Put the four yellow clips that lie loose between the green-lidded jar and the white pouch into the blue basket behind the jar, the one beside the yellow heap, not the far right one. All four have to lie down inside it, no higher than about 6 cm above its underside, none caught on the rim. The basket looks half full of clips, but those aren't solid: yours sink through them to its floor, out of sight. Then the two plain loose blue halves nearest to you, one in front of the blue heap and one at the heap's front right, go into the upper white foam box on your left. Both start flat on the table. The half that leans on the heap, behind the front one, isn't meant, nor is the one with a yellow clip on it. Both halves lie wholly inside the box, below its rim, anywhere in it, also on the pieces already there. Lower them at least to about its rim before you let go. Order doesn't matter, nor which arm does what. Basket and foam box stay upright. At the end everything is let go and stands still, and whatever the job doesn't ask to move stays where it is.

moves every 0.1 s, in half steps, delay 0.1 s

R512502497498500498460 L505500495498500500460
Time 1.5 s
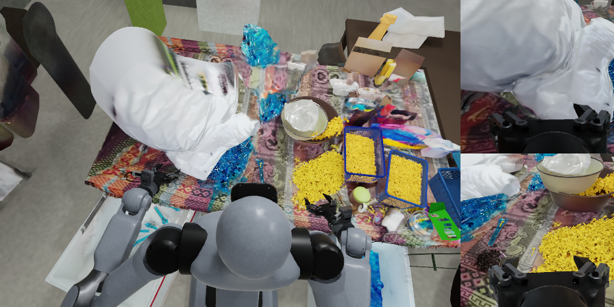C561 R597779348482559579598502521090e586735202 L435778383525560576595499469090e392730239

R523504493496498499460 L513500488498500502460
R542506485494498499460e548466496 L524500481496498502460e480468502
R558508481492498497460e558454495 L533506472494498501470e472460505
R566512478489498493468 L540510469492502503482
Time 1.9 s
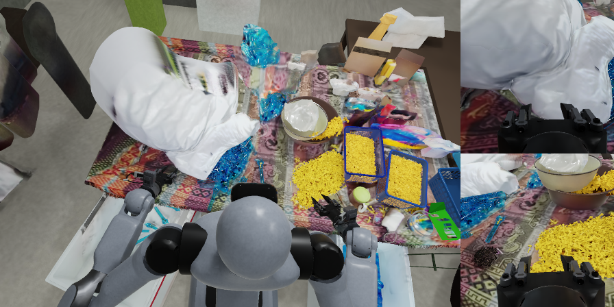C561 R602779346482562577598502522044e591732202 L437778381523562575596499471044e391728239

R562510478489498495481 L538512469492500503492
R562510478490498497493 L539510473494500501500e478472515
R564510480490498497500e553450503 L539508477494500499500e471464524
R564510480489500495500e557442503 L537516473492502503500
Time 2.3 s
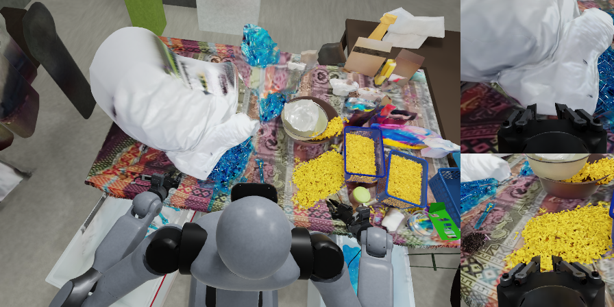C561 R614780342482567572597501524019e600725203 L444780376521566572596500472032e388723241

R563512476489498495500 L537518473492500501500
R562510478489498495500 L539516477494500501500e476478535
R566508480489500495500 L538514479494500501500e468468546
R564508480490500497500e542450511 L539520475492502501500
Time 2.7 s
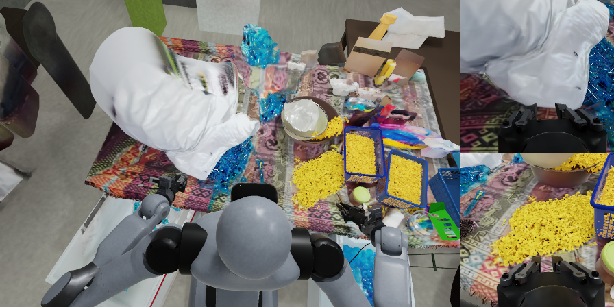C561 R626782338483573567597500525018e609716204 L450783372520569569596500473032e384720246

R564508478490500497500e544444513 L537520477492502499500
R565510476487500496500 L538518479492502501500e478486553
R562508476487500496500 L536516481492502501500e474482564
R564508478489500495500 L538518481492502501500
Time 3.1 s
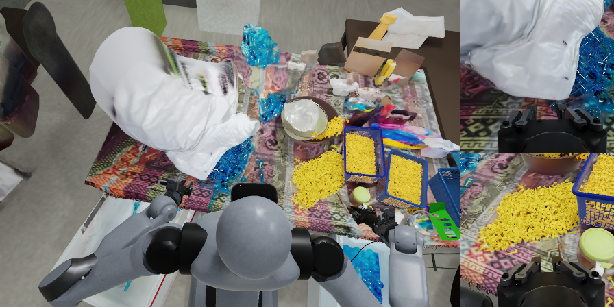C561 R638783334484578561597500526018e617708207 L456787367519573565596499473032e380718254

R564508478490500497500e533458520 L538518481492500501500
R564508478488500498500e537452522 L540518481492502499500e497516543
R563508476485500496500 L540516483492502499500e494508547
R562506478488502498500 L534518484492502503500
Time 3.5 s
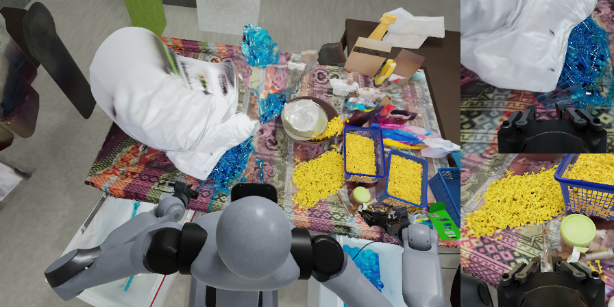C561 R650785330485583554596500526018e623701211 L463791363519577561596498473032e380722261

R564508478490502497500 L538520483492502501500
R564508478487500496500 L540518483492502499500e512532529
R564508478487500496500e530464530 L536518483492502501500e507524537
R562508480490500497500e530464530 L532516480492504503500
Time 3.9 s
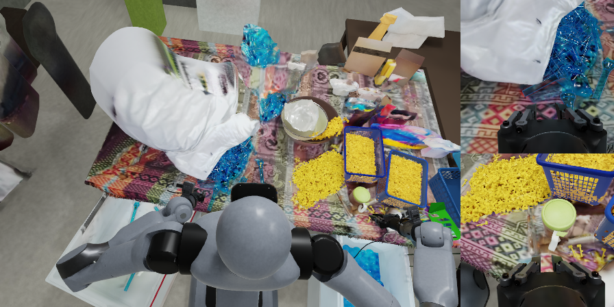C561 R662786326487587547596500527018e628697216 L470795360518581556596498472032e382729267

R563510476488502498500 L535514475492504501500
R563510476488502498500 L533506474494502503500
R562510478490500497500 L530498470494502503500e508516533
R540506485494500497500 L524496479e491492543
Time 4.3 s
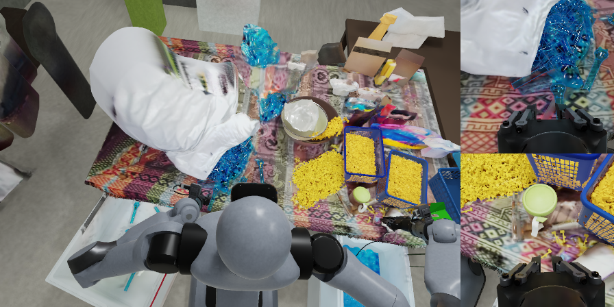C561 R674788322489591541596500527018e634692222 L475798355517584551596499471032e386735270

R535506488494500497500 L516494486
R535508488492500499500 L516494482498500502500
R537508489494500499500 L520494479e502504530
R525506493 L516494486e493488539
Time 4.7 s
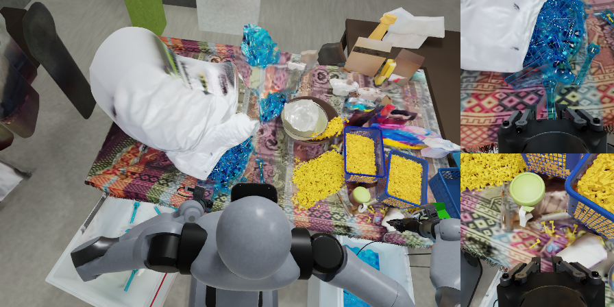C561 R681789320490593536596500527018e637691226 L479797351516585550596499471032e386736275

R515512494496500499500e510490515 L507502493498502502500
R512516497e510490517 L507506495
R510516499 L510506499e498496529
R510514497 L506506499e495488537
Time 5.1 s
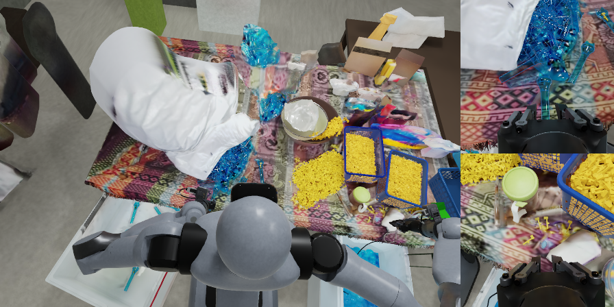C561 R684791320490593535596500527018e638690229 L481797350516586549595499470032e385735279

R508512499498500500500 L502506500
R508510501 L502508498
R506510501498500500500 L502506500e499494524
R506510501 L504506500498500502500e498492531
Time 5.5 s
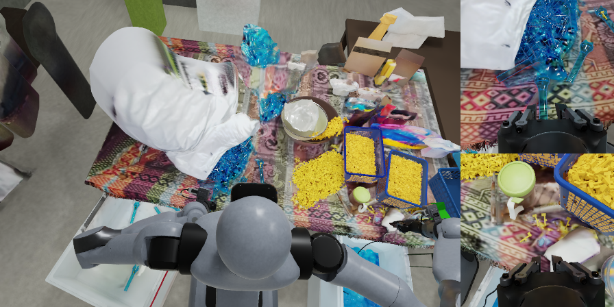C561 R686794319490594533596500527018e639690231 L482798350516586549595499470032e385734284

R504506501 L500504500
hold
hold
hold
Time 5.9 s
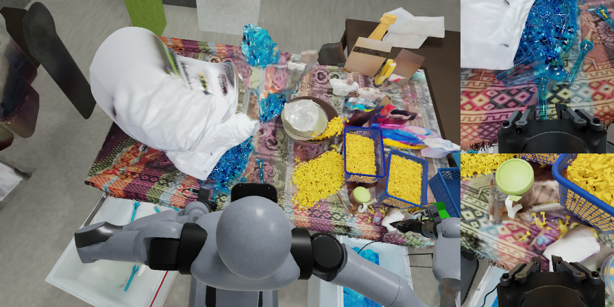C561 R686795319490594533596500527018e640690232 L482799350515586549595500470032e385734287

hold
R495506511 L500506502
R490512519500496500500 L500510504
R480520535498492500500 L501518506496500500500
R475526545500490500500 L501522506e499494524
R472528548500490500500 L497524508496500500500e498490529
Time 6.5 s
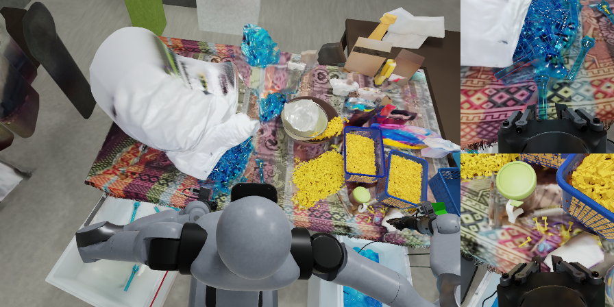C561 R684798324489594532595500530018e642690236 L482801350515587547595500470032e385734288

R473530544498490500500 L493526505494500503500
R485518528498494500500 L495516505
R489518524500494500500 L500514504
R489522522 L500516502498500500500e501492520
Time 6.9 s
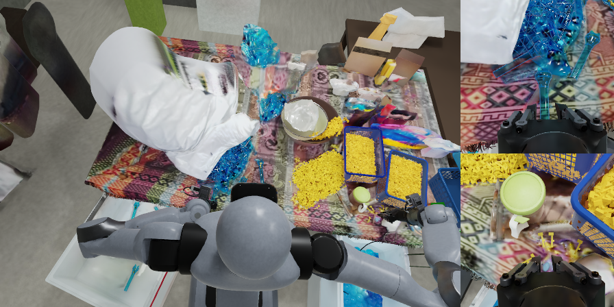C561 R680802332488594531593500536018e645690243 L481805351514588545595500470032e385733291

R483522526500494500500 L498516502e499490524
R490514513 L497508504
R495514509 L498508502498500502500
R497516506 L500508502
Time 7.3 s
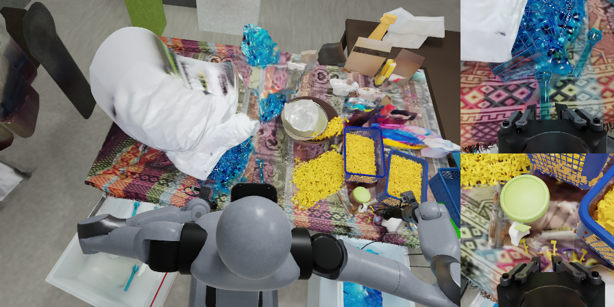C561 R678806336487594531592500538018e646690247 L481808351514589544595500470032e385732294

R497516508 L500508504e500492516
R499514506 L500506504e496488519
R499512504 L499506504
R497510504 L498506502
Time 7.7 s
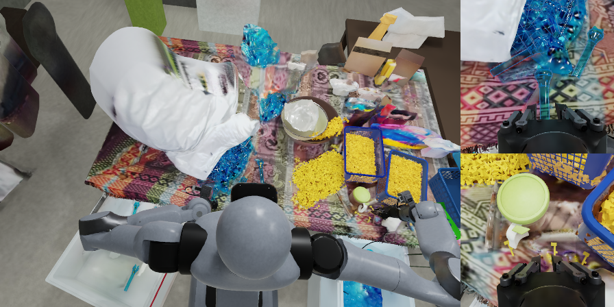C561 R677809338487594531592500538018e647690250 L482809352513589543595500470032e386732296

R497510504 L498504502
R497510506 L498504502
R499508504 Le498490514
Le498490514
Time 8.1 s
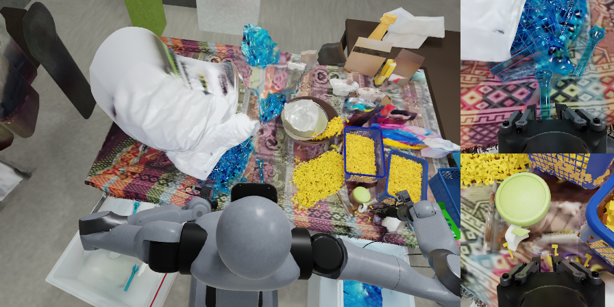C561 R676811339487594531592500538018e648690251 L482810352513589543595500470032e386732297

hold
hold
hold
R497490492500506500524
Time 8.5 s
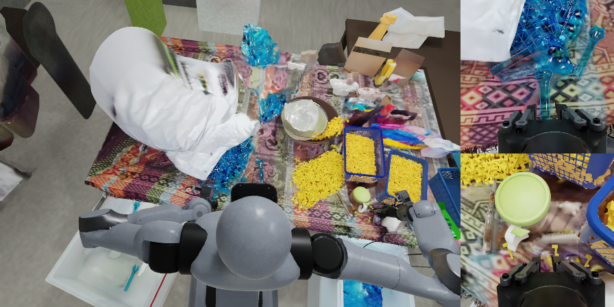C561 R676811339487594531592500538018e647690251 L482810352513589543595500470032e385731298

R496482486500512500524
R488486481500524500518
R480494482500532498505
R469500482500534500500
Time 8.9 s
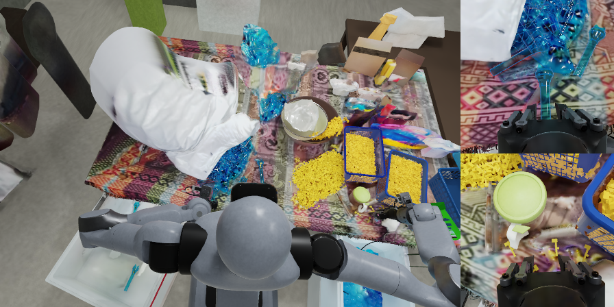C561 R676809335492594532597500525041e645691244 L482810352513589543595500470032e385731298

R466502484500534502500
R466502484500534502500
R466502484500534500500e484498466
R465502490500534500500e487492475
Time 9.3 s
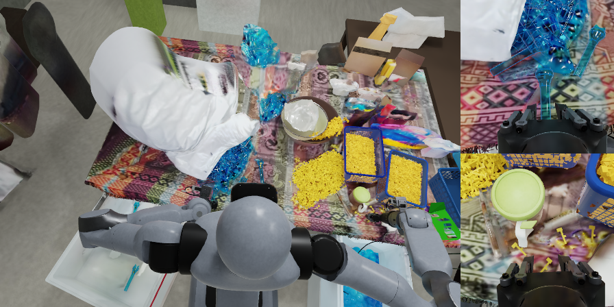C561 R671809332501594533600499499041e641694235 L482810352513589543595500470032e385731298

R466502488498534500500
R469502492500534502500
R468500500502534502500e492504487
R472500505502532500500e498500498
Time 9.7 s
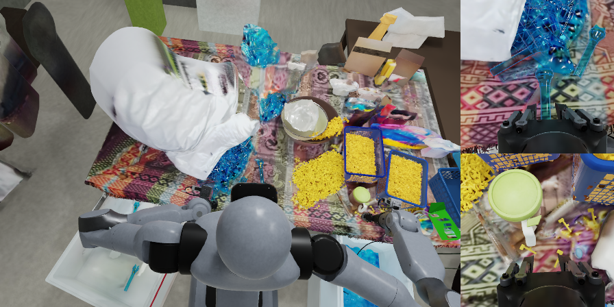C561 R666810330510594532596499472041e639695230 L482810352513589543595500470032e385731298

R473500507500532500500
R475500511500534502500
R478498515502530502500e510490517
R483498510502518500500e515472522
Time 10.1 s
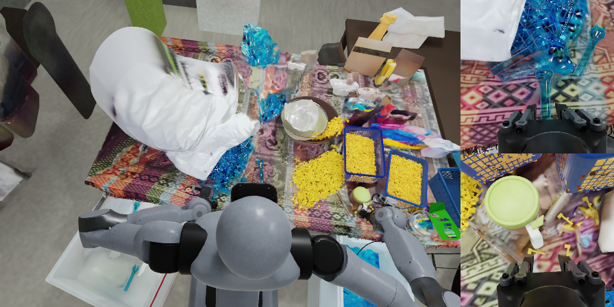C561 R663810332517594529586500449041e639696230 L482810352513589543595500470032e385731298

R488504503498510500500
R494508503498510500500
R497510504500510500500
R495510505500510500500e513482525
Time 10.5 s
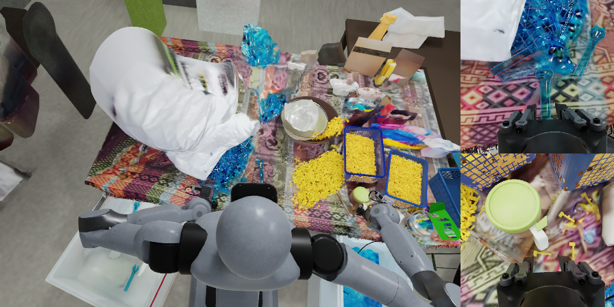C561 R661810333520594527580500440041e641693235 L482810352513589543595500470032e385731298

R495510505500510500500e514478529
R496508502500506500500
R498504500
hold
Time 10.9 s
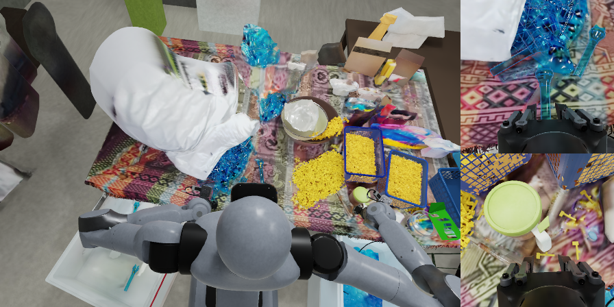C561 R660812334522594527577500436041e643691239 L482810352513589543595500470032e385731298

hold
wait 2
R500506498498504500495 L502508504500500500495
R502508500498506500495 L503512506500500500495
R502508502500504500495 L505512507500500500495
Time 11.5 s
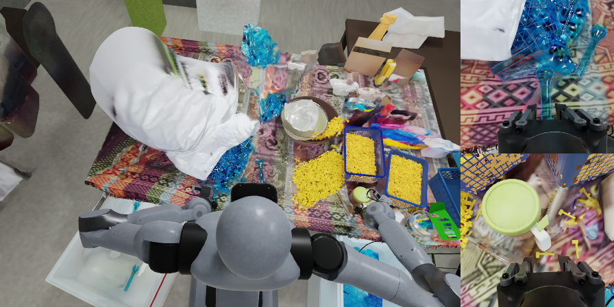C561 R660813334522594525575500434039e644691239 L481811353513589543596500470029e385731298

R502506502500504500495 L505510507500500500495
R500506500500504500495 L505510505500502500495
R498508500500502500495 L505510505500502500495e501496512
R498512496498504500495 L505510505500500500495e502494514
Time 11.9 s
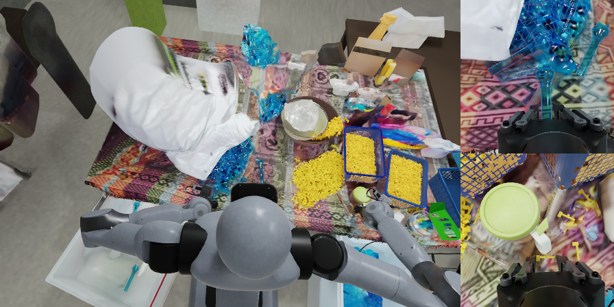C561 R661813335524594525573500432034e644691241 L482813354513589543595500470023e386732299

R495508495498502502495e503494510 L502510502500500500495
R500500500500500500500 L500500500
R500500500 L500500500
R499488494
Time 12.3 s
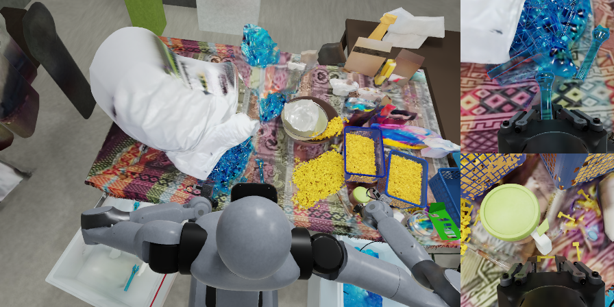C561 R661813335524594525573500431030e644691241 L482813355513589544595500470018e386731301

R497490494
R498494500e497502492
hold
hold
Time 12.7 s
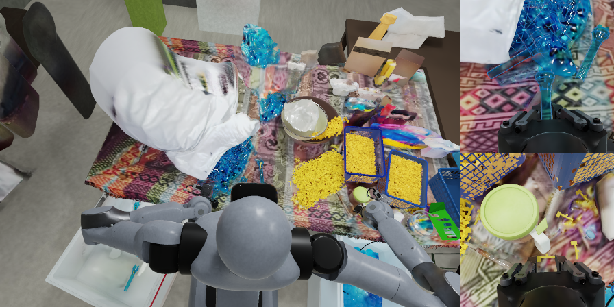C561 R661812335524594525573500431030e644691240 L482813355513589543595500470018e386731301

hold
hold
R490484499500498502495 L500500500502500500495
R481470496500498502495 L500500500502500500495
R467454508504494500495 L502500498500500500493
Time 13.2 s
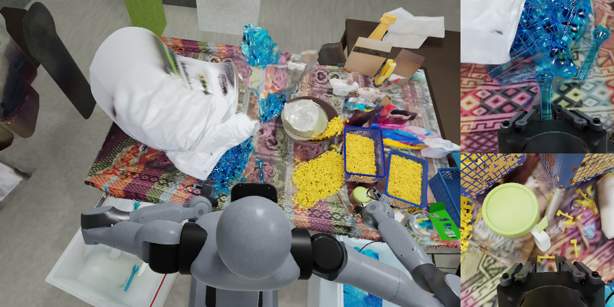C561 R660810334524594525573500432030e643691238 L482813355513589544595500470016e386731301

R452450516506488499506 L502500498500500500494
R460460515504490501500 L502500498500500500495
R465456525504488501500 L497480492500502498495
R464444537508484499500e498484496 L490458487500502498506
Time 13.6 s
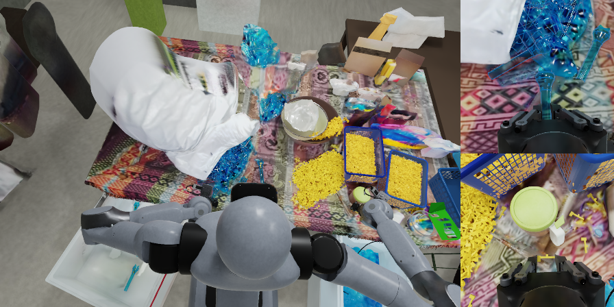C561 R652801336522593529577501437029e641691233 L482813355513589544595500470015e386730301

R476438549510484497500e502480502 L477458479502506498500
R492442549509486495500 L469468476503508496500
R499458540508490497500 L471484475501506496500
R507460541508490497500 L472494469500508498500
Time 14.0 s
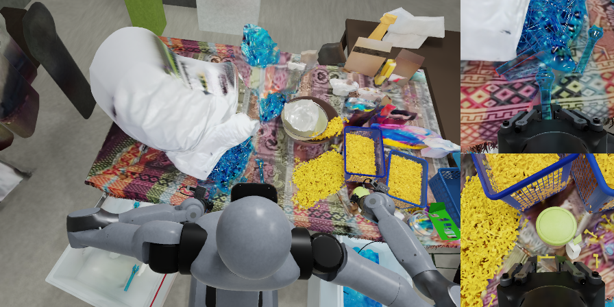C561 R649790345521591536583503445029e641689233 L477807350517589543594498466015e380720296

R514454549510488497500 L467498464500510496500
R515460542508492497500e506486513 L468500470500506498500
R517462542508492497500e508484519 L466500468500506498500
R518460550508490497500 L465498458501510496500
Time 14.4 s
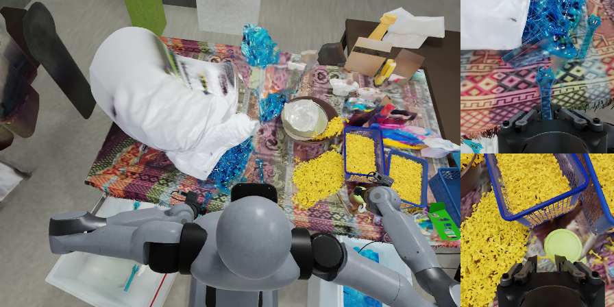C561 R651782353520589542587504451029e641689235 L472807344522588542592496461015e375707290

R521460552510492497500 L452500452500510500500
R516464550510492497500 L453502447498510500500
R514470545508492497500 L456500451500508500500
R512474545508492499500 L452500452500508502500
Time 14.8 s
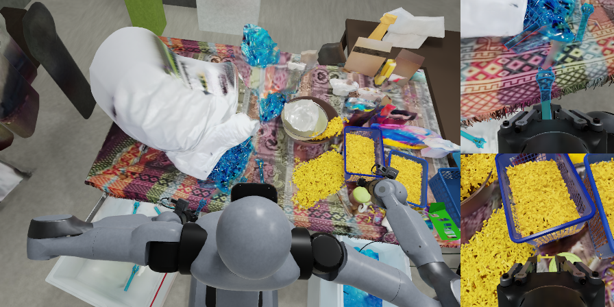C561 R654775362519586548590505457029e643688238 L463807336526587541589495455015e372691284

R512478545508490499500 L454502451500508502500
R514480545506490497500e509490527 L452504454500508502500
R514486547506492497500e512490533 L448512456499506504500
R514494549506490499500 L443518463499506506500
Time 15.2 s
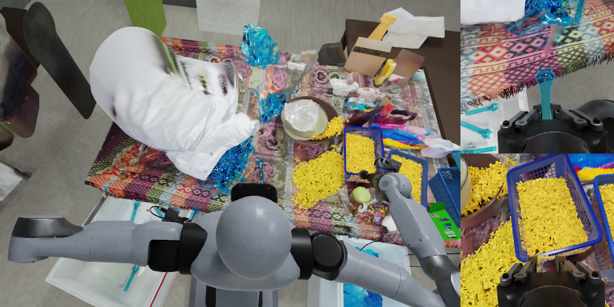C561 R656771372516583554593505464029e645688243 L455807327528587540586495449015e372678280

R514506545504490500500 L446526471500506504500
R515514542504490498500 L443534477502504504500
R513522539502490500500 L444540485500504504500
R514530534500490500500 L444544491500504504500
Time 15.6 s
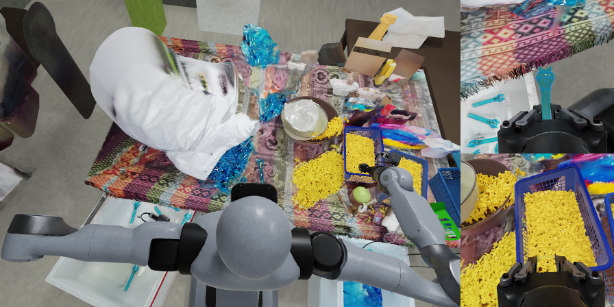C561 R658772381513581558596506471029e647688250 L445813321528588539584497446015e373673280

R516534532498492498500 L447544499502504502500
R514538529496492499500 L451546498502504502500
R512538529496490500500 L450548502
R513540525494490501500 L454548502500504500500
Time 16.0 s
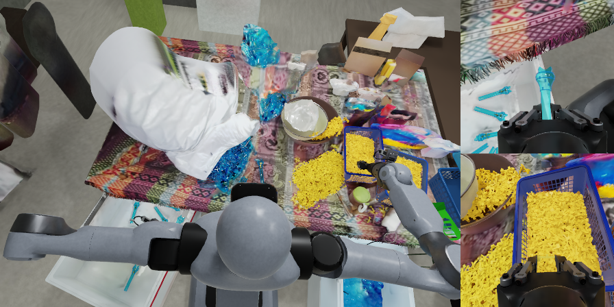C561 R660778388509582557598505478029e649688259 L435821321528588540583499444015e372675281

R515542522490492499500 L454548502502504500500
R515544522488490500500 L450548504502504502500
R513544523486490500500 L454550502
R516544518484490500500 L454548506502504502500
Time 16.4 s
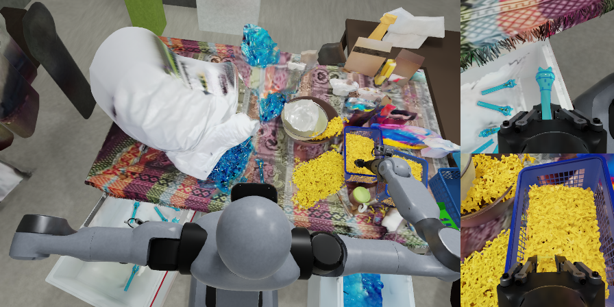C561 R662787393505585552599504486029e650689270 L426831321529587539582499442015e372681282

R512544519482490498500 L458550503
R516544516482492498500 L460554501502504502500
R509526511490496499500e495488553 L476534501
R511524507492498499500e494482547 L482532500
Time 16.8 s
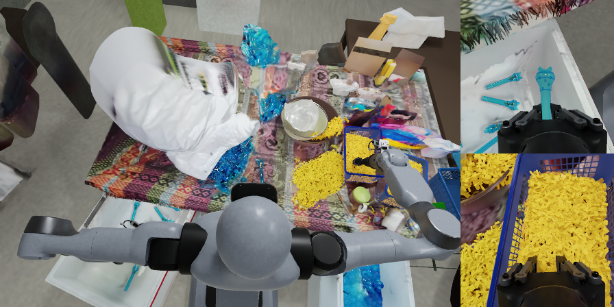C561 R663795396502591542600502492029e650690284 L418840322529587540580500440015e371688283

R509526507490496499500 L486534502
R504526514490496499500 L486536500
R507516507 L490522501
R504514501 L496518500
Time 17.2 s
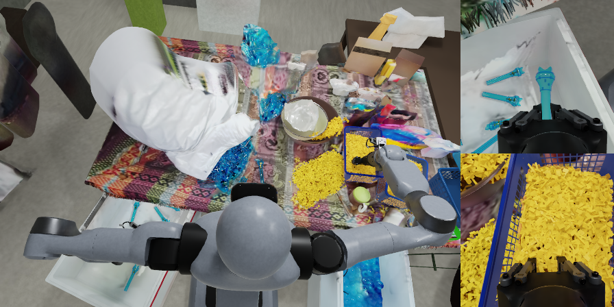C561 R664799398501593536600501494029e648688292 L416846322529587540580501440015e372693283

R502516502 L498520500
R499516504498498500500e493488527 L500520500
R499514504e491484527 L498516500
R502508504 L500512500
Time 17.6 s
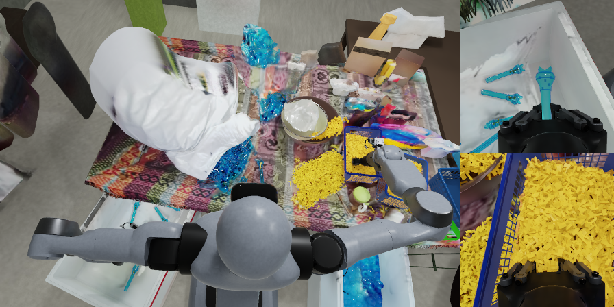C561 R665803399501594535600501495029e647687295 L415850322529587540580501440015e372697284

R502508502 L500512500
R500506504 L500512500
R499508504498498502500e493490523 L500512500
R499508504e491486525 L500510500
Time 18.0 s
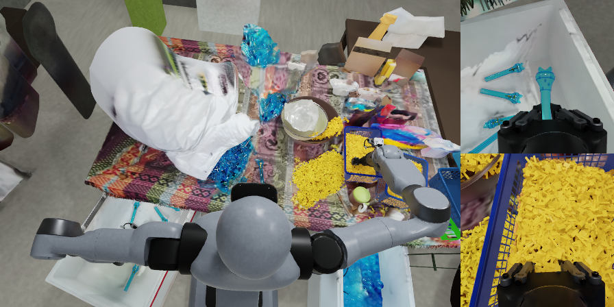C561 R665804399501594535600501495029e647686298 L415852322529587540580501440015e372699284

R502502504 L502504500
hold
hold
hold
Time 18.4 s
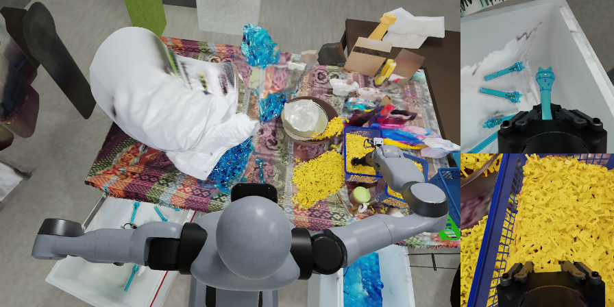C561 R665805399501594534600501496029e646685301 L415853322529587540580501440015e372700284

hold
R498494500500500500514
R498492500500500500510
R500494498500500500507
R502498498
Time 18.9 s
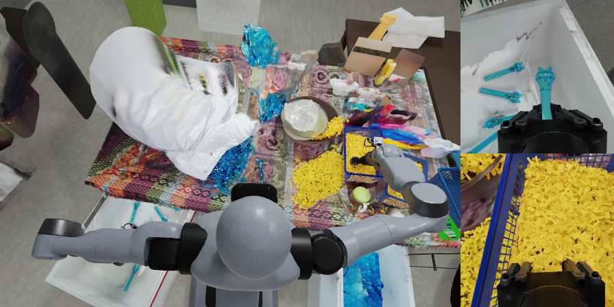C561 R665804400500594535600501496039e646684300 L415853322529587540580501440015e372700284

hold
hold
hold
R501484492500498500495 L500500500502500500517
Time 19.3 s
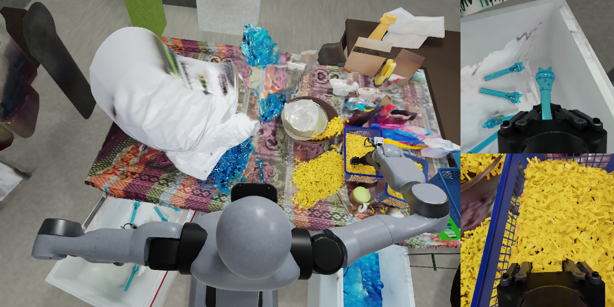C561 R665804400500594535600501496039e646684299 L415853322529587540580501440015e372700284

R502466486502498502495 L500498502502500500517
R503444477511490505493 L500480500500500500513
R502432469515482508493 L502458502
R508432465517480510493e515498411 L523426509
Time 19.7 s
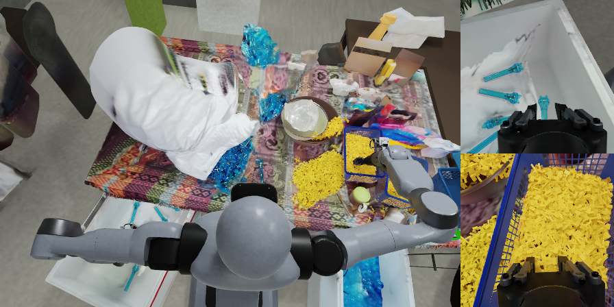C561 R666795396497592538600503502033e648683291 L415851321530587540580500440030e372697284

R506434467519480510493e510508416 L544406517
R509436457515480508493 L570402526504500500500
R510434448513482508493 L582408526502500502500
R507446459509488507493 L582424524
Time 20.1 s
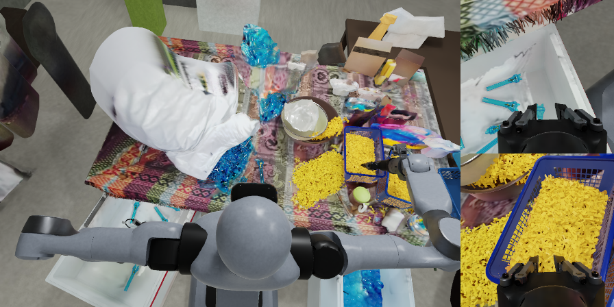C561 R667782387485587546598508518024e650686273 L423835322528588539580502440031e372685282

R506462469506494503495 L569434524
R502468471504494501500 L557444521504500501500
R500480482 L536462518
R500484486502498502500 L540462517
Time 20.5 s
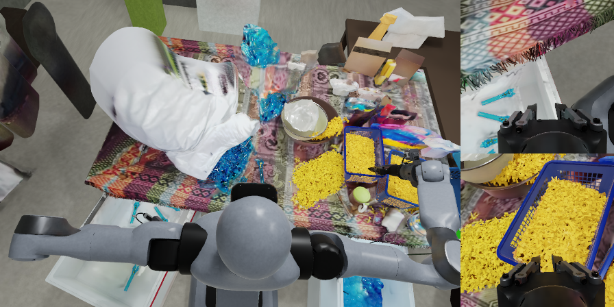C561 R669776379480585548597509523019e650693262 L436824325527588540580502440031e372679281

R499486478500496500500 L543456519
R502486471 L557446523
R502484466500496500500 L560450525
R503486459500494500500 L560450527504502500500
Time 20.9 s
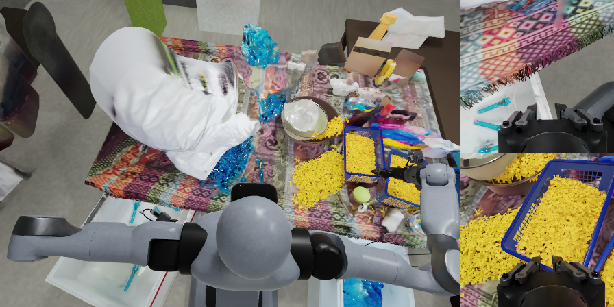C561 R669773374479586547596509526019e649696257 L444816327527588540580503440031e372678281

R502494455 L562456530
R502500453498496500500e492502465 L560460529
R500508452e492496467 L559466533504502498500
R502512451498496498500 L559468533503504496500
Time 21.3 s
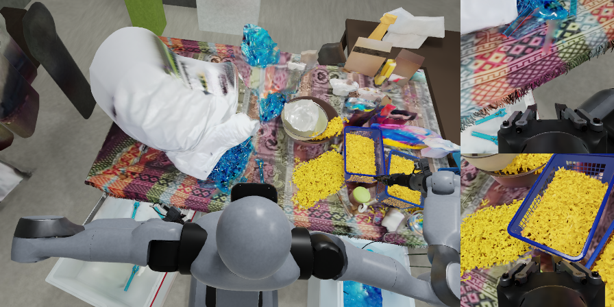C561 R670772365478586546595509528019e647699250 L455809331527588540579503439031e372682281

R502518449498496498500 L557472537503502496500
R502518455498496498500 L555474539
R502522455498498498500 L558478541506502497500
R502524455498498496500 L558480543505504495500
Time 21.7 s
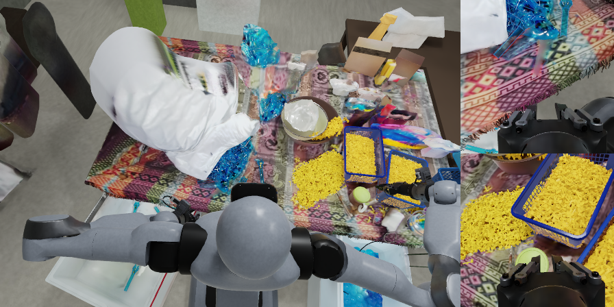C561 R671775355478587544595508531019e645700244 L466805336529587540578502438031e372691284

R503526457e491488473 L556486543
R503526459498498498500e493482477 L552488548e512580519
R509532457 L552492548e519582520
R509534461498500496500 L550496544502500498500
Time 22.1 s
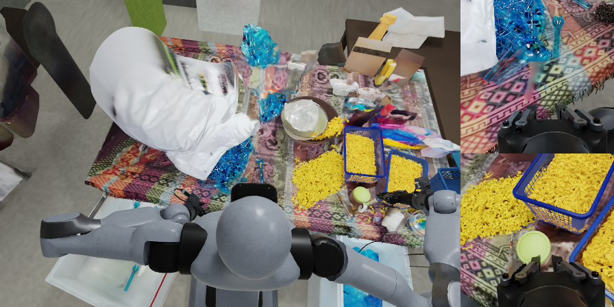C561 R672780347479588543595507532019e643699239 L477803343531586540577502436031e374705288

R512538464 L550498546
R512538466498500496500 L547498553504502498500
R516542470 L549500550
R517544476498502496500 L546502549500502500500
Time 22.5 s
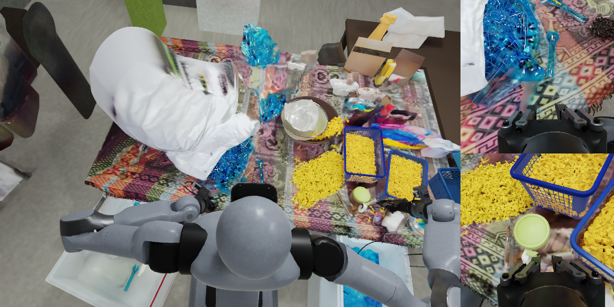C561 R674788341481589542595505532019e641700236 L488803351533586539576501435031e379719295

R518546482 L548502548498504502500e536532574
R517546488500500496500e505490509 L547502551500504502500e536508590
R519548494e508490517 L545504551500506502500
R517548494498502496500 L544506547499508504500
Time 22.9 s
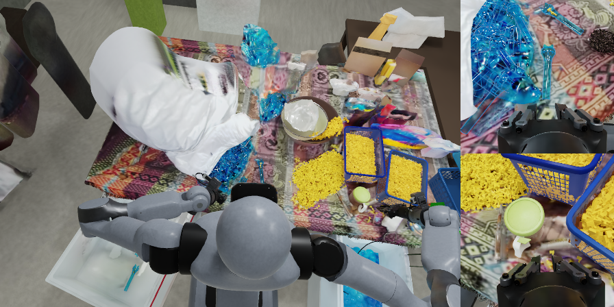C561 R677797338484589542595503531019e642699237 L498804358534587536574500432031e386726308

R512530497 L526502533e524482565
R506524501 L520504532500504504500
R507526507 L524510527
R508530503500500498500 L528508531500504502500
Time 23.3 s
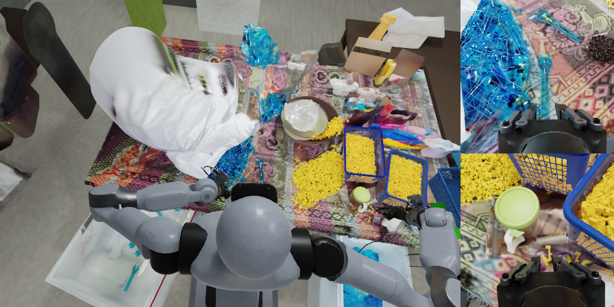C561 R679803338485590542595502531019e643699240 L504805364533588533571500429031e392724320

R506518501 L515506520e515474542
R502514504 L508508517e513472537
R503514508 L508512513500502502500
R502514504 L510512513
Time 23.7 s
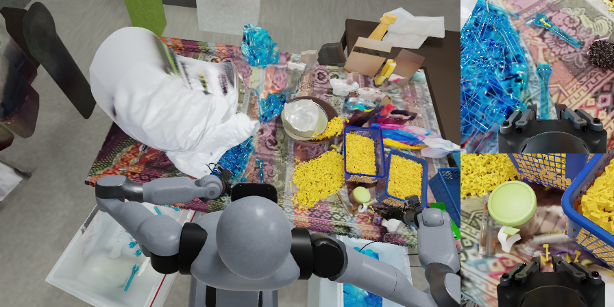C561 R680807339486590541595501531019e644699242 L508807367533589533569500428031e396722328

R502512504 L506510513e512478529
R500510504 L505508511e512468533
R500508504 L504508514
R502508504 L505508511500500500500
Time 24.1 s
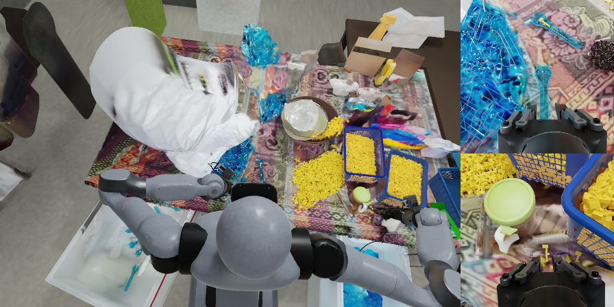C561 R680809339486590541595501531019e645699244 L510809368533589532569500428031e398719333

R502508504 L505508509e513474527
R502506502 L503504512e514464532
R500504502 L499500510
L499500506
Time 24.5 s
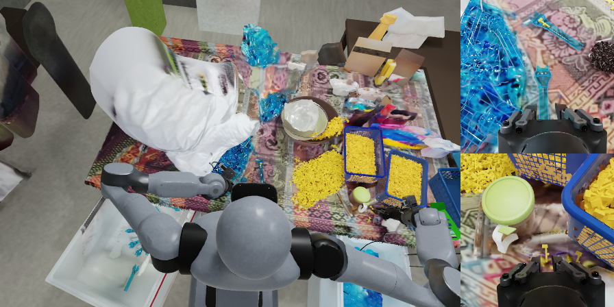C561 R680811340486590541595501531019e645699246 L511810369533589532569500427031e400715337

hold
L500498504
L499498504
L499500504
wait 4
R502504502500500498495 L502504504498502502495
R502508502500498498495 L502510504498502502495
R500508502500498500495 L504510503500500500495
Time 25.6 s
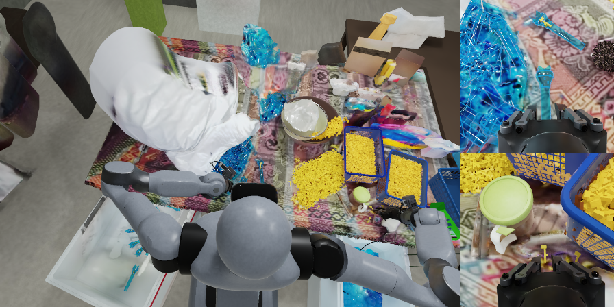C561 R681811340487590541595500531017e646699246 L511810370533589531569500427028e401714338

R500508502500498500495 L504512501500500500495e515474524
R502508502500498500495 L504514500498500500495e518468530
R502508502500500500495 L501510506500502502495
R502506500498500500495 L500508502500500500495
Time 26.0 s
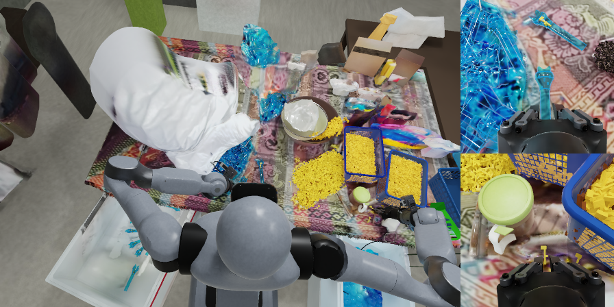C561 R681813341486590542595500532011e646698248 L512812371533589531569500427022e404711341

R500504498498500500495 L502504498500500500495
R498502498500500500495 L502502498498500500495e505488509
R498502498500500500495 L501504496498500500495e505488507
R498502498 L502500500500502500495
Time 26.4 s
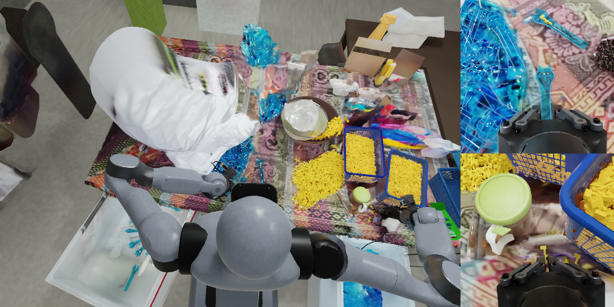C561 R681813341486590541595500532005e646698249 L512813371532589531569500428016e405710342

R498502496 L500502498500502500495
R498502496500500500508 L500502498500500500495
L500502498500500500495
L500502498500500500508
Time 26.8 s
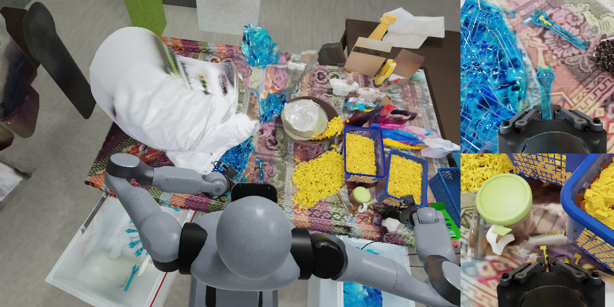C561 R681813341486590542595500532005e646698249 L512813372533589531568501427014e405710343

hold
hold
R499486492 L493478493
R500470488 L486458486500502498500
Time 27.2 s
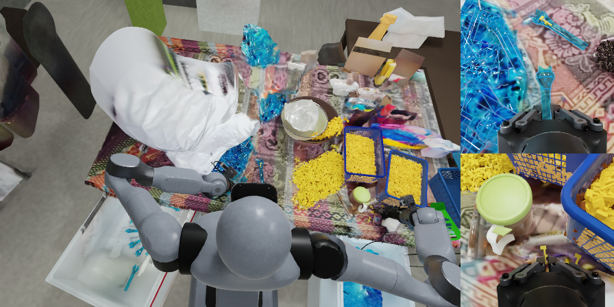C561 R681813341486590541595500532005e646699248 L512813371533589531569500427015e404709342

R497446490500500502500 L473452477500504496500
R489430493 L466458466500506496500e456450471
R492450501 L475476475e476456489
R487448506502498502500 L474484473500506498500
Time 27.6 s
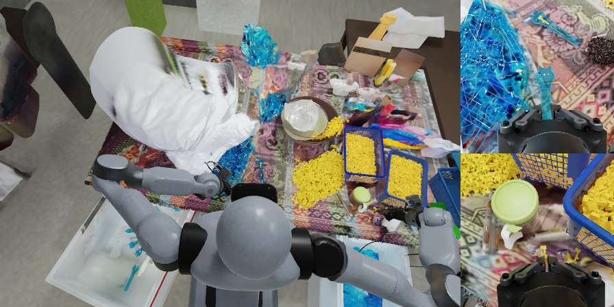C561 R680804337486591540595501532005e644699241 L506806366535589530567499426015e397703338

R480436504498496502500 L466486466498506498500
R489450507 L470490473
R486452520500496502500 L474490473500504498500
R483444522 L466490466500504498500e467468464
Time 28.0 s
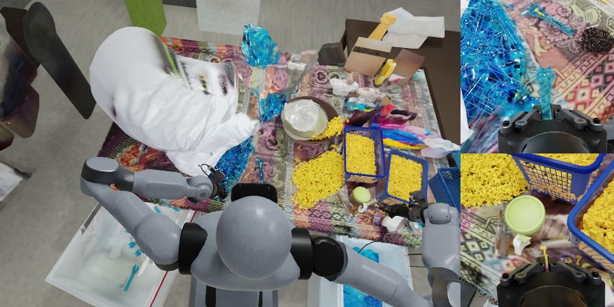C561 R677795337484591538594503534005e642698238 L500804361536589528565497424015e392698333

R489454526 L470494473e479468478
R488458534500496500500 L472492473498504498500
R487452542 L464492466
R491460541 L468496474
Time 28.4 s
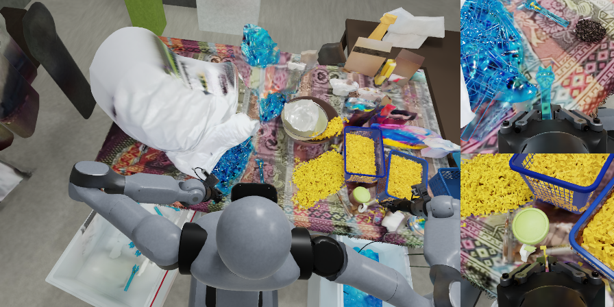C561 R674786342482591537594504535005e643697239 L494803355538589526563496422015e386694326

R494472533500498500500 L472494471498502500500
R495472537e512480531 L464490466498504500500e471474449
R494468547500498500500e515478536 L452492458496504500500e465472434
R497474541 L453492460
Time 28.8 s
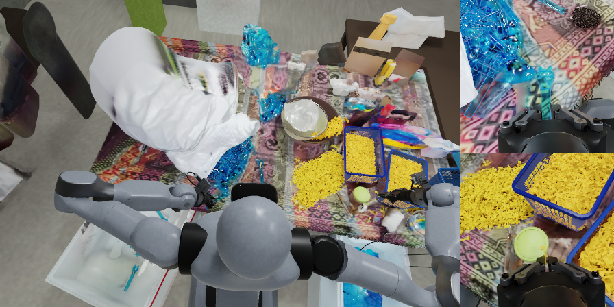C561 R672780349482592536593504536005e645694244 L486802348538590523561495421015e380691315

R497476541 L451494460498502500500
R495476543500498500500 L452496458496502502500
R495478543 L453496460
R498480545 L455494461496500502500
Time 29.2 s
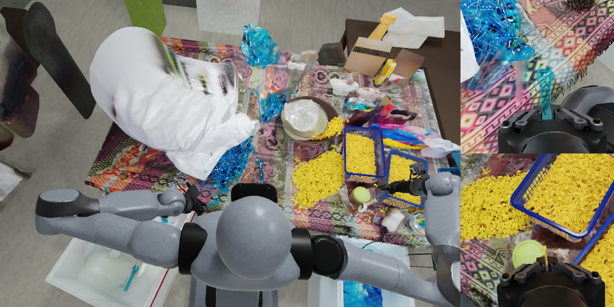C561 R671776357482592535593505537005e647692251 L476802340537591521560494420015e374688298

R498482545 L453496460
R498484547 L453496464498502502500
R498486547500500498500 L449502462496500502500
R498490547 L449502466497500504500
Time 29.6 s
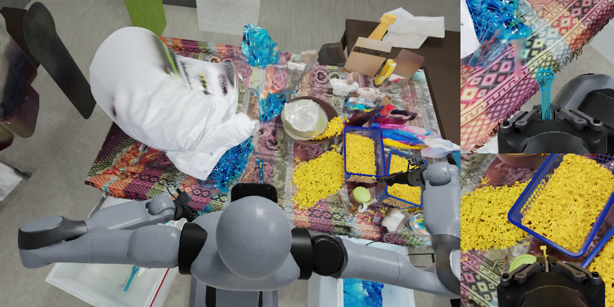C561 R671774365482592534593505537005e649691258 L465802331535592518559493419015e372688277

R496494547 L448506470497500504500
R498498545 L448510472497498504500
R498502545500500498500 L443518477e509472457
R497506543 L441522481499498504500e507466473
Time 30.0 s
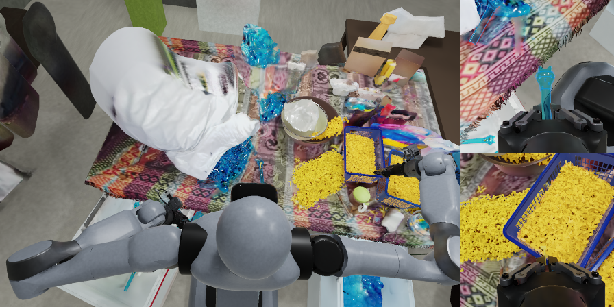C561 R670773374482592534593504537005e650689266 L455804325533593515559492420015e373687261

R495512541498498498500 L437530484497498506500
R497514539 L440532489
R495518539498500498500 L441536495500496502500
R497520537 L441538497e499484510
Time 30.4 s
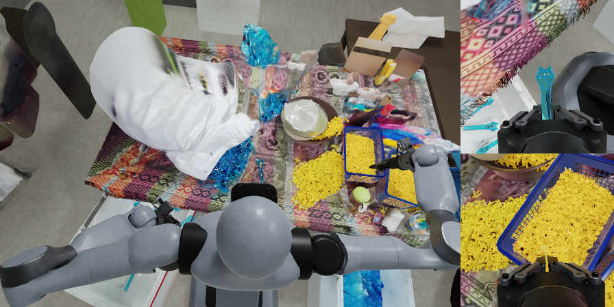C561 R668776382483593532593504538005e650687275 L444809322531594515560493420015e374682258

R497524537498500496500 L443542497500496504500e497486523
R496524535498502496500 L444544503501496506500
R494526533496502499500 L448544504
R496528531496502499500 L448544503500496502500
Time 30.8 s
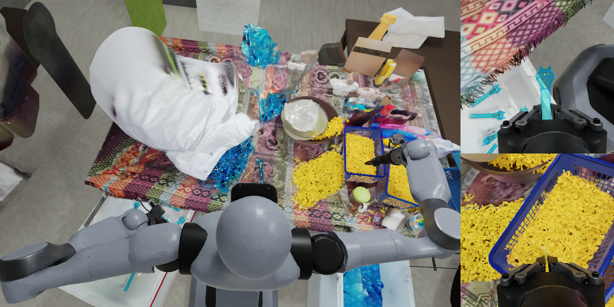C561 R667781388485594531593503537005e650687284 L434817322528594516562495422015e373681260

R498530531496502497500 L448546503
R498530529496502497500 L448546504502496502500
R497532527496504497500 L448548506
R497532525498504496500 L448548503500496504500e495506543
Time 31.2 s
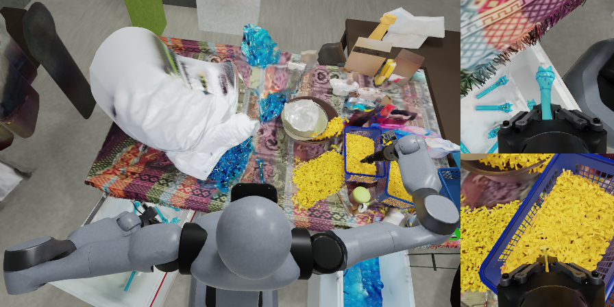C561 R666787394487595527593502536005e648687293 L424826323528594518564496424015e372682265

R497534525496504497500 L450550504502496504500
R497534525496504497500e486498546 L454548506
R497534525498504496500e484496546 L454552504502498502500
R501534520498504496500 L454554504502496502500
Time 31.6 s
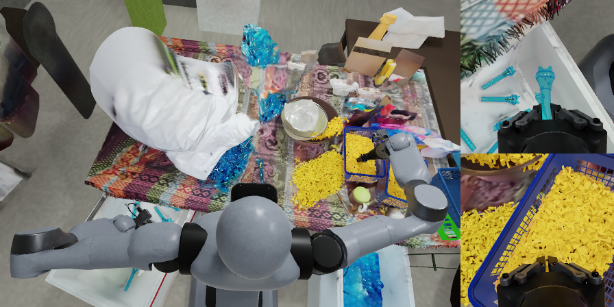C561 R665795398490596525594501533005e646688301 L415835325527594521566498425015e372684273

R502518514 L471536498
R500518512498502498500 L478532499
R501520512 L484536502502500502500
R496522515 L482538500
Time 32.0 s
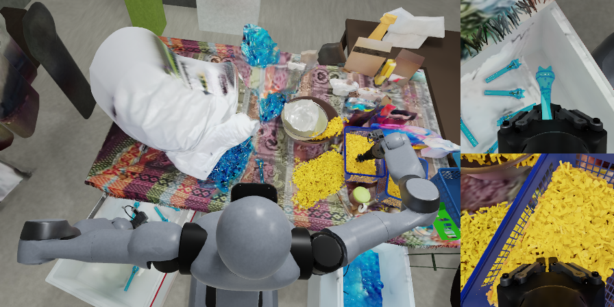C561 R665800400492597523595500531005e644689306 L410843325526594522567499426015e371687281

R501510510e491490523 L489524495
R499508510e491486521 L492520499
R505506507500502498500 L496520500
R501508508 L496520500
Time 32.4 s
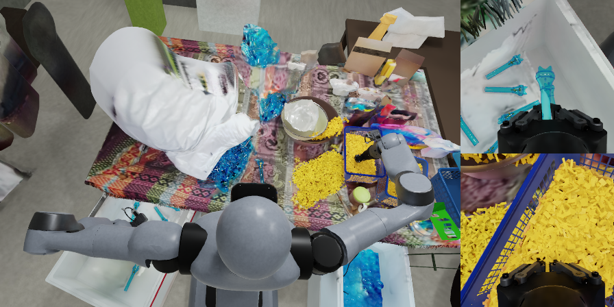C561 R664803402492597523595501531005e642688310 L408848325525594523567500426015e372690287

R499508508 L498516500
R499506508 L498514500
R499504508e492492517 L498514500
R499502508e490488517 L498512500
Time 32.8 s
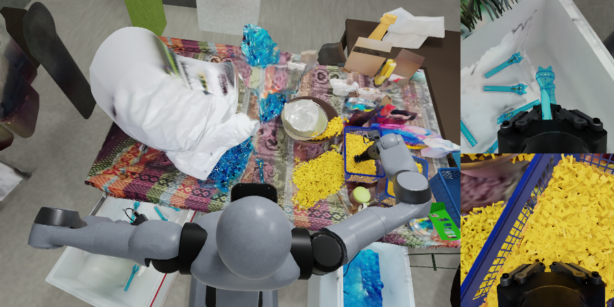C561 R664805402492597522595501530005e641689312 L408851325525594522567500426015e372693291

R503502508 L498512500
R503500508 L498510500
R499500508 L498506500
R499498506
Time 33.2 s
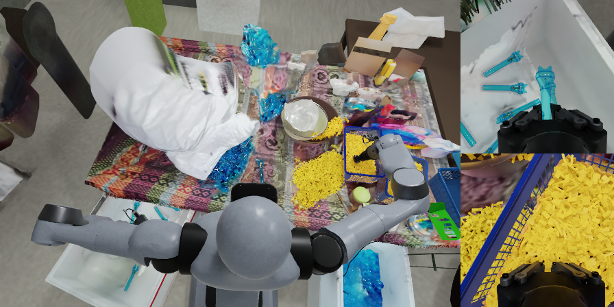C561 R664806402492597522595501530005e640688314 L407853325525594522567500426015e373694293

R499496506
R499496506
R499496506
R499496506
R499498504
hold
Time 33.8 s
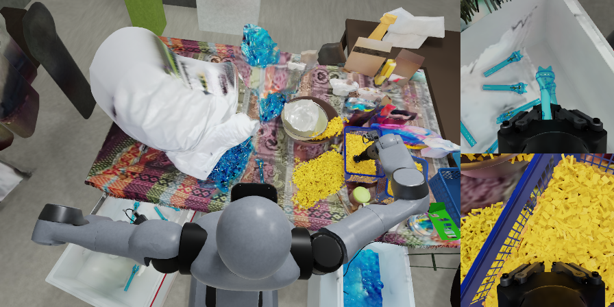C561 R664806403492597523595500530005e640688314 L407853325525594522567500426015e373694293

hold
hold
R500498500500500500514 L500498500500498500521
R500498498500500500514 L500498500500500500521
R501478490500500500510 L502480500500500500515
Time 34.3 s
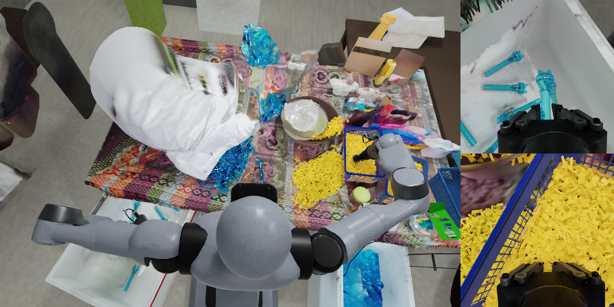C561 R664806403492597523595500530011e640687313 L407853325525594523568500426025e373693292

R504458481502500502500 L500462500
R504426467513498506500 L503432506
R498406450520496512500e541458378 L505410511
R500402434526498515500e541478346 L508400513
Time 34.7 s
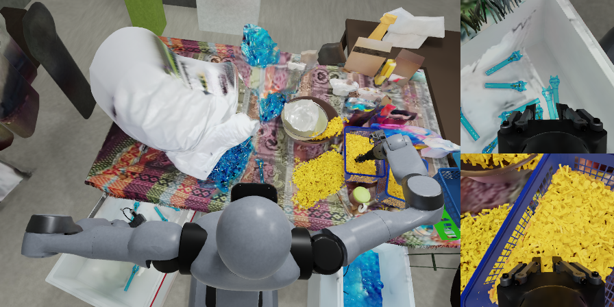C561 R666795398490595529595501531017e645684302 L406844323524595521567499426034e372688282

R499408430526498517500 L510398517
R503426427524502515500 L508398517
R506436437522506513500 L506396517e520448421
R501450445518506512500 L506436515e513464462
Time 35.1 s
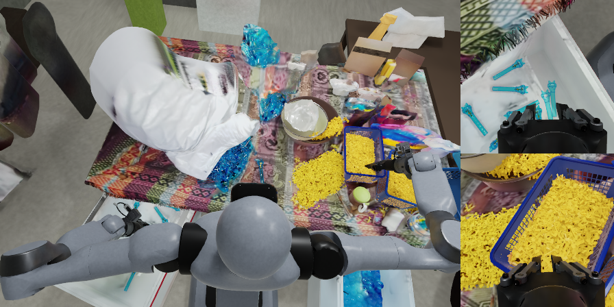C561 R668779383482588544595505530017e650687271 L406825324524595521568499426034e373679260

R504460449513506508500 L505476505
R503470447509506505500 L504496500
R505476443506508503500
R502486439504508503500
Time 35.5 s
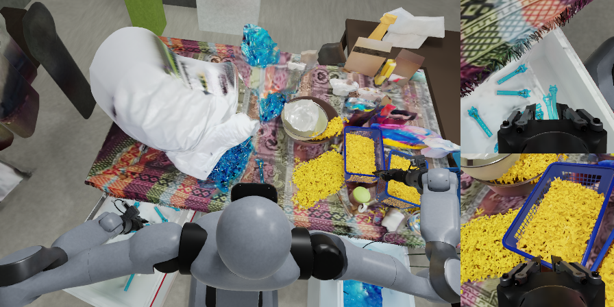C561 R670772371480584551596507526017e647700252 L407820325525594523568500426034e375675256

R500494437502508504500e476512437
R502504437500508502500e476502438
R504510435500510498500
R508518435498512498500
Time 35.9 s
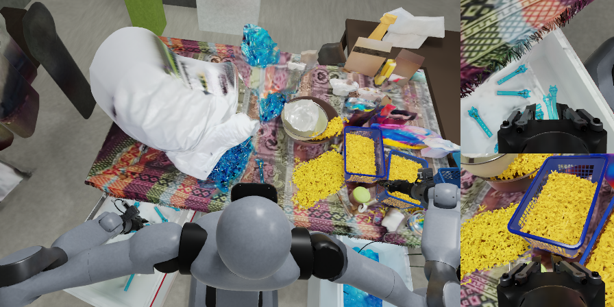C561 R671771359482582554598508520017e642704240 L407820325525594523568500426034e375675256

R506522437498510498500e475494447
R513528444498512496500e478484454
R517538443496514497500
R520544453494514497500
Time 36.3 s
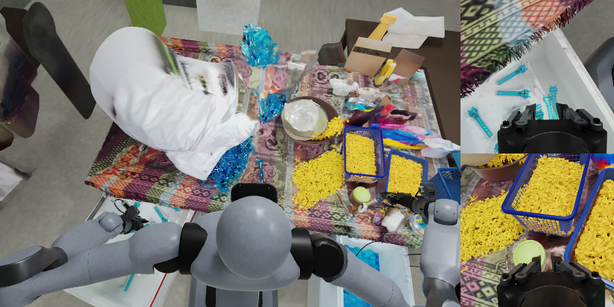C561 R674776347489583554599506511017e637705230 L407820325525594523568500426034e375675256

R523548461494514497500
R529552470495514495500e497482490
R531554476495516495500e504476498
R533560478491514495500
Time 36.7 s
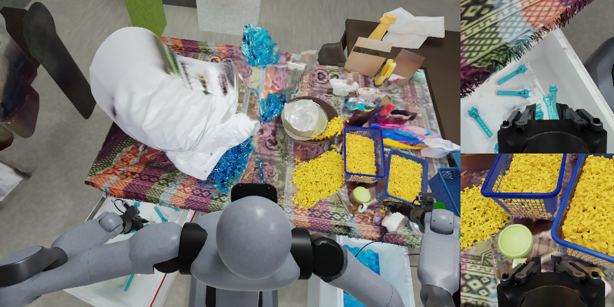C561 R680785341498585553600503500017e635705226 L407820325525594523568500426034e375675256

R532558484491512495500
R533556494491512495500
R534556498491512495500e525478535
R520536499494508499500e522466528
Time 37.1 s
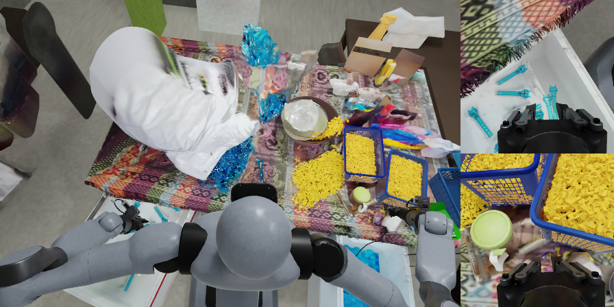C561 R687796339506587548600498491017e637704229 L407820325525594523568500426034e375675256

R517536494492506499500
R522538497494506497500
R518536502496504497500
R510522501e515474524
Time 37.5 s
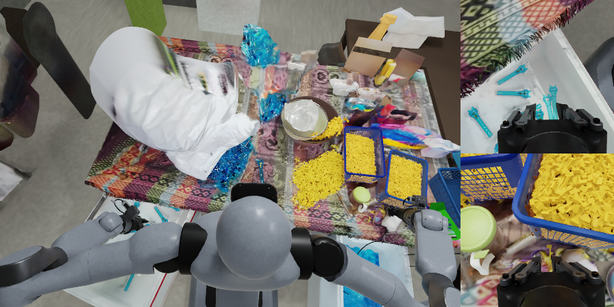C561 R691803339510589544599496486017e641700235 L407820325525594523568500426034e375675256

R506520503498502500500e515468526
R508522499
R508522499496502499500
R506518499
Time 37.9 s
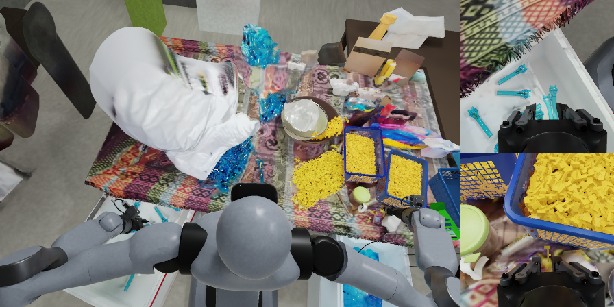C561 R692807340511590543599496485017e643697240 L407820325525594523568500426034e375675256

R502512504e509482521
R504512501e509478521
R506514497
R506514497498502498500
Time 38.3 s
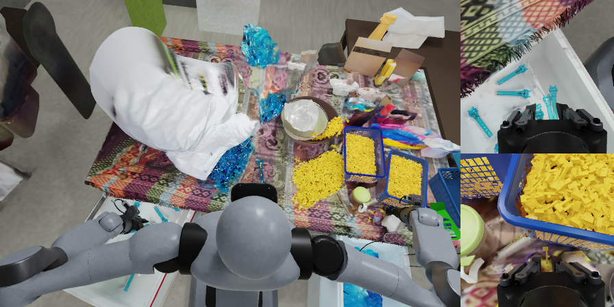C561 R693809341511590543599495485017e645694243 L407820325525594523568500426034e375675256

R504512498
R500506500
Re503490508
Re503490508
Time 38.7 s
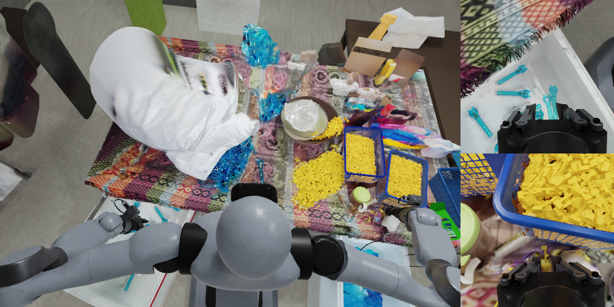C561 R694811341512590542599495484017e645694245 L407820325525594523568500426034e375675256

hold
hold
hold
hold
hold
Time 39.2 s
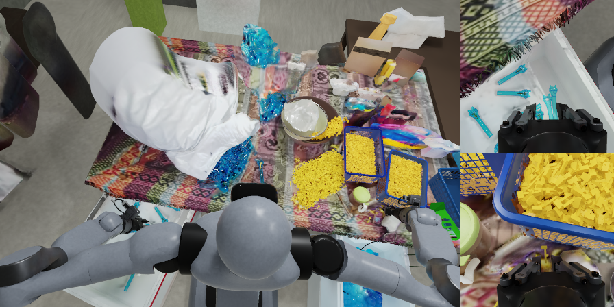C561 R694811341512590542599494484017e646693245 L407820325525594523568500426034e375675256

hold
hold
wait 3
R500504502500500500495
R502508504500502500495
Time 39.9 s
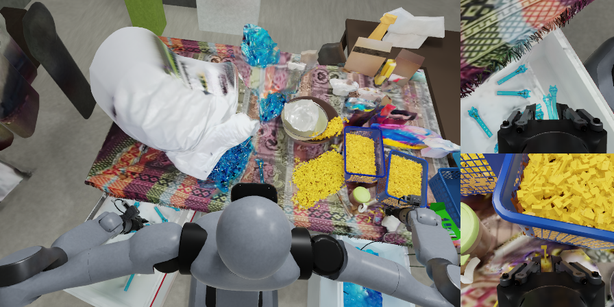C561 R694811341512590542599494484017e646693246 L407820325525594523568500426034e375675256

R502512502500502500495
R502512502500500500495
R502512502500500502495
R502508502500500502495
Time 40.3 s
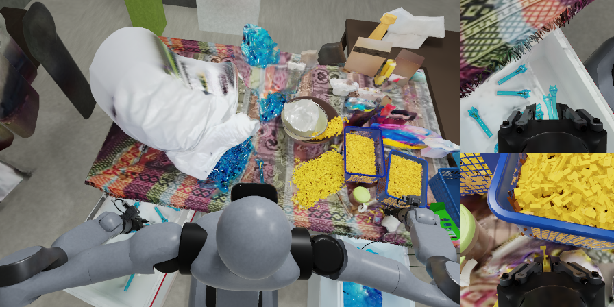C561 R694813342512590542598495483010e646693248 L407820325525594523568500426034e375675256

R500504498500500500495
R500502496498500500495
R500502496498500500495e503492506
hold
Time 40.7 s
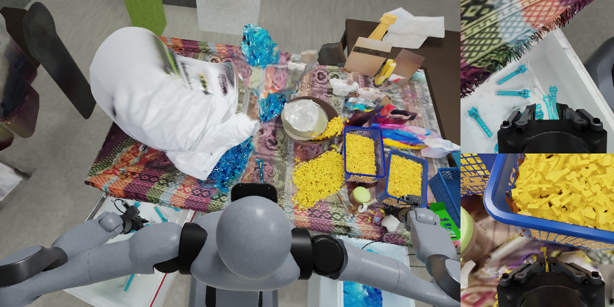C561 R695813342512590542598495483005e647692249 L407820325525594523568500426034e375675256

hold
R498502498500500500508
hold
R491480491
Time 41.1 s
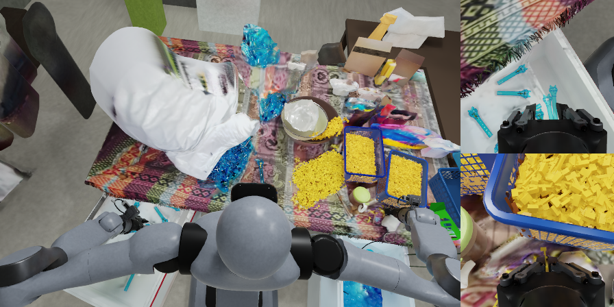C561 R695813342512590542598495483005e647692248 L407820325525594523568500426034e375675256

R482460486
R453432496507498505500
R426416505511496507500
R420410520513498506500
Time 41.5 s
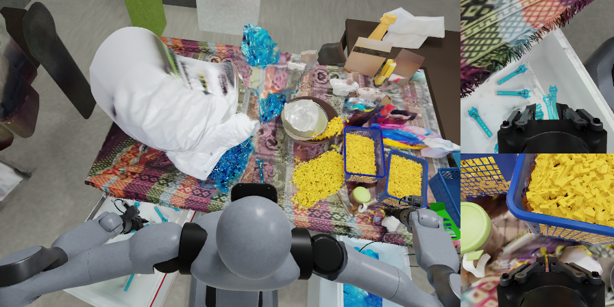C561 R689805339511590543598496483005e643692239 L407820325525594523568500426034e375675256

R422410536515498504500e478474456
R435410559516496502500e492468483
R448416567514496502500
R465424577514498500500
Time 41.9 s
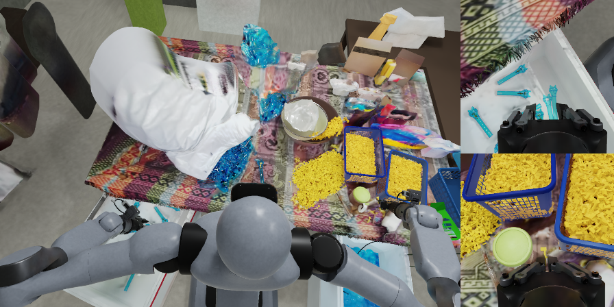C561 R675788346508586551599501484005e639690230 L407820325525594523568500426034e375675256

R480432579514500500500
R487448574512500500500e516482532
R494460565510500499500e519476536
R497474557506500497500
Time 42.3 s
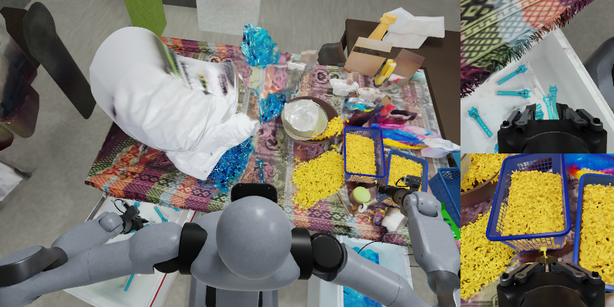C561 R671776361507581559599503484005e641689234 L407820325525594523568500426034e375675256

R498476561506500499500
R496484565506500499500
R498492567506502499500
R496508565
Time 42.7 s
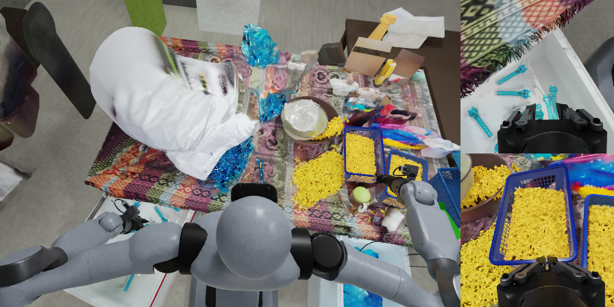C561 R671772372509578561599502483005e644689242 L407820325525594523568500426034e375675256

R496518561500502500500
R495530555496502500500
R493534553494502501500
R494542547492502501500
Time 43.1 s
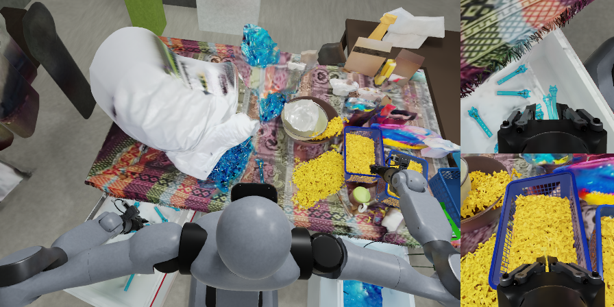C561 R670776384509579561598502482005e648689254 L407820325525594523568500426034e375675256

R495548543490502501500
R497552537488504501500
R496554535486504502500
R496558533486502502500
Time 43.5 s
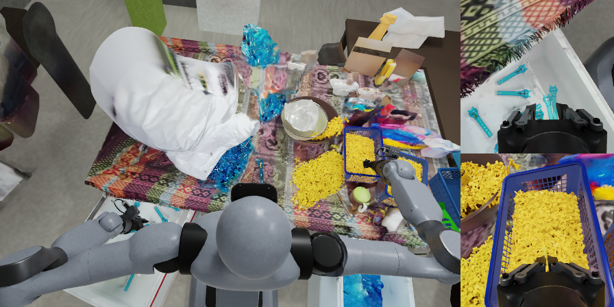C561 R668786393510583554598502480005e650689269 L407820325525594523568500426034e375675256

R496558531486502500500
R500536516492502501500
R500530514494500501500
R502536516492502501500
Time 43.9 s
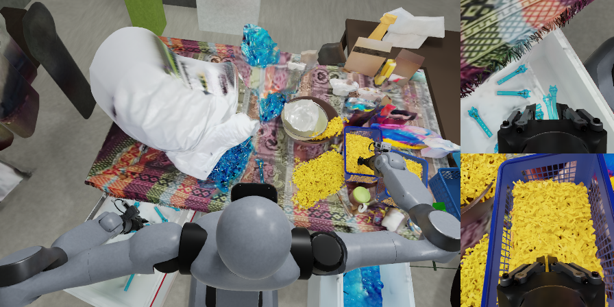C561 R668795398510587548598500479005e650689282 L407820325525594523568500426034e375675256

R493538521492500503500e491492558
R497524510e495488537
R505516507
R499518510498502500500
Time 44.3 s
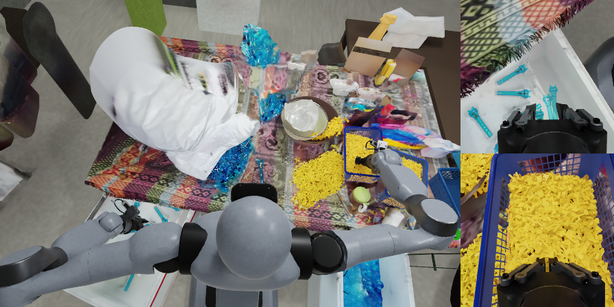C561 R668800400509589544598500479005e649688290 L407820325525594523568500426034e375675256

R496520513
R497518508
R499516504
R495514507e495492521
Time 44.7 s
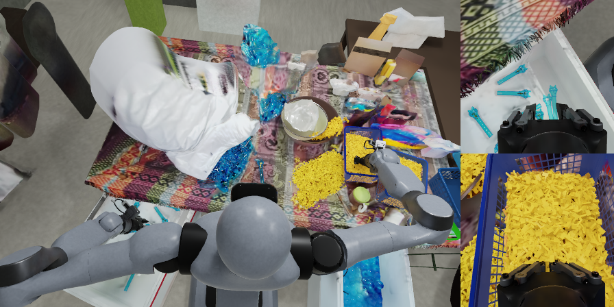C561 R668803402510590543598500478005e648688293 L407820325525594523568500426034e375675256

R495512507e493490525
R497510508
R499510506
R497506504
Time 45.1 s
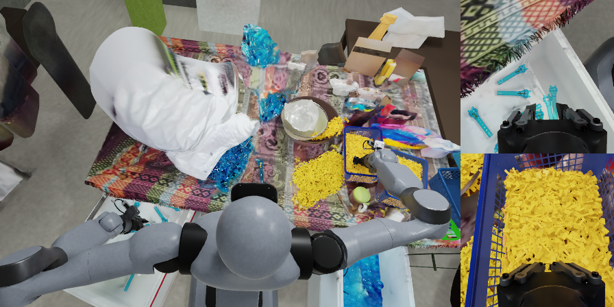C561 R668805403510590543598500478005e647687296 L407820325525594523568500426034e375675256

R496504502
R494504503
R494504503
R494504503
R496500502
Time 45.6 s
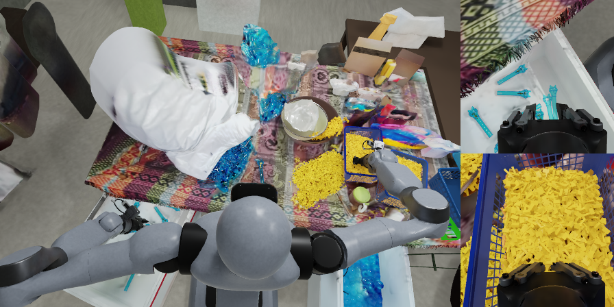C561 R668806403510590543598500478005e647687297 L407820325525594523568500426034e375675256

hold
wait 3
R500500500498500500515
R500498498500500500515
R499478488502500500511
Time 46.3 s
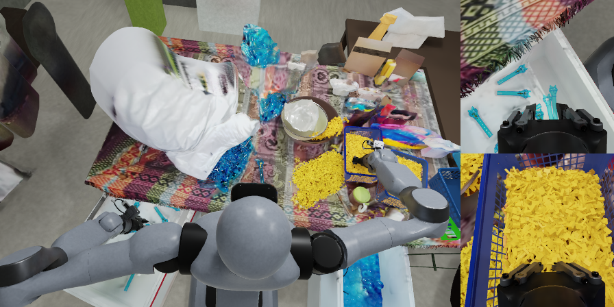C561 R668806403509590543598500478012e647687296 L407820325525594523568500426034e375675256

R499460478504500498500
R499428462512502497500
R494406450520502496500
R494400438526504497500
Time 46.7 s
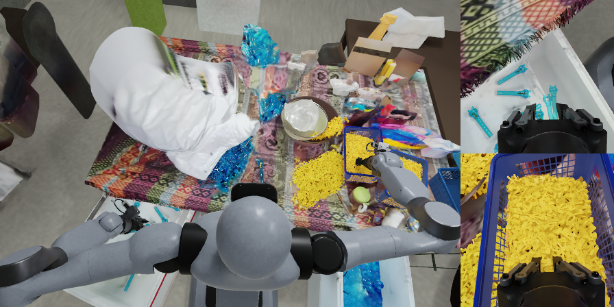C561 R669796397512587548597499477018e649687282 L407820325525594523568500426034e375675256

R488402437526502497500
R492416433522504495500
R494426432520504496500
R494448436514502496500
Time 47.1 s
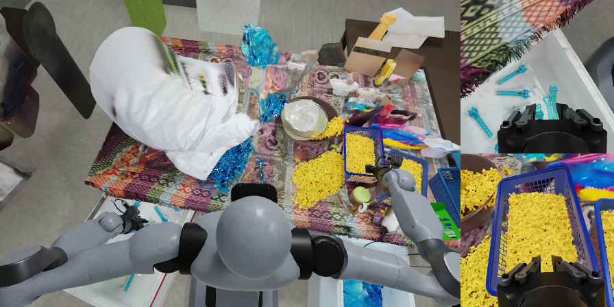C561 R669778382517578561596499474018e647693252 L407820325525594523568500426034e375675256

R497464442510504497500
R497484444
R502498435500504500500
R504512435498504500500e478470454
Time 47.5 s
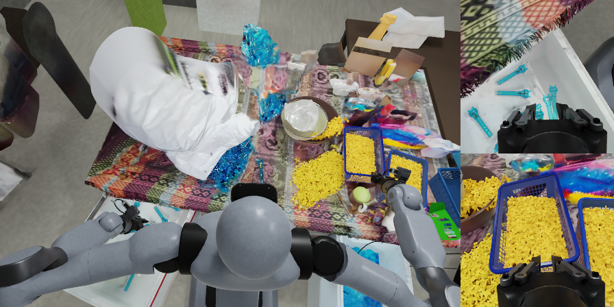C561 R670772370520574565596499471018e641697234 L407820325525594523568500426034e375675256

R502518439496504500500e483458464
R502530437492506501500
R504530439494506503500
R505534441492506503500
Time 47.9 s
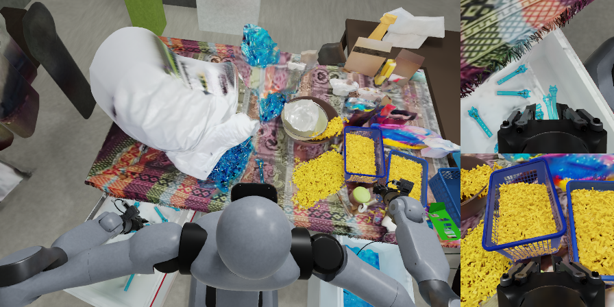C561 R670776358522575562595499468018e637692227 L407820325525594523568500426034e375675256

R507536441490506503500e492462485
R505538443490506503500e495460493
R506538439488508503500
R505540441487510506500
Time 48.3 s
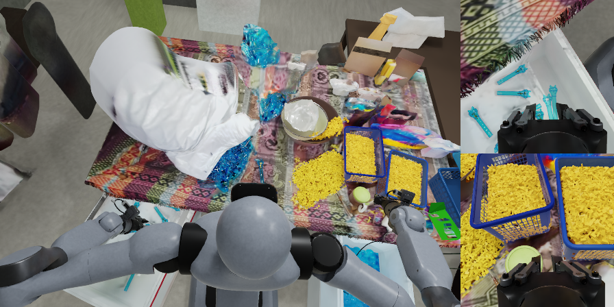C561 R672782347523579557593499463018e635688223 L407820325525594523568500426034e375675256

R505542443487510506500
R505544447485510506500
R505548445483512506500
R500550454483514508500
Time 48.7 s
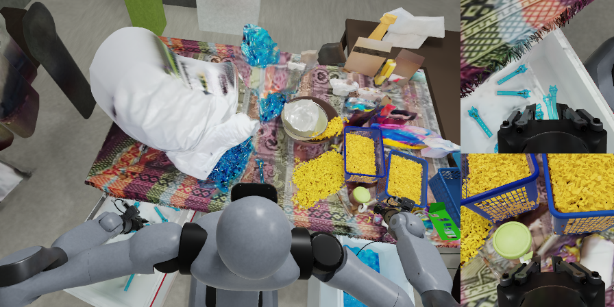C561 R672790336523585547590499457018e634686222 L407820325525594523568500426034e375675256

R496554454481514510500
R497532474489508505500e512490519
R500530484491506505500e515490522
R500536482489508505500
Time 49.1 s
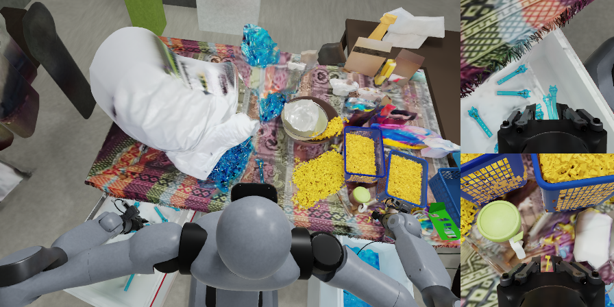C561 R672799329522590537586500450018e636686225 L407820325525594523568500426034e375675256

R499538480489508505500
R498524486495504505500
R501520496496502502500
R504520498
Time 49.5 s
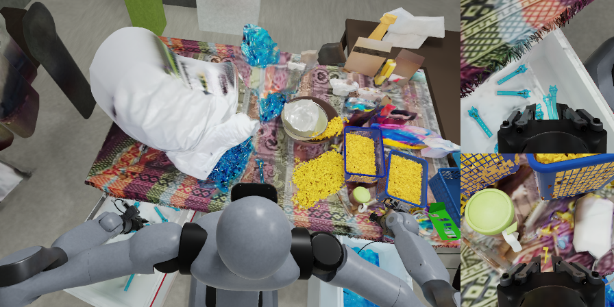C561 R671805326520593531584500446018e638686229 L407820325525594523568500426034e375675256

R504520500496502500500
R504518498
R502514502
R502514498498502502500
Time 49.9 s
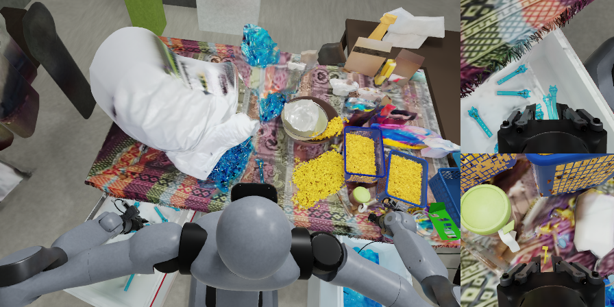C561 R672808327520594529584500445018e640686232 L407820325525594523568500426034e375675256

R500512498
R502512500
R500512500498502500500
R500506500
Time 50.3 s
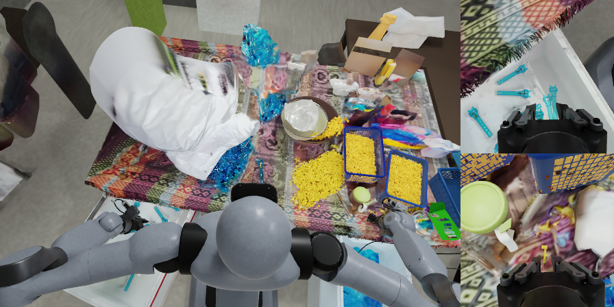C561 R672810326519594529583500444018e641686233 L407820325525594523568500426034e375675256

hold
hold
hold
R502506500500500500495
R502510500500500500495
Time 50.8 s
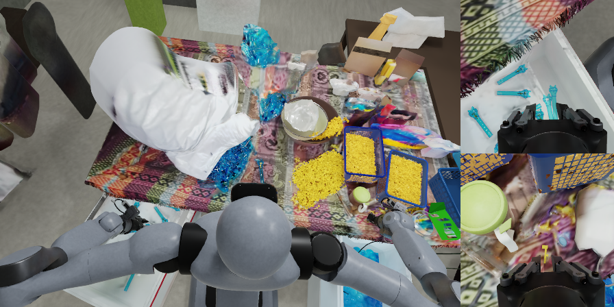C561 R672811327519594528583500444018e641686234 L407820325525594523568500426034e375675256

R502512502500500500495
R502512502500500500495
R502512502500502502495
R500506500500502502495
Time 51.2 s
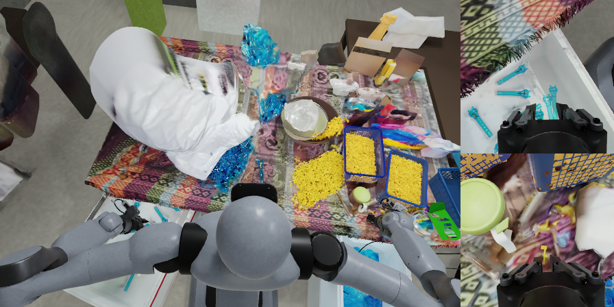C561 R672813327519594528583500443012e642687236 L407820325525594523568500426034e375675256

R498504498500500500495
R496504499498498500495
R496504499498498500495
R496502499498500500495
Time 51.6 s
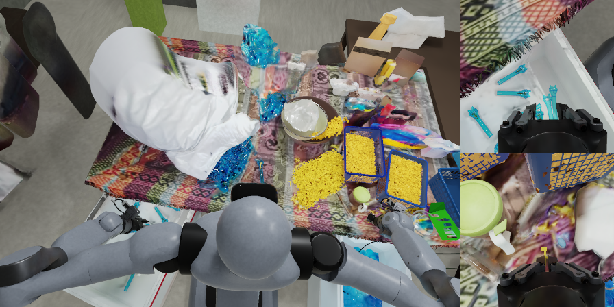C561 R673813327519594528582500443005e642687236 L407820325525594523568500426034e375675256

R496502499
R496502499
R496502499500498502508
R496502499
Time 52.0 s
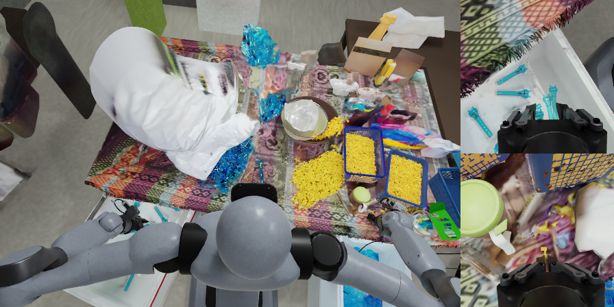C561 R673813327520594528582500443005e642687236 L407820325525594523568500426034e375675256

R498502496
R500502496
R500502496
R500478498500498500500
R498452500502496498500
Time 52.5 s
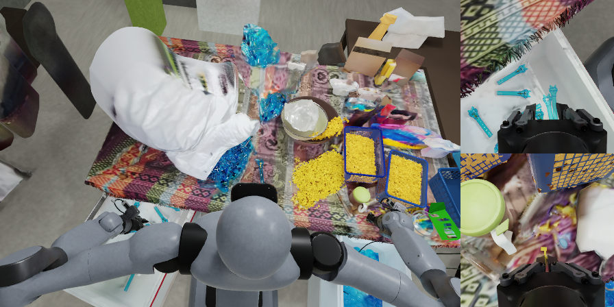C561 R672813327518594528583500444005e642687236 L407820325525594523568500426034e375675256

R508416533511488493500
R513398559517480492500
R514398579521476491500
R511406585521476489500
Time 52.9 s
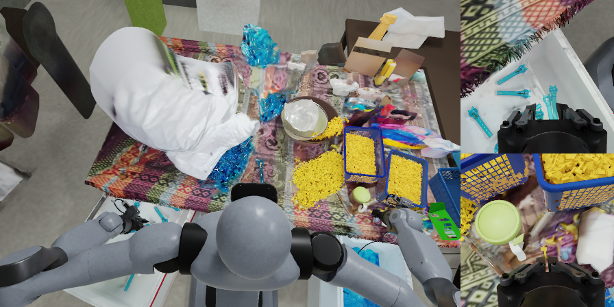C561 R673798333518592536588501453005e639686230 L407820325525594523568500426034e375675256

R503420586519476492500
R500430583517478494500
R502442576516482496500
R501450568514484496500
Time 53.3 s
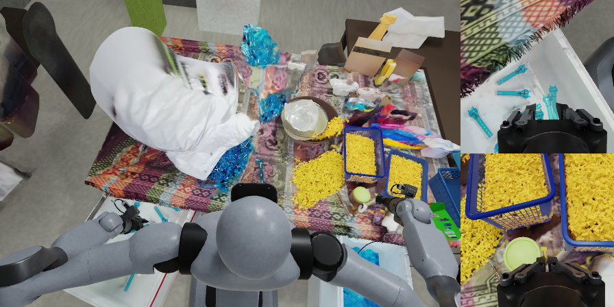C561 R672784349514586549595502469005e639686230 L407820325525594523568500426034e375675256

R502454564514484496500
R502456564512484497500
R502460564510486497500
R500464566510486499500
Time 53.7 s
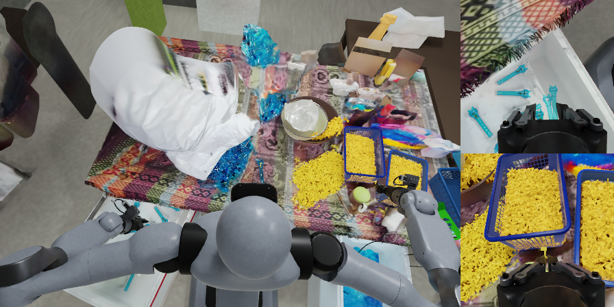C561 R671776361509582557598503481005e642687235 L407820325525594523568500426034e375675256

R498472567510486499500
R501478568508486497500
R499490569506484497500
R499498571504484500500
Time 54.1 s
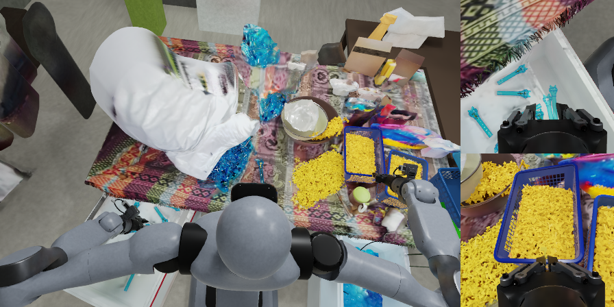C561 R669773373502579561600503492005e645687244 L407820325525594523568500426034e375675256

R500516563498486498500
R499528557494488499500
R496538549490488497500
R500542544488490498500
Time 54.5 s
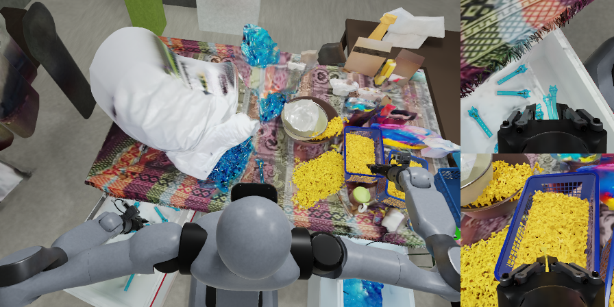C561 R667777385496581559600504502005e649688259 L407820325525594523568500426034e375675256

R497548539485490496500
R500552534483492494500
R498554531481494496500
R500554530479494497500
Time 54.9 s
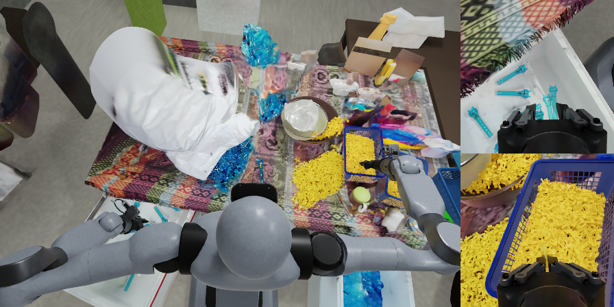C561 R665788392494587548600502509005e650689275 L407820325525594523568500426034e375675256

R503552526483496494500
R503542522487498496500e489488572
R504534514490498497500e489484560
R510512513496498497500
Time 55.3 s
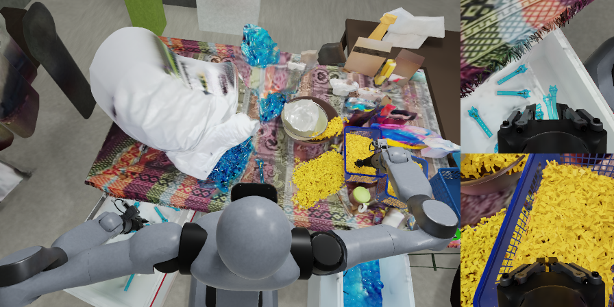C561 R663799396494593537599502512005e649690290 L407820325525594523568500426034e375675256

R507510511
R503514512500500498500
R500516512
R501510512e493488527
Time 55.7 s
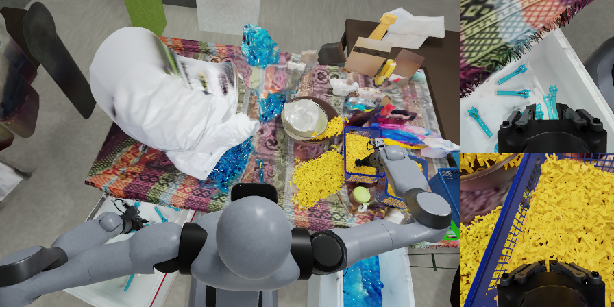C561 R663803398494594534599501512005e647689295 L407820325525594523568500426034e375675256

R505508509e493484525
R507506507500498496500
R505506509
R501504512
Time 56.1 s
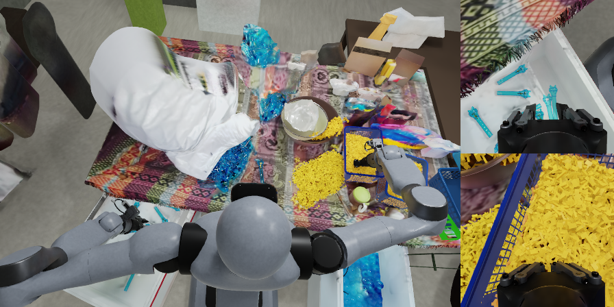C561 R663805398495594534599501513005e646687299 L407820325525594523568500426034e375675256

R501506510500500500500
R503502508
R503496506
R503496506
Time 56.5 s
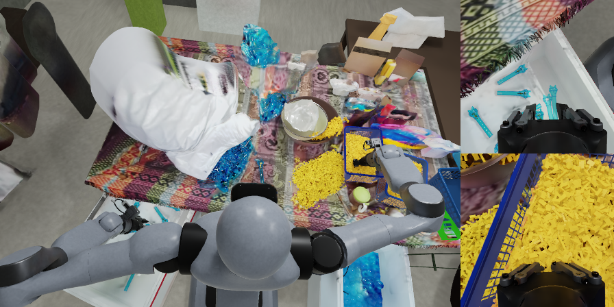C561 R663807399495594533599501513005e646688301 L407820325525594523568500426034e375675256

R501496506e499492506
R501494506
R502494504
R500498504
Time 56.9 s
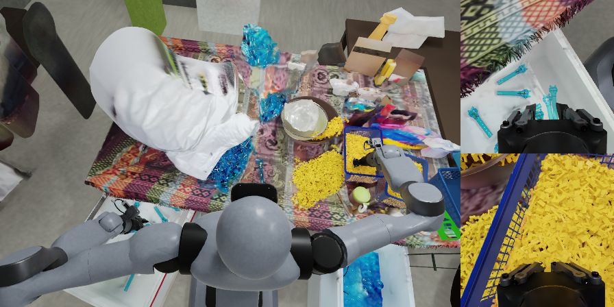C561 R664806399495594533599501513005e645687302 L407820325525594523568500426034e375675256

hold
hold
hold
hold
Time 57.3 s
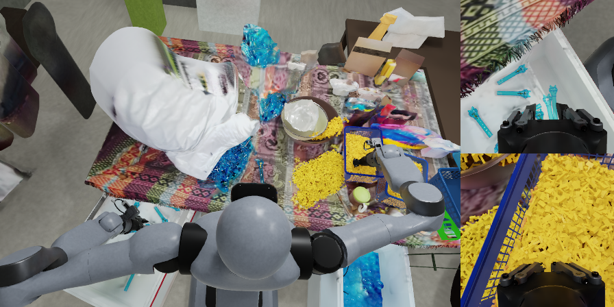C561 R664806399495594533599501513005e645687302 L407820325525594523568500426034e375675256

hold
hold
hold
R500498498500500500517
R500498498500500500517
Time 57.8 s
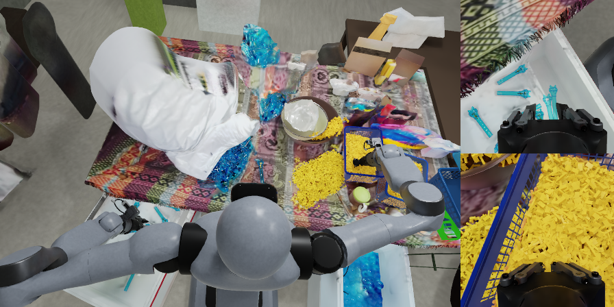C561 R664806400495594534599501513007e646687302 L407820325525594523568500426034e375675256

R501480490500500500513
R502464484
R503432475e514468448
R500410470504498501500e515468428
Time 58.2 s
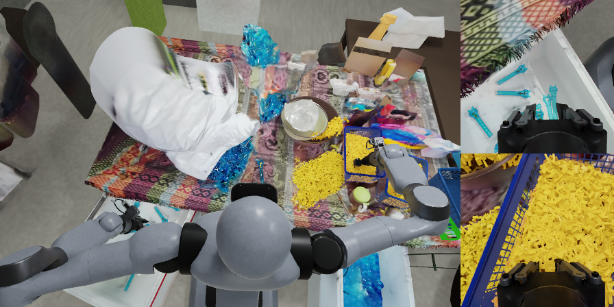C561 R664801397496594533599500513021e647685297 L407820325525594523568500426034e375675256

R500398468508496503500
R498400466510496503500
R497398472512496502500
R495398472514496502500
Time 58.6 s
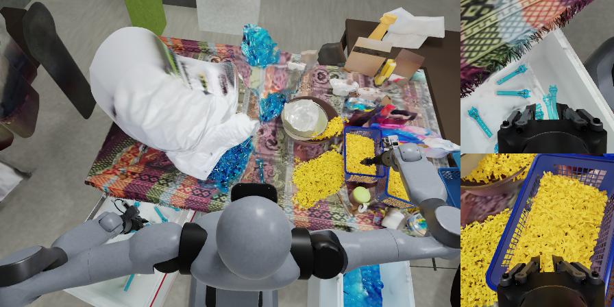C561 R666781390494592538599500515021e650681281 L407820325525594523568500426034e375675256

R497434478510498503500e499484444
R496464484506498503500e499496464
R493488493
R496500499
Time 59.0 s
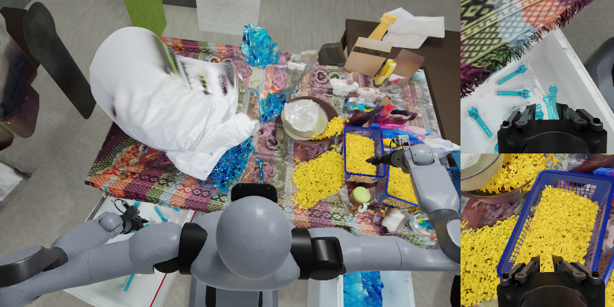C561 R666771387493590543599500516021e650678272 L407820325525594523568500426034e375675256

R496502500
R496502499
hold
hold
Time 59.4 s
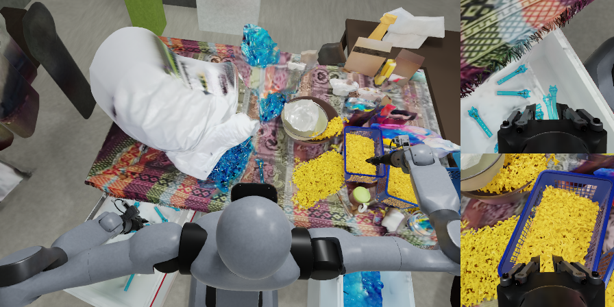C561 R666771387493590543599500516021e650678271 L407820325525594523568500426034e375675256

hold
hold
hold
hold
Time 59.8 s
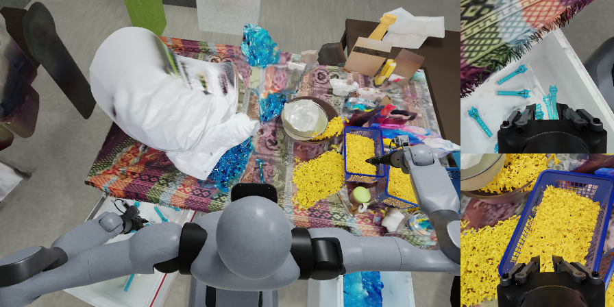C561 R665771387493590543599500516021e650678271 L407820325525594523568500426034e375675256

hold
hold
hold
hold
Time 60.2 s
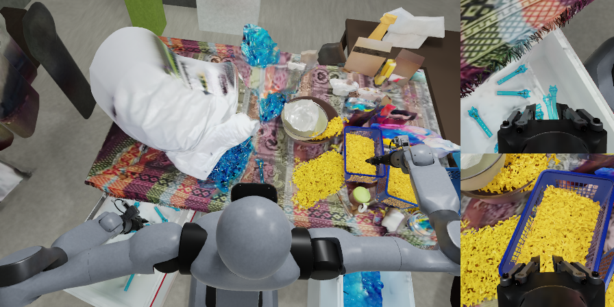C561 R665771387493590543599500516021e650678271 L407820325525594523568500426034e375675256

hold
hold
hold
hold
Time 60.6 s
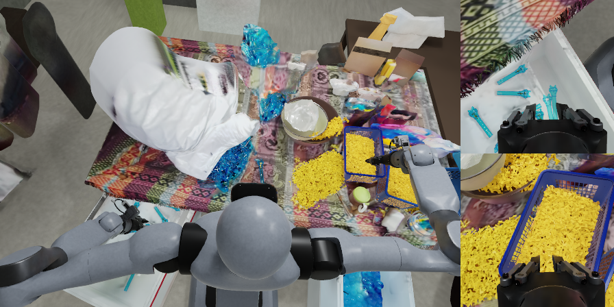C561 R665771387493590543599500516021e650678271 L407820325525594523568500426034e375675256

done
